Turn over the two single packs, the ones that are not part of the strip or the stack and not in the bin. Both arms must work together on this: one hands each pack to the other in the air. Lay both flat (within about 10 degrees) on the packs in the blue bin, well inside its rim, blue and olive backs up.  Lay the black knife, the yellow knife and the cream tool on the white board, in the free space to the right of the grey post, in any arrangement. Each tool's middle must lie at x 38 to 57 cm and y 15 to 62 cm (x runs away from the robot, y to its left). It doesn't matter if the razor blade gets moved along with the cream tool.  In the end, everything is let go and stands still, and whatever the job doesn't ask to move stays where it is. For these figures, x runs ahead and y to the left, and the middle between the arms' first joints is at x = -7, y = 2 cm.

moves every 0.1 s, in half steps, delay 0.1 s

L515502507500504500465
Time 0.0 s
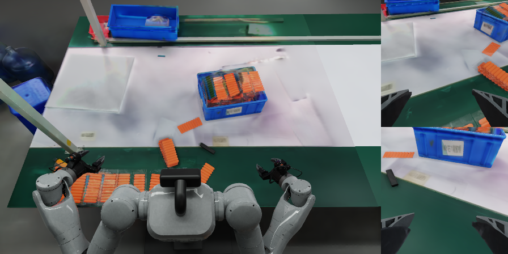C560 R594772355470559575592498538080e566748245 L388741353527557578594501467079e406737240

L529504515500508500465
L562510530500516500479
L585514540500522500500
L612516551500530500500
L625518558500534500500
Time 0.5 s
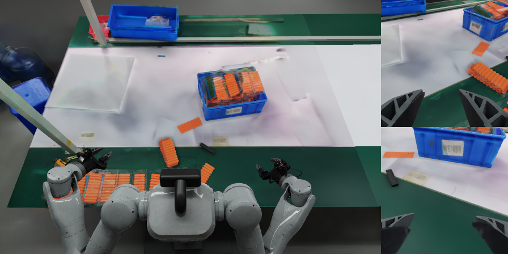C560 R594772355470559575592498538080e566748245 L401743360536557574589502455044e402737244

L635520561500536498500e440490557
L635522559500536498500e433484570
L633524557498536500500
L631522556498536500500
L629522558498536500500
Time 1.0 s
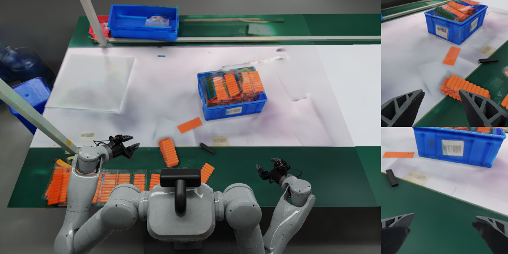C560 R594772355470559575592498538080e566748245 L434749376556557560572501431044e388735262

L629522558500536500500
L626528552500538504500e460456645
L624534546499538508500e492482650
L621548533498544520500
L629556522499550528500e554526658
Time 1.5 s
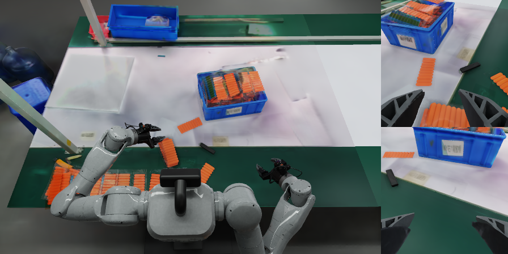C560 R594772355470559575592498538080e566748245 L462755388570559541550502413044e379730292

L623560511501554534500
L616566501502558540500
L611572498502558544500
L611574496502558544500
L609574498502558544500
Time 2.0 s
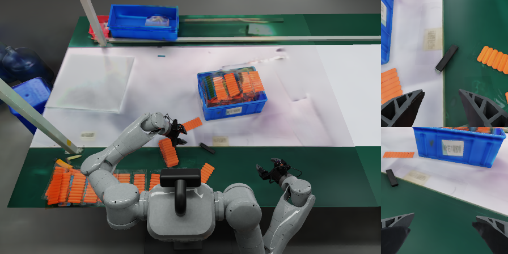C560 R594772355470559575592498538080e566748245 L496775389556583506494511401044e401731333

L604576500502558544500
L590568500502548540500
L576560501503540536500
L552542505502528524500
L534526505503516516500
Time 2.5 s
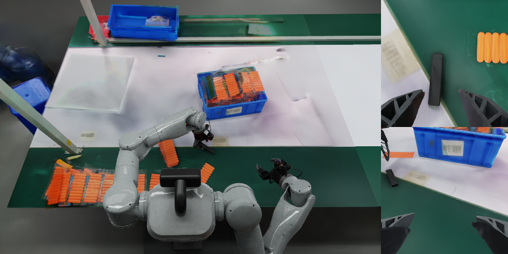C560 R594772355470559575592498538080e566748245 L521791388523597489448502415044e437722354

L509514507501506508500
L504504500e510486505
L496500502e500488504
L495500506
hold
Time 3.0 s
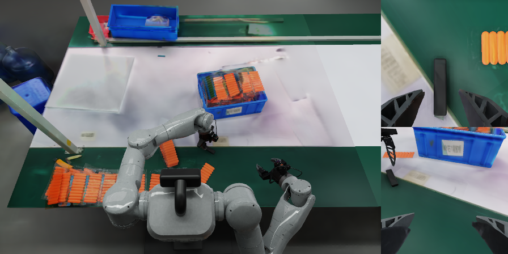C560 R594772355470559575592498538080e566748245 L524794388518598488444500417044e445720355

hold
hold
hold
L502506500
L502514500
L502528502
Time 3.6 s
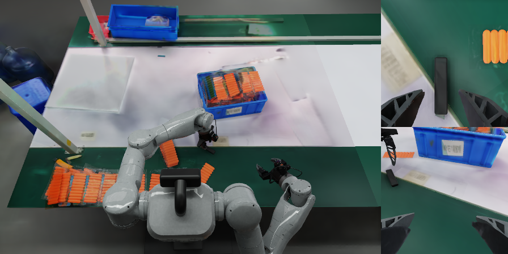C560 R594772355470559575592498538080e566748245 L523794389518598488444500417044e445720355

L502536504500498500500
L500540502e512504497
L500542502e512504497
L496534504
L496526500
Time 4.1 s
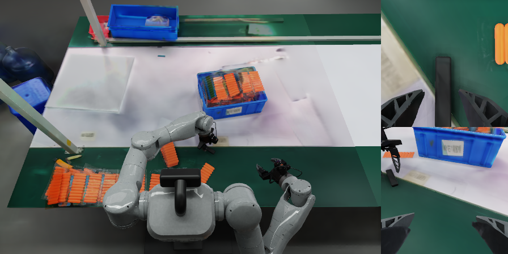C560 R594772355470559575592498538080e566748245 L524803389518598488444500417044e448722354

L498518500
L500510500
L500504500
hold
hold
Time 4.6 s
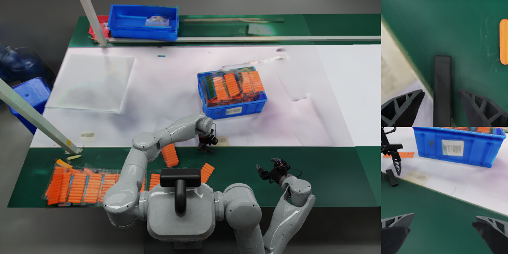C560 R594772355470559575592498538080e566748245 L524806389518598488444500417044e449723353

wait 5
L500502500500498502492
L500502500500498502492
L500500500500500500484
L498500500500500500484
L498500500500500500484
L500500500500500500485
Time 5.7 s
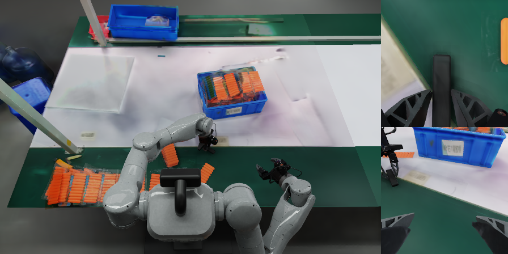C560 R594772355470559575592498538080e566748245 L524806389517598489445500417024e449723353

L500500500500500500485
L500500500500500500492
L500500500500500500492
L500500500500500500492
hold
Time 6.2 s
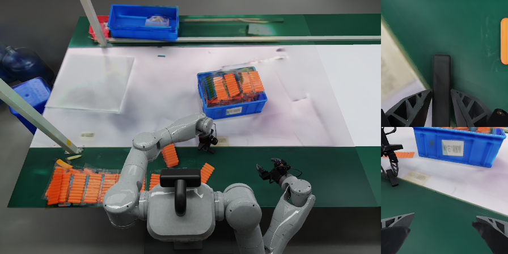C560 R594772355470559575592498538080e566748245 L524806389517598488445500417023e449723353

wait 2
L500488500
L500478500
L487462511500496500490
L474454518500492500490
L443458535502482498490
L422466543500476498490
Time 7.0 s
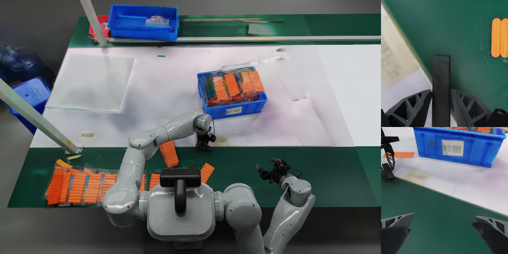C560 R594772355470559575592498538080e566748245 L519800391517598489449499414023e443720354

L394480556500468500490
L386488560500466500490
L378496563502464498490
L380496563502462498490
L378496561500462500490
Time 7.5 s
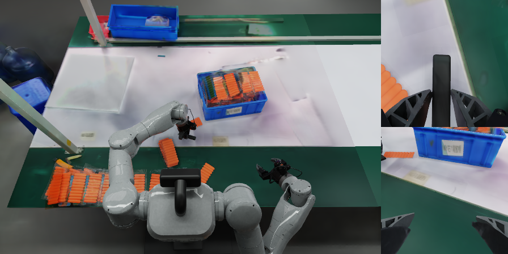C560 R594772355470559575592498538080e566748245 L491796406520598495476500403023e424719353

L378496563500462500490
L377498565500462498490
L379498565500462498490
L397514555500468500490
L415528546500474500490
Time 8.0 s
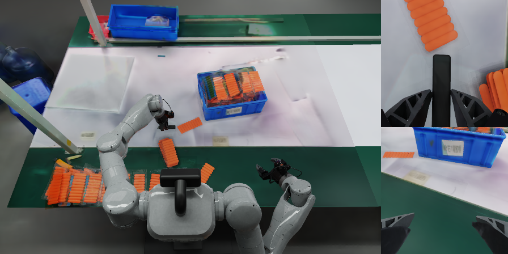C560 R594772355470559575592498538080e566748245 L459797422520598502509500400023e415718350

L447538527500484500490
L470540515500490500490
L491530505
L500518502
L504506500
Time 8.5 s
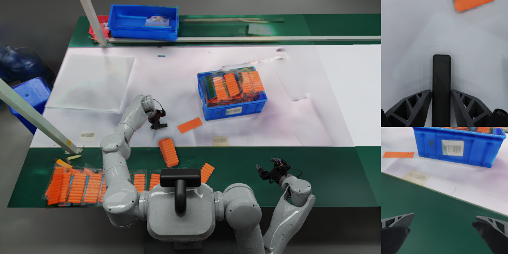C560 R594772355470559575592498538080e566748245 L448805427519598504520500402023e417720350

L506500501
L504500500
L504498500
L504498500
L504500500
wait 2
L502498502500500498540
L500498502500500498540
L500500500500500500540
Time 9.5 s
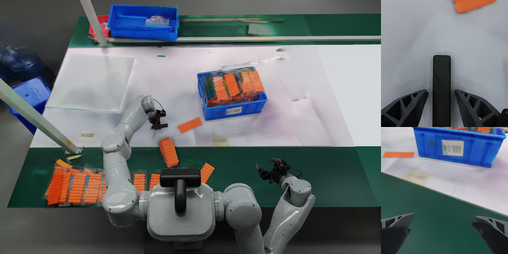C560 R594772355470559575592498538080e566748245 L449806427520598504520500402044e418721350

L500500500500500500524
L500500500500500500511
hold
hold
hold
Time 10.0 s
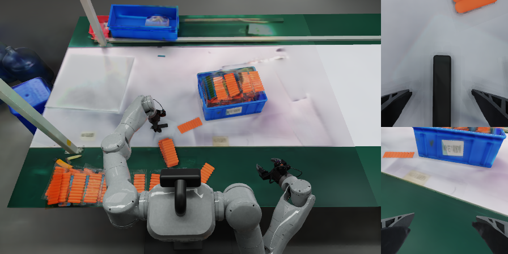C560 R594772355470559575592498538080e566748245 L449806427520598504520500402077e418720350

hold
L500490500
L500478500
L512464501504508500500
L526458500506516503500
L554462499512532503500
L572470499518544504500
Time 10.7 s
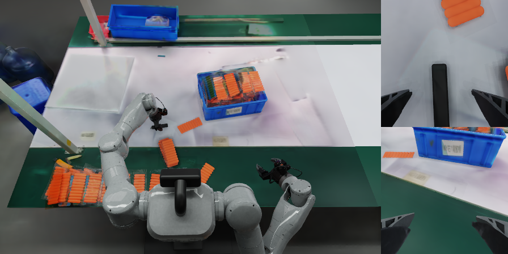C560 R594772355470559575592498538080e566748245 L454799427520598505511503401077e416718350

L595486497524556506500
L607496496526564506500
L617500491526568506500
L611500494528568507500
L611500490526568506500
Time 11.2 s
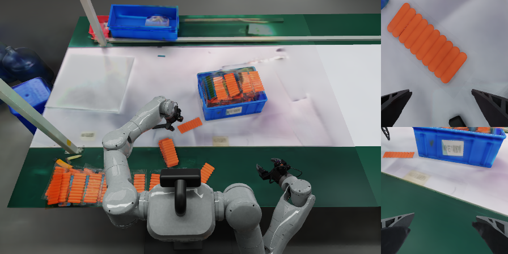C560 R594772355470559575592498538080e566748245 L479796427521596516458524413077e420717352

L608502486523566508500e545512508
L594502463517562508500e534512505
L584502438507558507500
L559502409501558512500
L543500385497558516500
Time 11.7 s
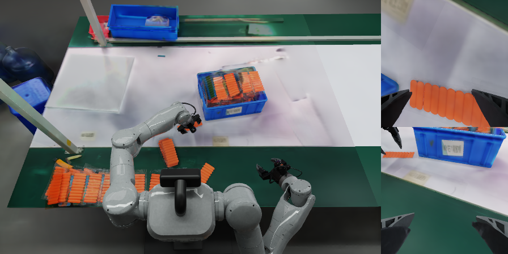C560 R594772355470559575592498538080e566748245 L503797417525595517416530455077e428718354

L530502370492558517500
L527500364492558519500e502508498
L525500362490560519500e512510499
L533500356488560517500
L529502358490558517500
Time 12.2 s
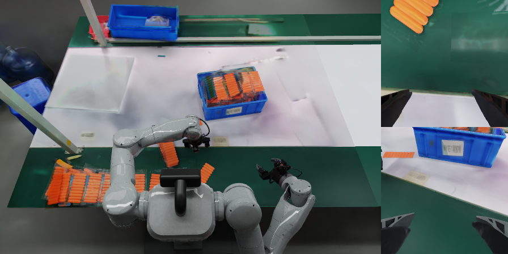C560 R594772355470559575592498538080e566748245 L511797382512599499401512504077e430717355

L527500360490558517500
L524500376491552515500
L520500393493544513500e557474509
L513502427495530510500e547464510
L506500456499520508500
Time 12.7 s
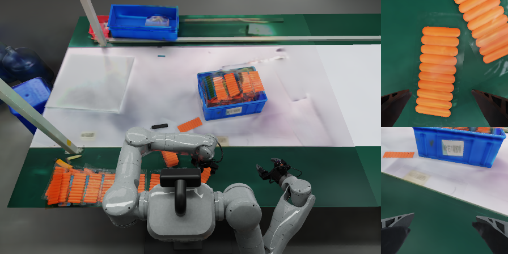C560 R594772355470559575592498538080e566748245 L517797350496599488411502546077e441716356

L500500482500508504500
L499500492
Le504490502
Le504490502
hold
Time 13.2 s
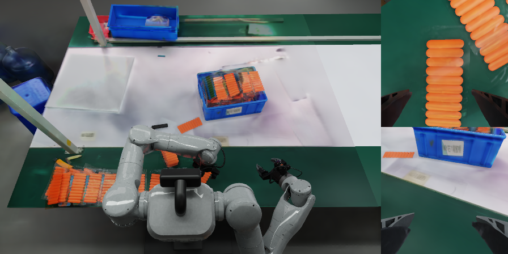C560 R594772355470559575592498538080e566748245 L517797346493599488414501552077e445712357

hold
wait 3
L500510500
L500518500
L498532498500502502500e516488501
L496542498e518488502
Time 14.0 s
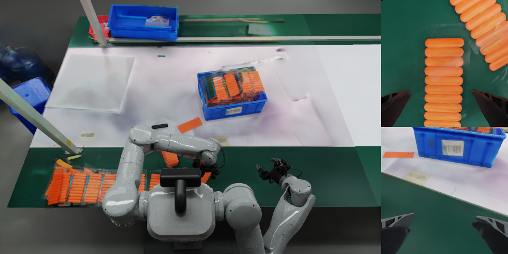C560 R594772355470559575592498538080e566748245 L518800346494599488414501552077e445713357

L491540505
L494536503
L498524498
L498514498
L498506500
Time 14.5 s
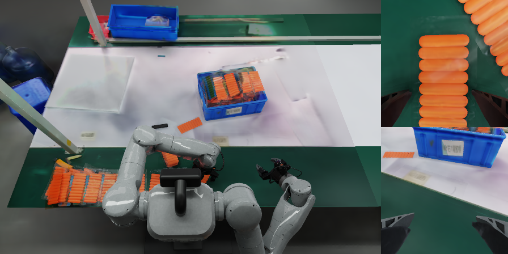C560 R594772355470559575592498538080e566748245 L517807346493599488415500552078e448713357

L498506500e504490502
L498506500e504490502
L498506502
L498506502
L496506500
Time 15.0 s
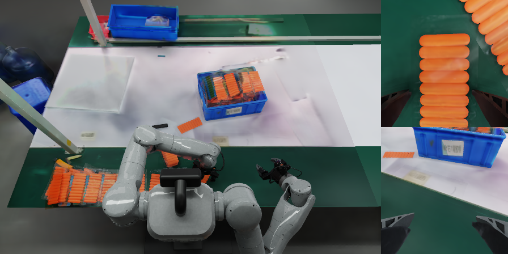C560 R594772355470559575592498538080e566748245 L517808346493599488415500553078e449712357

L496506500
L496504500
L496504500500500500494
L496506500500500500494
L496506500500500500488
L496504500500500500488
L498504498498500500488
L498506498498500500488
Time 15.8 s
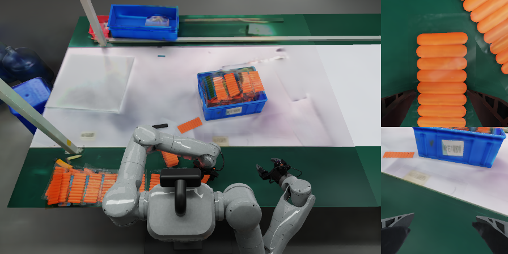C560 R594772355470559575592498538080e566748245 L517808346493599489415500553064e449712357

L498506498498500500488
L498504498500500500494
L498504498500498500494
L498506498500498500494
L498506498498500502504
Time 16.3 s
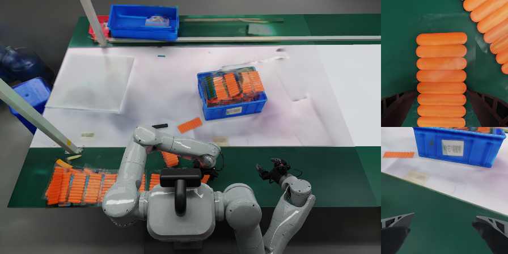C560 R594772355470559575592498538080e566748245 L517808346493599489415500553063e449712357

L498504498
L498504498
L496506498
L496506498
L496504498
L496504498
R493486505500496500500 L496494498
R489472511502492500500 L496484498
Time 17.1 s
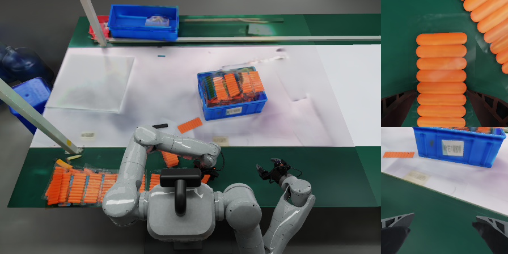C560 R593771355470559575592498538080e568748245 L517808346492599488415500553063e448711357

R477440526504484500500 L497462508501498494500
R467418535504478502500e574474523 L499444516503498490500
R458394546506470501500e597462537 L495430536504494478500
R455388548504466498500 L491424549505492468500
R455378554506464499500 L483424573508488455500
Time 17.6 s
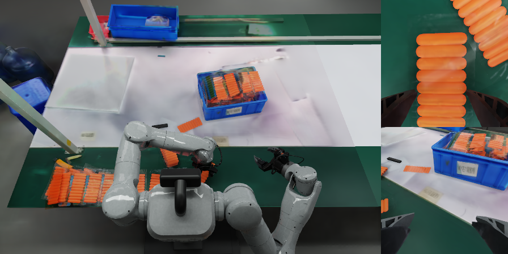C560 R585753362455556569583500555080e583742252 L516796350504599489414509551061e438706357

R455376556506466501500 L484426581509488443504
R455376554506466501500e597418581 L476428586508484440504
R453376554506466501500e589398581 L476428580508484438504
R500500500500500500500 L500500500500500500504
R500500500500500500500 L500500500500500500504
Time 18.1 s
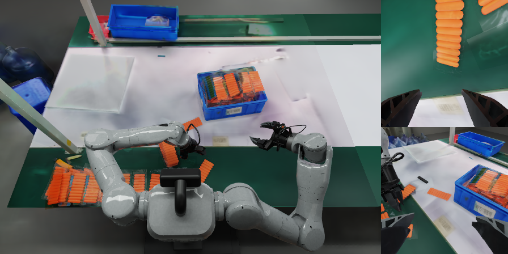C560 R573724374435552556564498576080e605727271 L513778370550586499423545544051e405705348

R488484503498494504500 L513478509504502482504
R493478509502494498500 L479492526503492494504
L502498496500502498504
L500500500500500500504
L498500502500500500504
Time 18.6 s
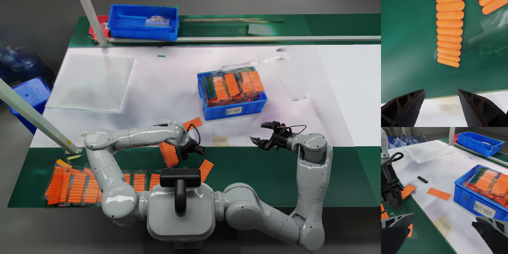C560 R573724374435552556565498576080e605727271 L513778369550586499423545544040e405706348

L500500502500500500504
L500500502500500500504
L498500502500500500504
L500500500500500500504
L500500500500500500504
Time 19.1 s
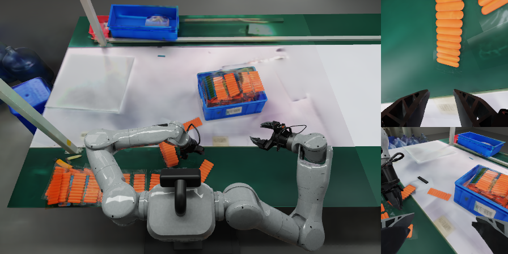C560 R573724374435552556564499577080e605727271 L513778370550586499423545544029e405706348

L500500500500500500504
L500500500500500500504
L500500500500500500504
L500500500500500500504
L500500500500500500504
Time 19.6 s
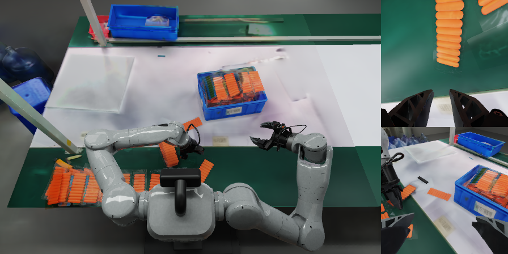C560 R573724374435552556564499577080e605727271 L513778370550586499423545544018e405706348

L500500500500500500504
L500500500500500500504
L500500500500500500504
L500500500500500500504
L500500500500500500504
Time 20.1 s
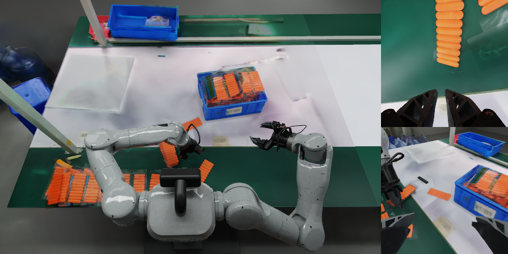C560 R573724374435552556564499577080e605727271 L513778370550586499423545544009e405706348

L500500500500500500504
L500500500500500500504
L500500500500500500504
L500500500500500500504
hold
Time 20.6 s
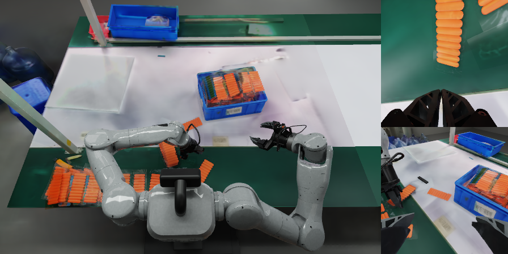C560 R573724374435552556564499577080e605727271 L513778370550586499423545544000e406706348

L501508494499500506540
L503516486497502512540
L509530471496504524540
L507540463495506536540
L513550449492510545534
L513558449491508549518
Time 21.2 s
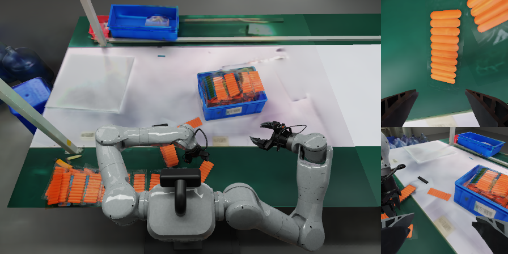C560 R573724374435552556564499577080e605727271 L514785362530595494416530545067e418705353

L512554453494508546505e619516521
L510548461494508540500e610518510
L511536469493504528500
L504524482498502518500
L499512494499500510500
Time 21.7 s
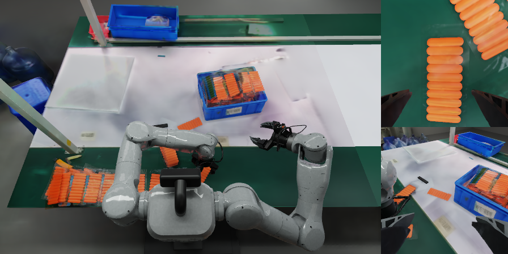C560 R573724374435552556564499577080e605727271 L517796352496599488413503549078e443706358

L500506496e512490501
Le506488501
hold
hold
hold
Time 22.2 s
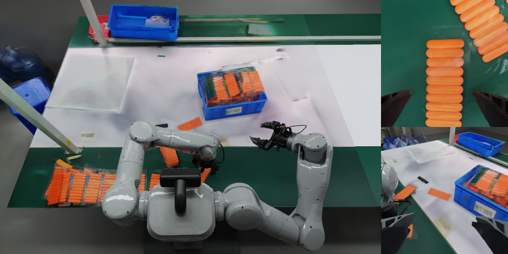C560 R573724374435552556564499577080e605727271 L517798351494599487413501549078e447706358

hold
L498508500
L498516498500502500500
L498532496
L496542496
L496540496500502500500e506514497
L496536496e508512497
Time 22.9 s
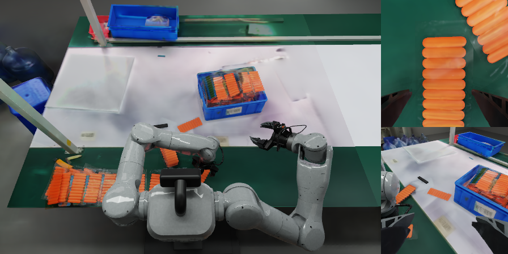C560 R573724374435552556564499577080e605727271 L517804351494599488413501550078e447708358

L498524498
L498514498
L500506498
L500506498
L500504498
L500504498
L498506498
L498506498
L500504498
L500504498
L498506498498502500494
L498506498498502500494
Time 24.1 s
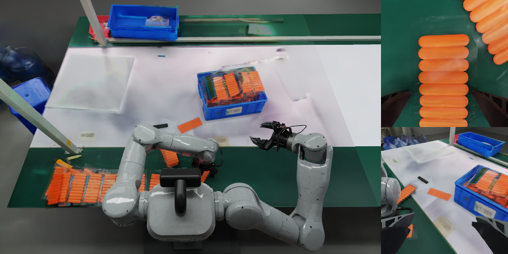C560 R573724374435552556564499577080e605727271 L516808351493599488414501551077e448710357

L500506498500500500488
L500506496500500500488
L501504494500500500488
L501502494498500500488
L501502494498500500488
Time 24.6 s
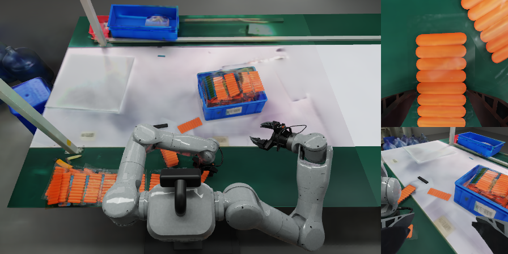C560 R573724374435552556564499577080e605727271 L516808352493599488414500551063e448710357

L501504494498500500494
L501504494498500500494
L501502494498500500494
L501502494498500500504
L501504494
L501504494
L501502494
L501502494
L501504494
L501504494
R495500508506496503500 L501492494
R493502513509492507500 L501482494
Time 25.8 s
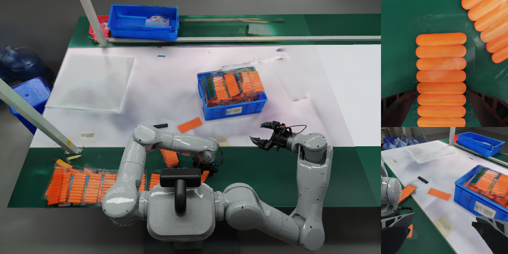C560 R573724375434551556564498577080e605727271 L516807351493599488414500550063e448709357

R487506527519486516500 L500460504501500494500
R482508539528478521500e501504514 L499444514503498490500
R475514548536472527500e507500531 L495430532504496478500
R473518554539468530500 L492424543505494466500
R469522551529472533500 L484424565508490455500
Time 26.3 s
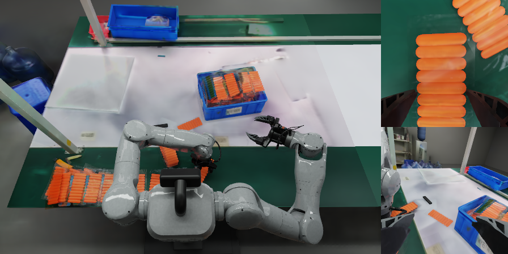C560 R567724383417523550548486587080e605729277 L516795355505599489413510549063e437704357

R464522547519476534500 L485426571509488445500
R452524538499486534500 L481426577510486439500e351534442
R445526529481492534500e490516539 L481428573508486436500e364550427
R434528516464496537500e489520515 L481432571506484434500
R431536512452498538500 L479432574508484434500
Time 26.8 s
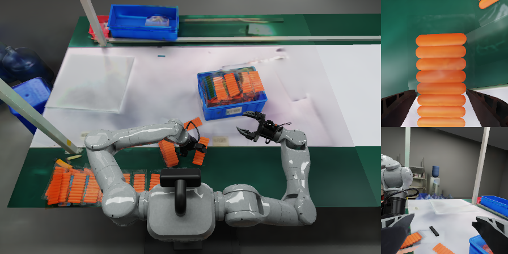C560 R556730393408493539539499592080e604733289 L512776375556583501425551542063e404708346

R423534505448498539500 L475432574508484434500
R423534505446498539500 L475434578508482434500
R424534501446498539500 L474436580508482436500e476548454
R426536501446500539500 L473438580508484436500e493552469
R426536501448500539500 L472438582508484438500
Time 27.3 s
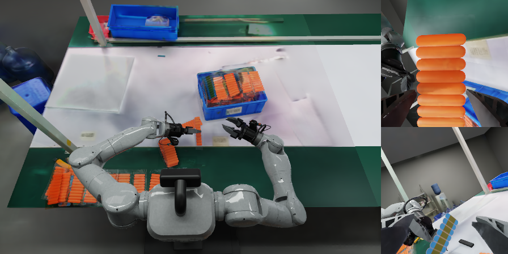C560 R538739395413481545529555579080e598741288 L508756394593534516463583541063e391718332

R423536503448498539500 L472440582508484440500
R432532502455498534500 L479446570507486448500
R440526500463498529500e447546485 L480458562504488458500
R458516500474500520500e457534488 L486468545503492472500
R474508500485500515500 L491480531502496482500
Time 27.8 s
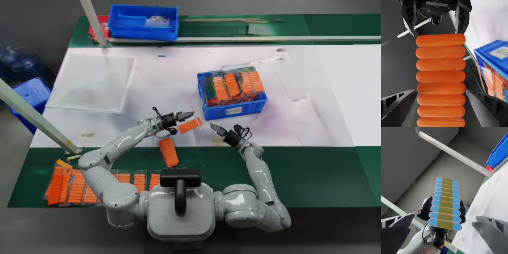C560 R522747397419477554508587549080e587752286 L503741412595487528500590544063e396727332

R488504499493500507500 L495488516501498490500e512518501
R494504499 L498498504e504512496
hold
hold
hold
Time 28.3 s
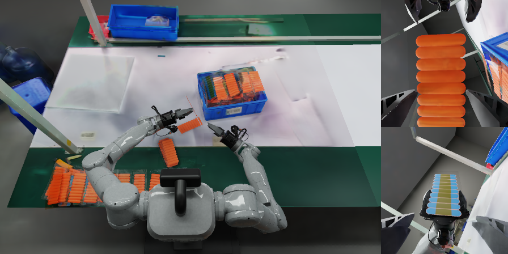C560 R520748397420476555504589545080e584754285 L502739415594481529505589544063e398730333

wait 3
R494496503
R487494509
R472488518500498498500
R464484523
R457478526
R455480530502498500500
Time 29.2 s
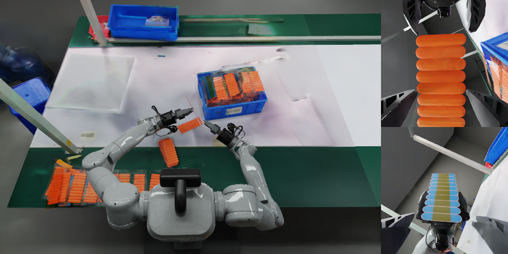C560 R514747401420477555505590544080e582756288 L502739415594481529505589544063e398730333

R462482525
R472488521
R481494514
R487496509
R495498506
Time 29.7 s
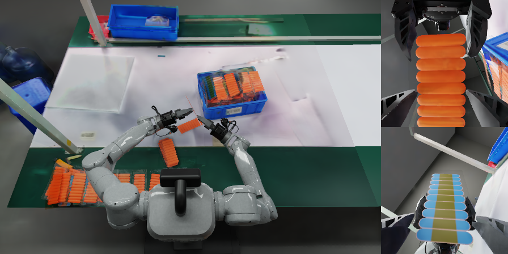C560 R506744405420477555504590544080e578758294 L502739415594481529505589545063e398730333

hold
hold
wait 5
R500502500500500498494
R500502500500500498494
R500500500500500500488
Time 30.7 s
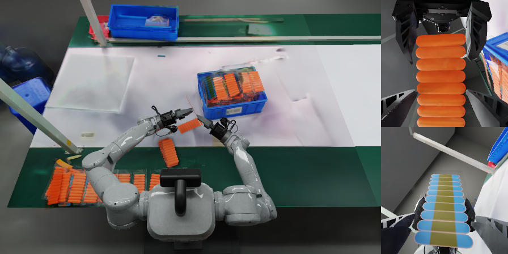C560 R506744406419477555505589544076e577758295 L502739415594481529505589545063e398730333

R500498500500500500488
R500500500500500500488
R500498500500500500488
R500498500500500500488
R500498500500500500494
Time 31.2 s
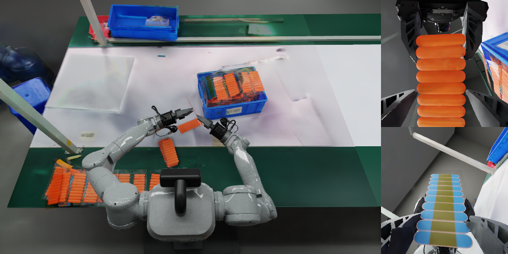C560 R506744406419477555505589544064e577758295 L502739415594481529505589545063e398730333

R500500500500500500494
R500500500500500500494
R500500500500500500504
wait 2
L500500500500500500516
L502500500500500500516
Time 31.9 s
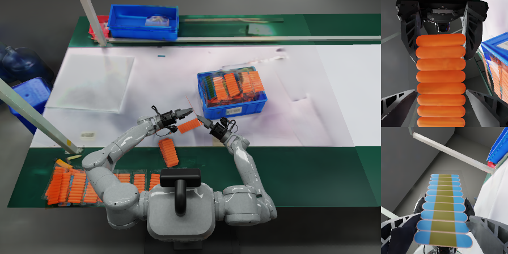C560 R506744406419477555505589544064e578758295 L502739415594481529505589545065e398730333

L502500500500500500510
L500500500
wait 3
L490502497
L478504494
R511502511501502492500 L463514491496498502500
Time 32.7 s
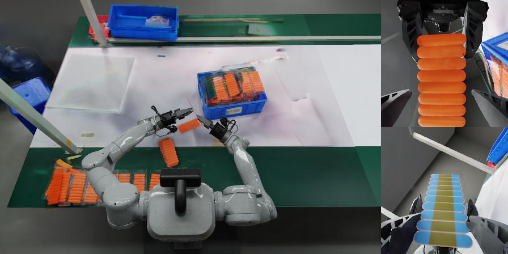C560 R506744406419477555505589544064e578758295 L501739415594480529505589545078e397730332

R524504522501506486500 L455520488492496501500
R552508549505512470500 L458532494480490500500
R570516569506518458500 L468542499470486501500
R594512589509524447500 L488552503458480502500
R603516600510526437500 L499556512448472501500
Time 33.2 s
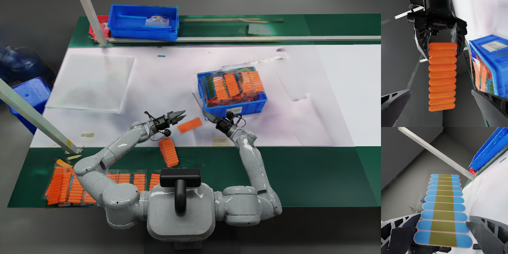C560 R517747417422496562532584545064e583754300 L491747414591488541500596528078e391729325

R611512607510528433500 L509556509442472501500
R607510604510528433500e517464560 L511554511438470502500e498518480
R605510602510528435500e506466561 L513552511436468502500e507522489
R605510604510528437500 L513550511434468498500
R601516602508526438500 L515550511434468500500
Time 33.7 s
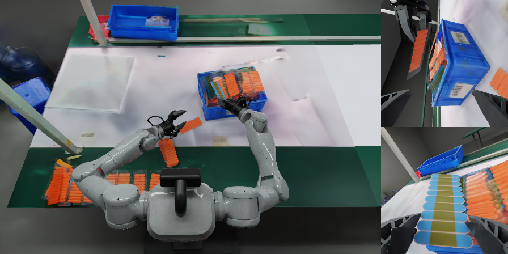C560 R545753443450532581583543535064e588744315 L492764419574523564498595469078e391732322

R595518601508524440500 L513550513434466502500
R572532589506518454500 L517544516434466500500
R547544579505514468500 L514546519434466500500e566524548
R523552554502508482500 L510548523436466502500e573520553
R505548537501502492500 L510548523436466500500
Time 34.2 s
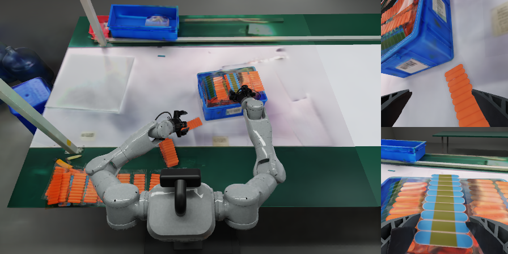C560 R565761466481541589598502520064e585737329 L494780422552565555515557419078e402736331

R500532520 L508548525440468500500
R497518508e483508508 L508550527444468503500
R498506504e488508503 L504546522451472504500
R496506500 L504540518460478502500
R498506498 L501530514472484501500
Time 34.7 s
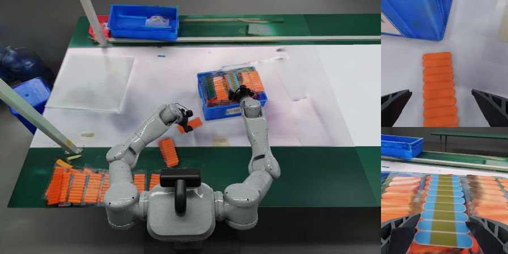C560 R566766470483541589598499519064e580737333 L497792426540587530537514408078e421734344

R498506498 L499520510482490500500
R496504500 L497510506492496501500
R496504500 L500502504
hold
hold
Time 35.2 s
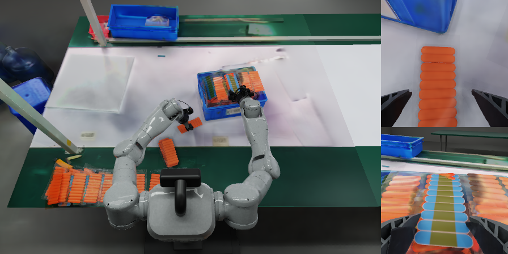C560 R565767470483542589598500519064e580737333 L497797428538591519544501410078e429731349

hold
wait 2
R502500500500500500516 L500508504
R502500500500500500516 L501518508500498500500
R503488492498500500511 L501532510
R503478484 L501540510498498500500
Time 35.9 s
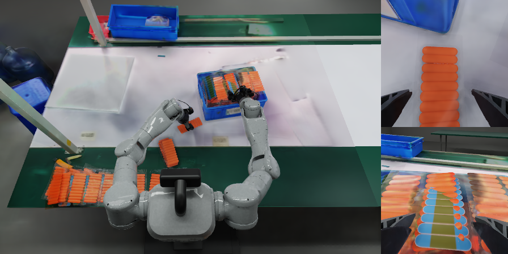C560 R565767470483542589598500519077e580737333 L497798429538591520544501410078e431731349

R509454465 L497542508
R513444447 L497540506
R517434425 L498528502
R518434409 L498518498
R518446411 L498508500
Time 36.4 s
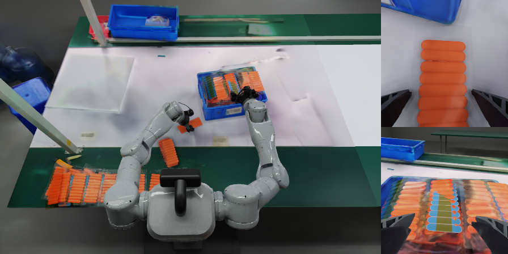C560 R567756459483543589598500519078e588738324 L497807431538591519545500411078e437732349

R518460417e535506429 L498506498
R512476439e523504448 L496506498
R508484461 L496506498
R504494480 L496506498
R503498492 L496506498
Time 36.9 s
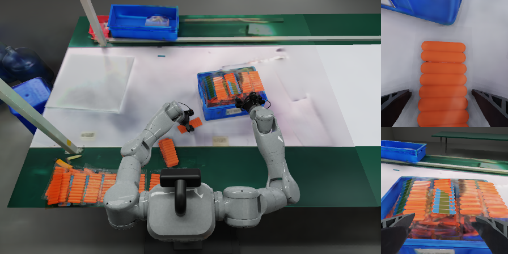C560 R571746441483542589598500519078e597738310 L498807431538590520545500411078e437732349

L496506498
L496506498
L496506498
L496506498
L496506498
L496506498
L496506498498498500494
L496506498498498500494
L496506498500500500488
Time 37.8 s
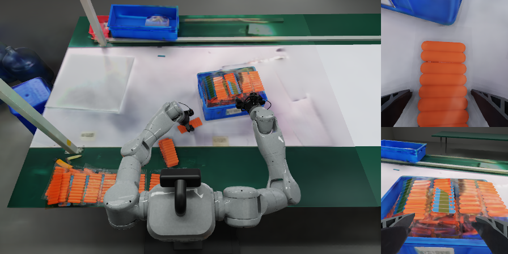C560 R571746441483542589598500519078e597738309 L498807431538590519545500411076e437732349

L498506496500500500488
L496506498498500502488
L494506499498498502488
L494506499500498502494
L494506497500500500494
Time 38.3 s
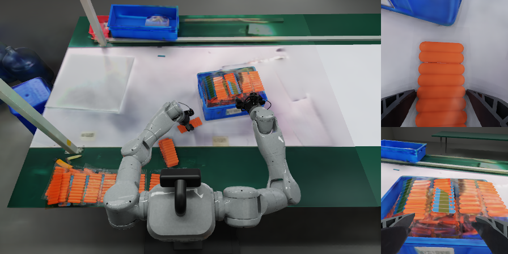C560 R571746441483542589598500519078e597738309 L498807431538590519545500411063e437732349

L494506497500500500494
L494506497498498502504
L496506498
L496506498
L496506498
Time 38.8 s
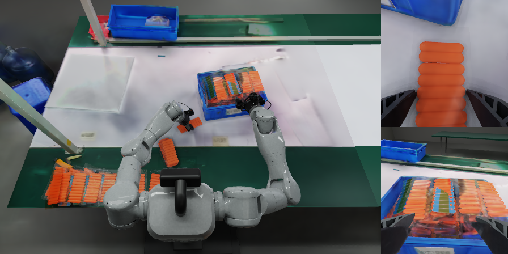C560 R571746441483542589598500519078e597738309 L498807431538590519545500411064e437732349

L496506498
L496506498
L496506498
R494500495500500504500 L496494498
R489502491499498508500 L496484498
R477502484499494516500 L498460498506502499500
R468504477498492522500 L504436500514504497500
R461504468498490526500 L506424497530506497500
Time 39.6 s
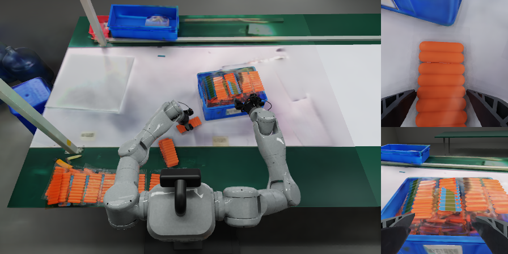C560 R568746438477542588597508522078e597739307 L497803430537590521545502411064e432733348

R455506462497486530500e505506468 L511420493543510496500
R455506462497486532500e505504468 L514426483555514493500
R459508462495488532500 L514428483567514492500
R457506462495488534500 L512436475569516492500
R455506462497486534500 L515436473569516492500
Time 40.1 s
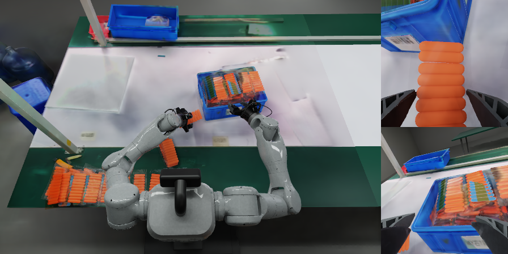C560 R558746430458536584589532531078e597741300 L497786430542573554539539417064e416741337

R455506462497486534500 L510438475567516494500
R457506462495488534500 L510440475565516494500
R457504462495488534500 L508444477560522498500e470514451
R455504462497486534500 L508450477554526501500e475504464
R455506462497486536500 L501448484552532505500
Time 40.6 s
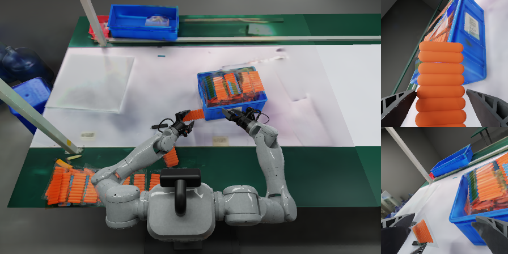C560 R544746419437520575568561541078e593747293 L500768424558523578529584454064e403747320

R459508462495488536500 L499450486551538509500
R459508462495488534500 L497450492551542513500
R457508462495488534500 L499450492551544515500
R457508462495486534500 L499446494553544515500
R455508462495486534500 L499448494553546515500
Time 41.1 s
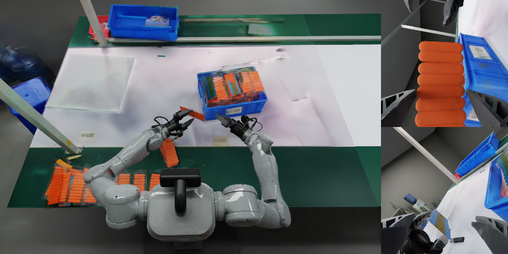C560 R533747408425501566540580545078e588752288 L502755418584497554509599492064e398741323

R457508464495488534500 L498446496553546513500e525478551
R455508462495488534500 L500444498553544513500e535474557
R461508466495490528500 L500446502543536510500
R466508473496490524500 L500450502537530507500
R476506482496494518500 L502466500528522507500
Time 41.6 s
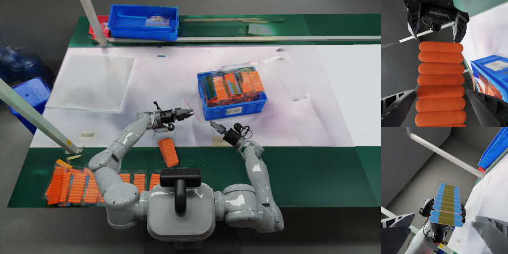C560 R522747399420481557512588546078e582756284 L502744414599492513503594535064e404734335

R483506486497496512500 L502476502516514503500
R491502493499498506500 L502484502508506501500
R496502500 L502490502e497486508
R500502500 L502494500e496488504
L500494500
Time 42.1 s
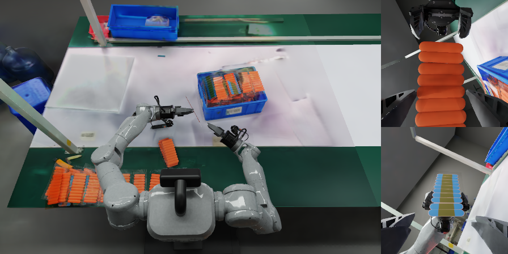C560 R519748397420476555504589545078e580757284 L502741414600494504504590544064e407729340

L500492500
L500490502
L500492502
L500494500
hold
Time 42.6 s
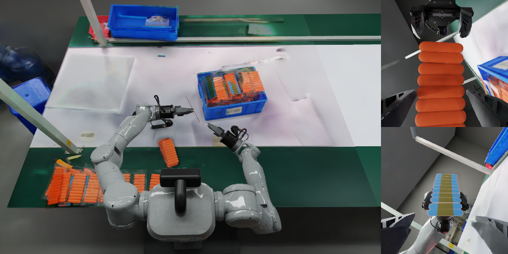C560 R520748397420476555504589545078e580757284 L502740414600494503504590544064e407728341

hold
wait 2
R491498505
R485496509
R472490518
R464486525
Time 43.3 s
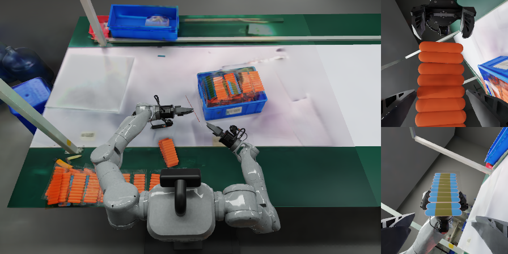C560 R517748398420476556504590544078e579758285 L502739414600494503504590544064e406728341

R457480528
R455480532
R461482527
R470486521
R481490514
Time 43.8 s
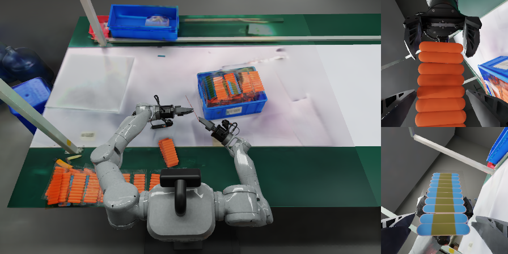C560 R507745404420476555504590544078e573761291 L502739414600494503504590544064e406728341

R487492511
R495496506
R500498502
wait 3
R500498502500500500494
R500498502500500500494
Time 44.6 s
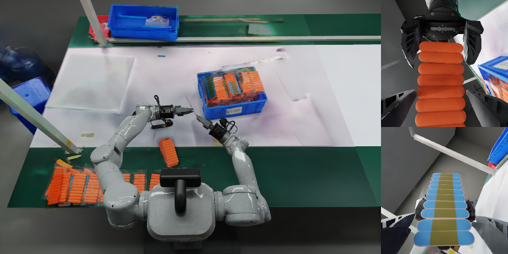C560 R505744406420476555504590544077e572761293 L502739414600494503504590544064e406728341

R500498502500500500488
R500500500500500500488
R500500500500500500488
R500498500500500500488
R500498500500500500494
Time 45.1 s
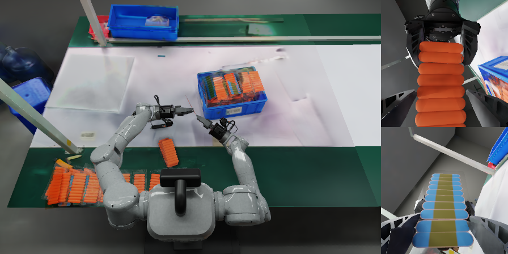C560 R505744406420476555504590544065e572761293 L502739414600494503504590544064e406728341

R500498500500500500494
R500498500500500500494
R500498500500500500504
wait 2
L500502502500500500515
L500502502500500500515
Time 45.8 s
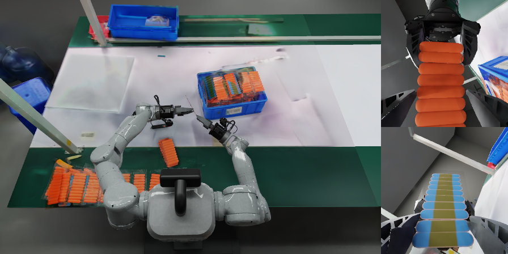C560 R505744406420476555504590544064e572761293 L502739414600494503504590544066e406728341

L502500500500500500510
L504498498
hold
hold
hold
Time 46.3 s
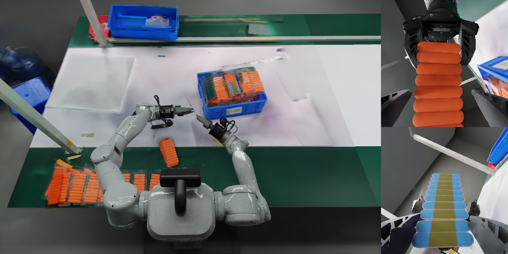C560 R505744406420476555504590544064e572761293 L502740414600494503504590544078e407728341

L488500499
L478500500
R509504511501502492500 L454510502501500506500
R516506522501506486500 L438516502501502512500
R534512545503512470500 L423528509506504525500
R544516562506516456500 L419538511511508537500
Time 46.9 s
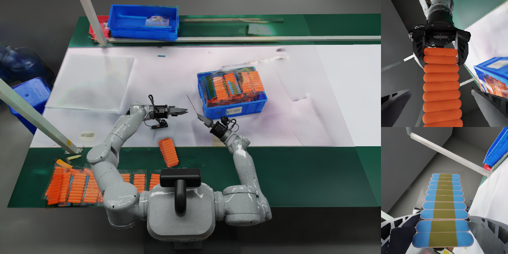C560 R507745409420482558513589544064e574760296 L493742414600500501500589545078e403725340

R561512582509522445500 L418546518513510551500e490430523
R568516593508526436500 L422552523516512562500
R572514595510528433500 L423556525518514568500
R570512595510528431500 L426556523518514568500
R568512595508526432500 L426554523518514568500
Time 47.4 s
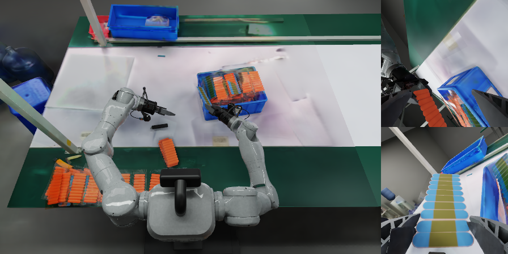C560 R524751431436519575566564540064e581753308 L472756418586550493463572559078e403709346

R566512594508526432500 L424554521518514568500
R564518594508526436500 L424552515516518566500
R558520594508522440500 L423552509514520566500e527446517
R545534582506516454500 L416544496506524563500e529446517
R529544573505512466500e463486551 L403540481500526562500
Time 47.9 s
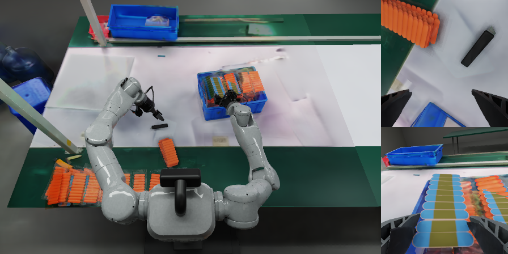C560 R541756453471540587596516525064e581745323 L455770422546588494442535574078e408697350

R513554551500508480500e463498535 L396534470494528562500
R497548534499504494500 L395530458488532563500
R498532518 L394526456486534563500
R499520506 L392526454484534563500e543468512
R500506502 L390526452485530557500e535470509
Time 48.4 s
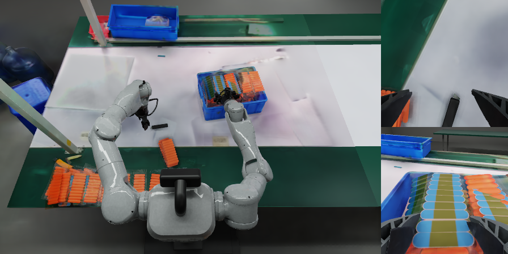C560 R544766465483542589598500518064e574744331 L426779412482597482456508589078e416688353

L382524451487528555500
L376524446490520543500
L381526443493514531500
L373524440496506524500
L373524438495502516500e456490480
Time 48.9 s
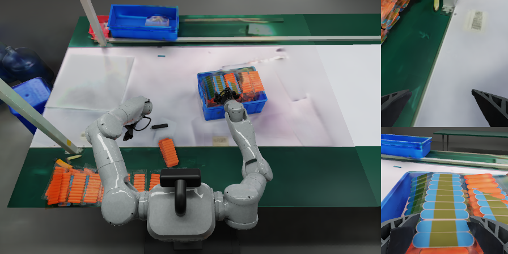C560 R544767465483542589598500518064e574744331 L395786400443580482472502596078e416684352

L371524438497502514500e456492478
L367520437497502516500
L370524434497500514500
L371524438497500514500
L385524441497500512500
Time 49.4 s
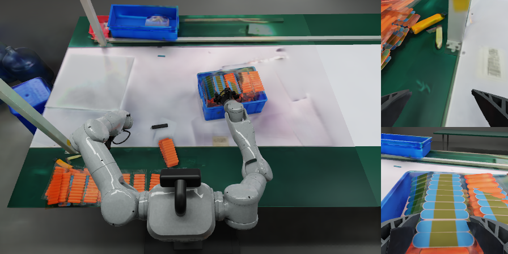C560 R544767465483542589598500518064e574744331 L362792385433572482474500597078e404684346

L400520449497502510500
L429514463497500508500e487508491
L452510473e498504500
L477502490
L490500495
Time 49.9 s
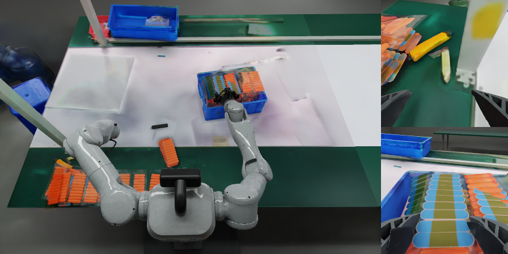C560 R544767465483542589598500518064e574744331 L344795376428567481475500597078e398687343

hold
hold
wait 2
R500500500500500500515 L492504497500500502494
R500500500500500500515 L486508497500500504494
R501490492500500500510 L474514496497500508488
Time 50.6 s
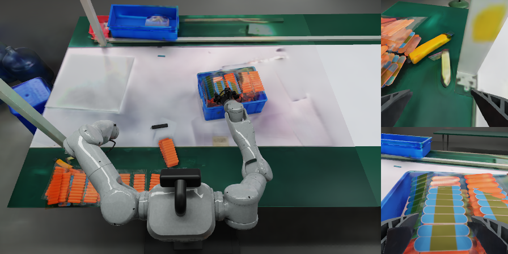C560 R544767465483542589598500518073e574744331 L342796376428567481475500597074e398688343

R503478484 L464520497497500510488
R511458465 L458526496497500510488
R515446447 L456530496497498510488
R517436425 L462532496499498508488
R520436410 L468530495499500506488
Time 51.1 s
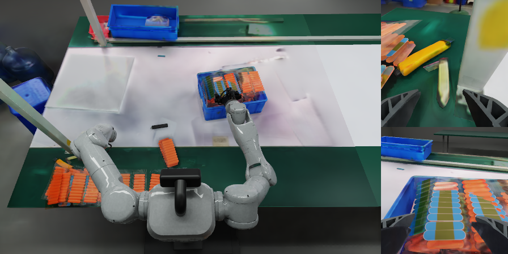C560 R545757457483542589598500519078e579745326 L332802375423560479474500597052e399698345

R520448410 L478524496500500502488
R520460417 L488520497500500500488
R514476439 L494514499500500500489
R510486459 L498510500500500500493
R506496478e520490484 L502504502
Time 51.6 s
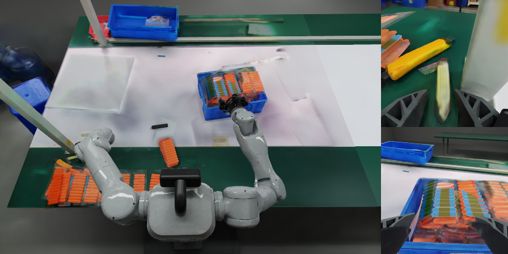C560 R549746438483542589598500519078e587747313 L328807374422559479474500596032e400705344

R505500492e517488494
R504502498
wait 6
L500502500
L500506500
L500506500
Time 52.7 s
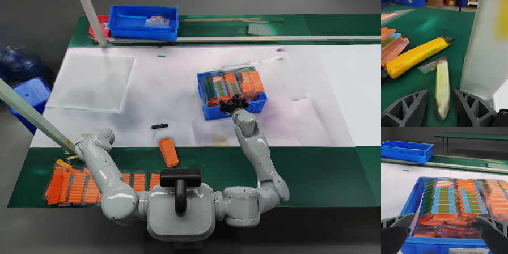C560 R550746437483542589598500519078e589745311 L328807374422559479474499597030e400705344

L500504498
L502504496
L502504496
L502504496
L502504496
L502504496
L502504496
L502504496498500498494
L502504496498500498494
L502504498498500500488
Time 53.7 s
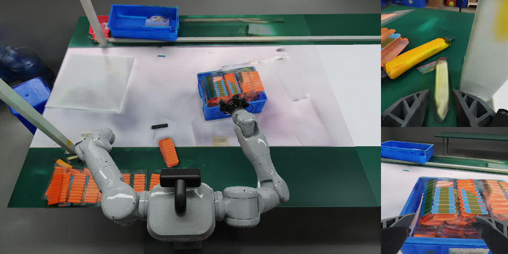C560 R550746437483542589598500519078e589745311 L328807374422558479474499596027e400706344

L502504500500500500488
L502504498500500498488
L500504498500500498489
L500504498498500498494
L502504498498500500494
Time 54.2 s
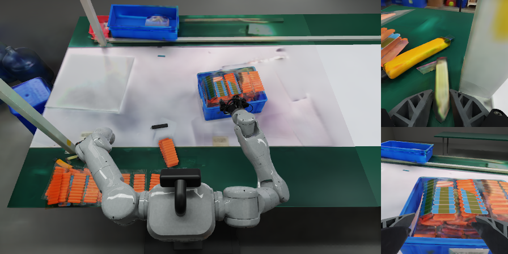C560 R550746437483542589598500519078e589745311 L328807374422558479474499596019e400706344

L502504498500500500494
L502504496500500500504
L502504496
L502504496
L502504496
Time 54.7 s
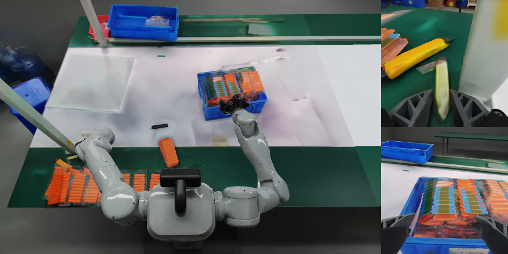C560 R550746437483542589598500519078e589745311 L328807374421558479474499596019e400706345

L502504496
L502504496
L502504496
L504496496
L508488499
L528472501
L546456502
L579456517502502498500
L604458530504506496500
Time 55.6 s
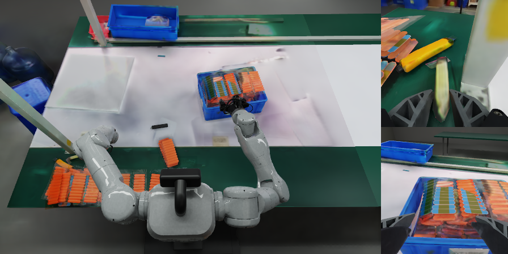C560 R550746437483542589598500519078e589745311 L336802374422559479473500596019e401698346

L618470549507510489500
L625482560507512485500
L622490576507516489500e561472532
L621496584505520490500e579486537
L608494590502526504500
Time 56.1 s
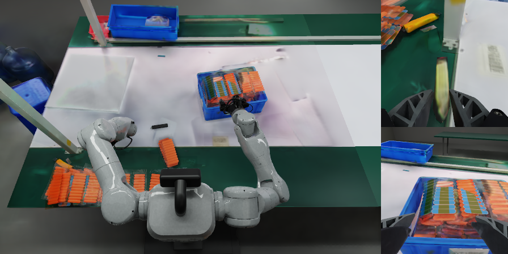C560 R550746437483542589598500519078e589745311 L367798388427568490484497599019e411689351

L604496592499526512500
L591516581497524516500
L572530569499522516500
L544540542497516512500
L526542526499510508500e552562501
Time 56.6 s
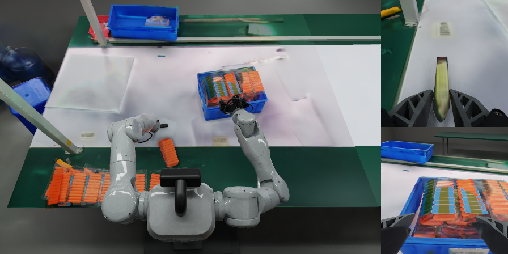C560 R550746437483542589598500519078e589745311 L391801408421561505506498600019e433697358

L505528513501502506500e532542499
L497514506
L492504503
L496500502
hold
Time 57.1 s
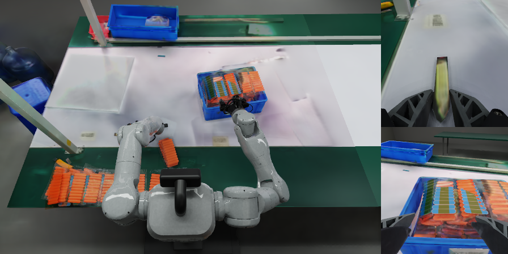C560 R550746437483542589598500519078e589745311 L393807411419558507508498600019e440706358

hold
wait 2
L498498502500500500527
L498498502500500500527
L498500500500500500516
hold
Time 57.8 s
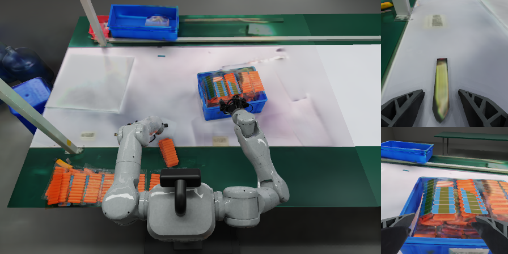C560 R550746437483542589598500519078e589745311 L393807411419558507508499600044e439706358

hold
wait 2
L498488500
L498478500500502500500
L480464494502514498500
L463458485504524496500
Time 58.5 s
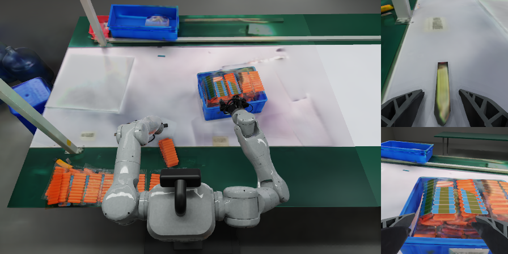C560 R550746437483542589598500519078e589745311 L392804411419558510511498599045e437701358

L433456466507538495500
L418458456511552493500e397396464
L398466432509554491500e387408445
L388468425509554491500
L386466411505538490500
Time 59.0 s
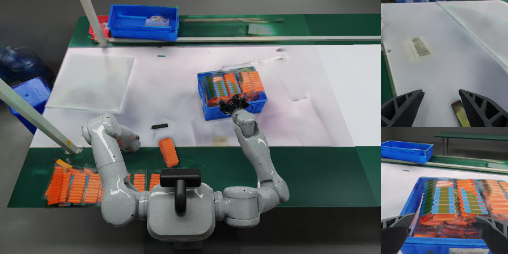C560 R550746437483542589598500519078e589745311 L373794403437559549553487584045e414679350

L390460405503524490500
L398450406501510488500e465442445
L399446398499498488500e492442459
L396448408493496489500
L392460412485492487500
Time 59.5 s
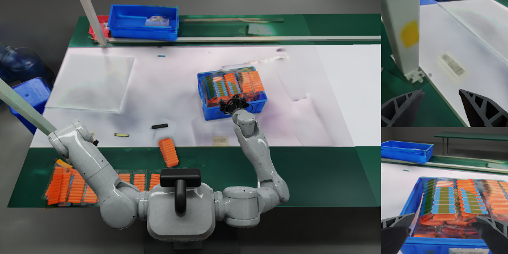C560 R550746437483542589598500519078e589745311 L347784380453566559563478574045e399666336

L380478435474488481500e517496512
L372496452464486479500e517530538
L378508475457492484500
L387518483455492484500
L418514498469494489500e474580516
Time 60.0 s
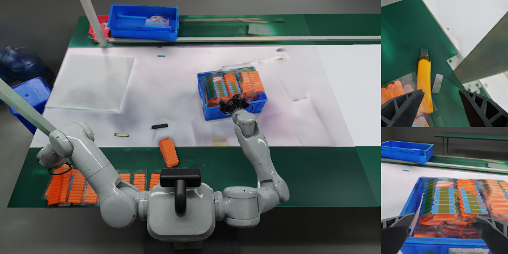C560 R550746437483542589598500519078e589745311 L320785364465589530551491586045e398668336

L443508507482498494500e485568515
L472506499488500497500
L486500499
L500500504
hold
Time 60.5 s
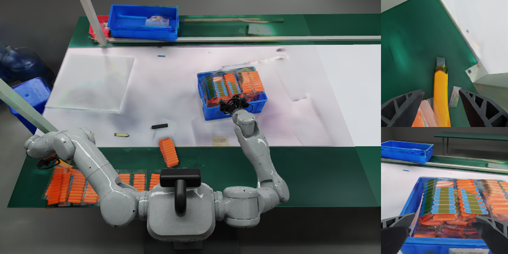C560 R550746437483542589598500519078e589745311 L310786364469593517549500587045e394680338

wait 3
L500506502
L498514502
L496530498
L495542493500496498500
L497552494
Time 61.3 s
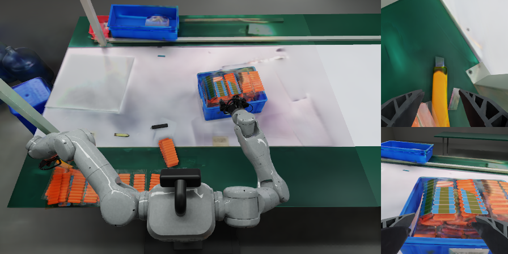C560 R550746437483542589598500519078e589745311 L310790364469593517548500588045e393684338

L496556498e492552501
L498552498498498500500e496550502
L499546494
L500534496
L500528498
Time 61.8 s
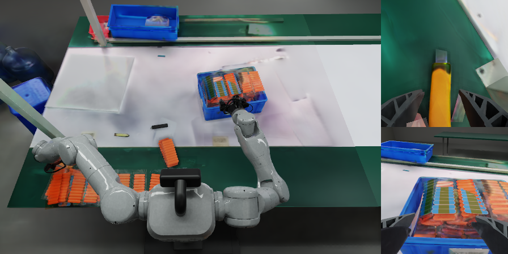C560 R550746437483542589598500519078e589745311 L309803364469594516546500589045e391694338

L498516500
L498510498
L498504498
hold
hold
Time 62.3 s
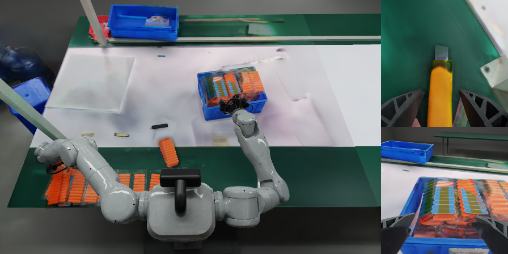C560 R550746437483542589598500519078e589745311 L309806364469594516547500588045e391697337

hold
L498500500500500500492
L500500500500500500492
L500500498500500498484
L500500500500500498484
L500498500500500500484
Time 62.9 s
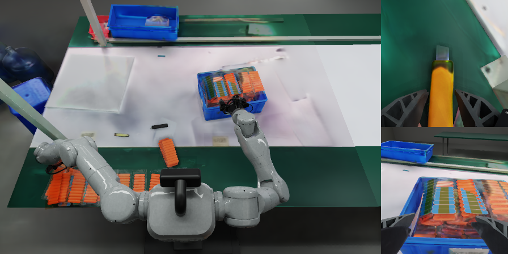C560 R550746437483542589598500519078e589745311 L309806364470594516546500589034e391697337

L502500500500500500492
L500500502500500500492
L500498502500502500492
hold
hold
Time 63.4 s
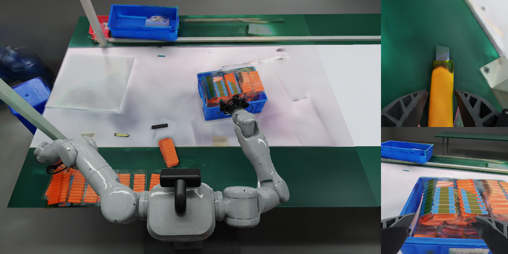C560 R550746437483542589598500519078e589745311 L309806364470594516547500588034e391697337

hold
hold
L502494500
L502488502
L514474503
L526464500
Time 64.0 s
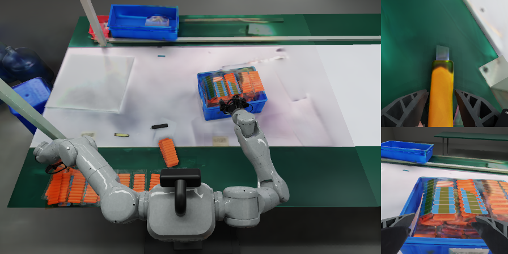C560 R550746437483542589598500519078e589745311 L310804364470594516547500588034e392694338

L554460501
L574460499
L602468499
L617476497
L623486511
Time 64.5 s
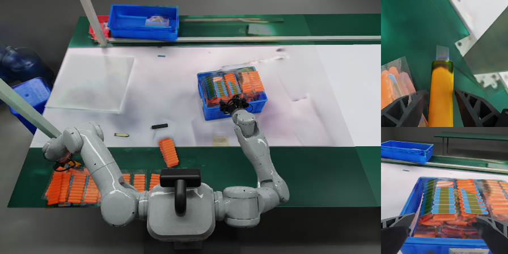C560 R550746437483542589598500519078e589745311 L328795364469594517547500588034e403678344

L620492525
L601498558e572482527
L581500580500502498490e562500526
L549504605500508500490
L529508621500512498490
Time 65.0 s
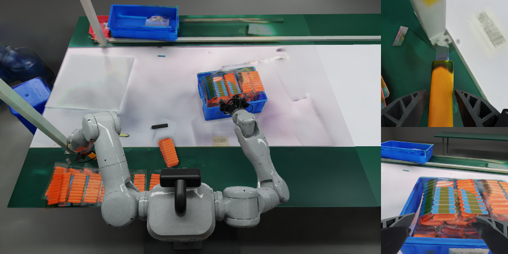C560 R550746437483542589598500519078e589745311 L352793377470594516547500588034e420672350

L508510631502514500490
L498512634502514500490
L494526612500512500490
L493540594502512500490
L497548558502508500490
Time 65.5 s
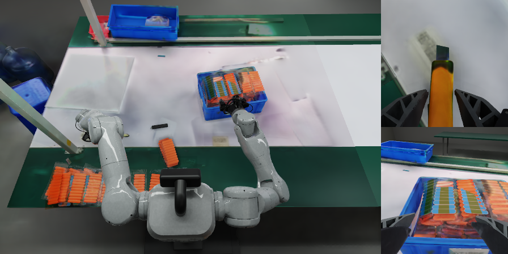C560 R550746437483542589598500519078e589745311 L353797408472594519556500583034e418685354

L497548530
L501536510
L502522502
L500508500
L498504500
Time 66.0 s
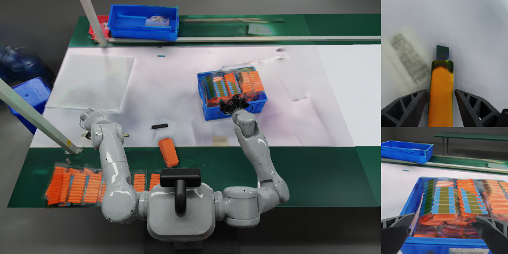C560 R550746437483542589598500519078e589745311 L353805414472594520559500581034e415697354

hold
hold
hold
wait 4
L500500500500500498517
L500500500500500498517
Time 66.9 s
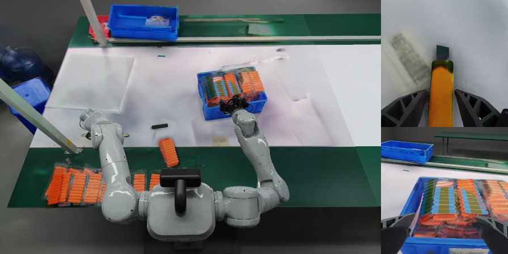C560 R550746437483542589598500519078e589745311 L353805414472594521558499581036e415697354

L500500500500500500512
hold
hold
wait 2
L502492500
L502484500
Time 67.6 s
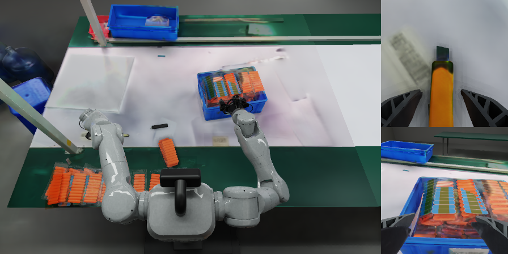C560 R550746437483542589598500519078e589745311 L352805414473594521558499581050e415697353

L500462500
L500446498
L505428488
L512418479
L517420471
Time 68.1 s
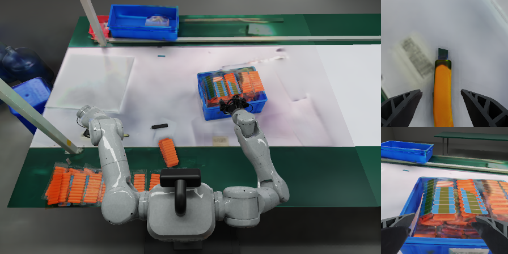C560 R550746437483542589598500519078e589745311 L354794412473594520559499581050e418686354

L519430468
L515450471
L510464481
L503482490
L498492498
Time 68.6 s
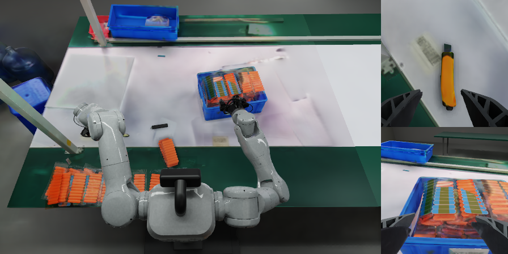C560 R550746437483542589598500519078e589745311 L359781406473594520558499581050e424671352

hold
hold
hold
hold
hold
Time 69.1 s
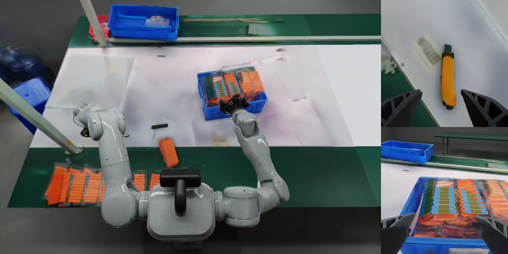C560 R550746437483542589598500519078e589745311 L358780406473594520558499581050e424670351

hold
hold
hold
hold
hold
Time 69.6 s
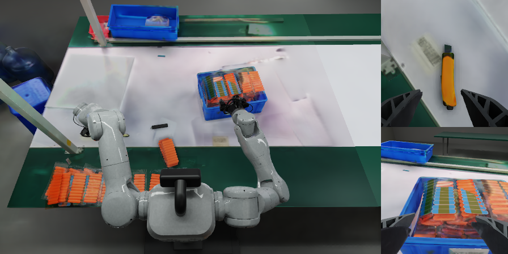C560 R550746437483542589598500519078e589745311 L358780406473594520558499581050e424670351

hold
hold
hold
hold
hold
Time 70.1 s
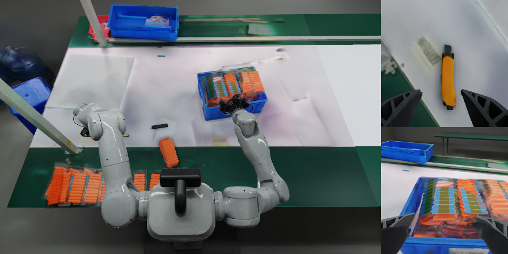C560 R550746437483542589598500519078e589745311 L358780406473594520558499581050e424670351

done
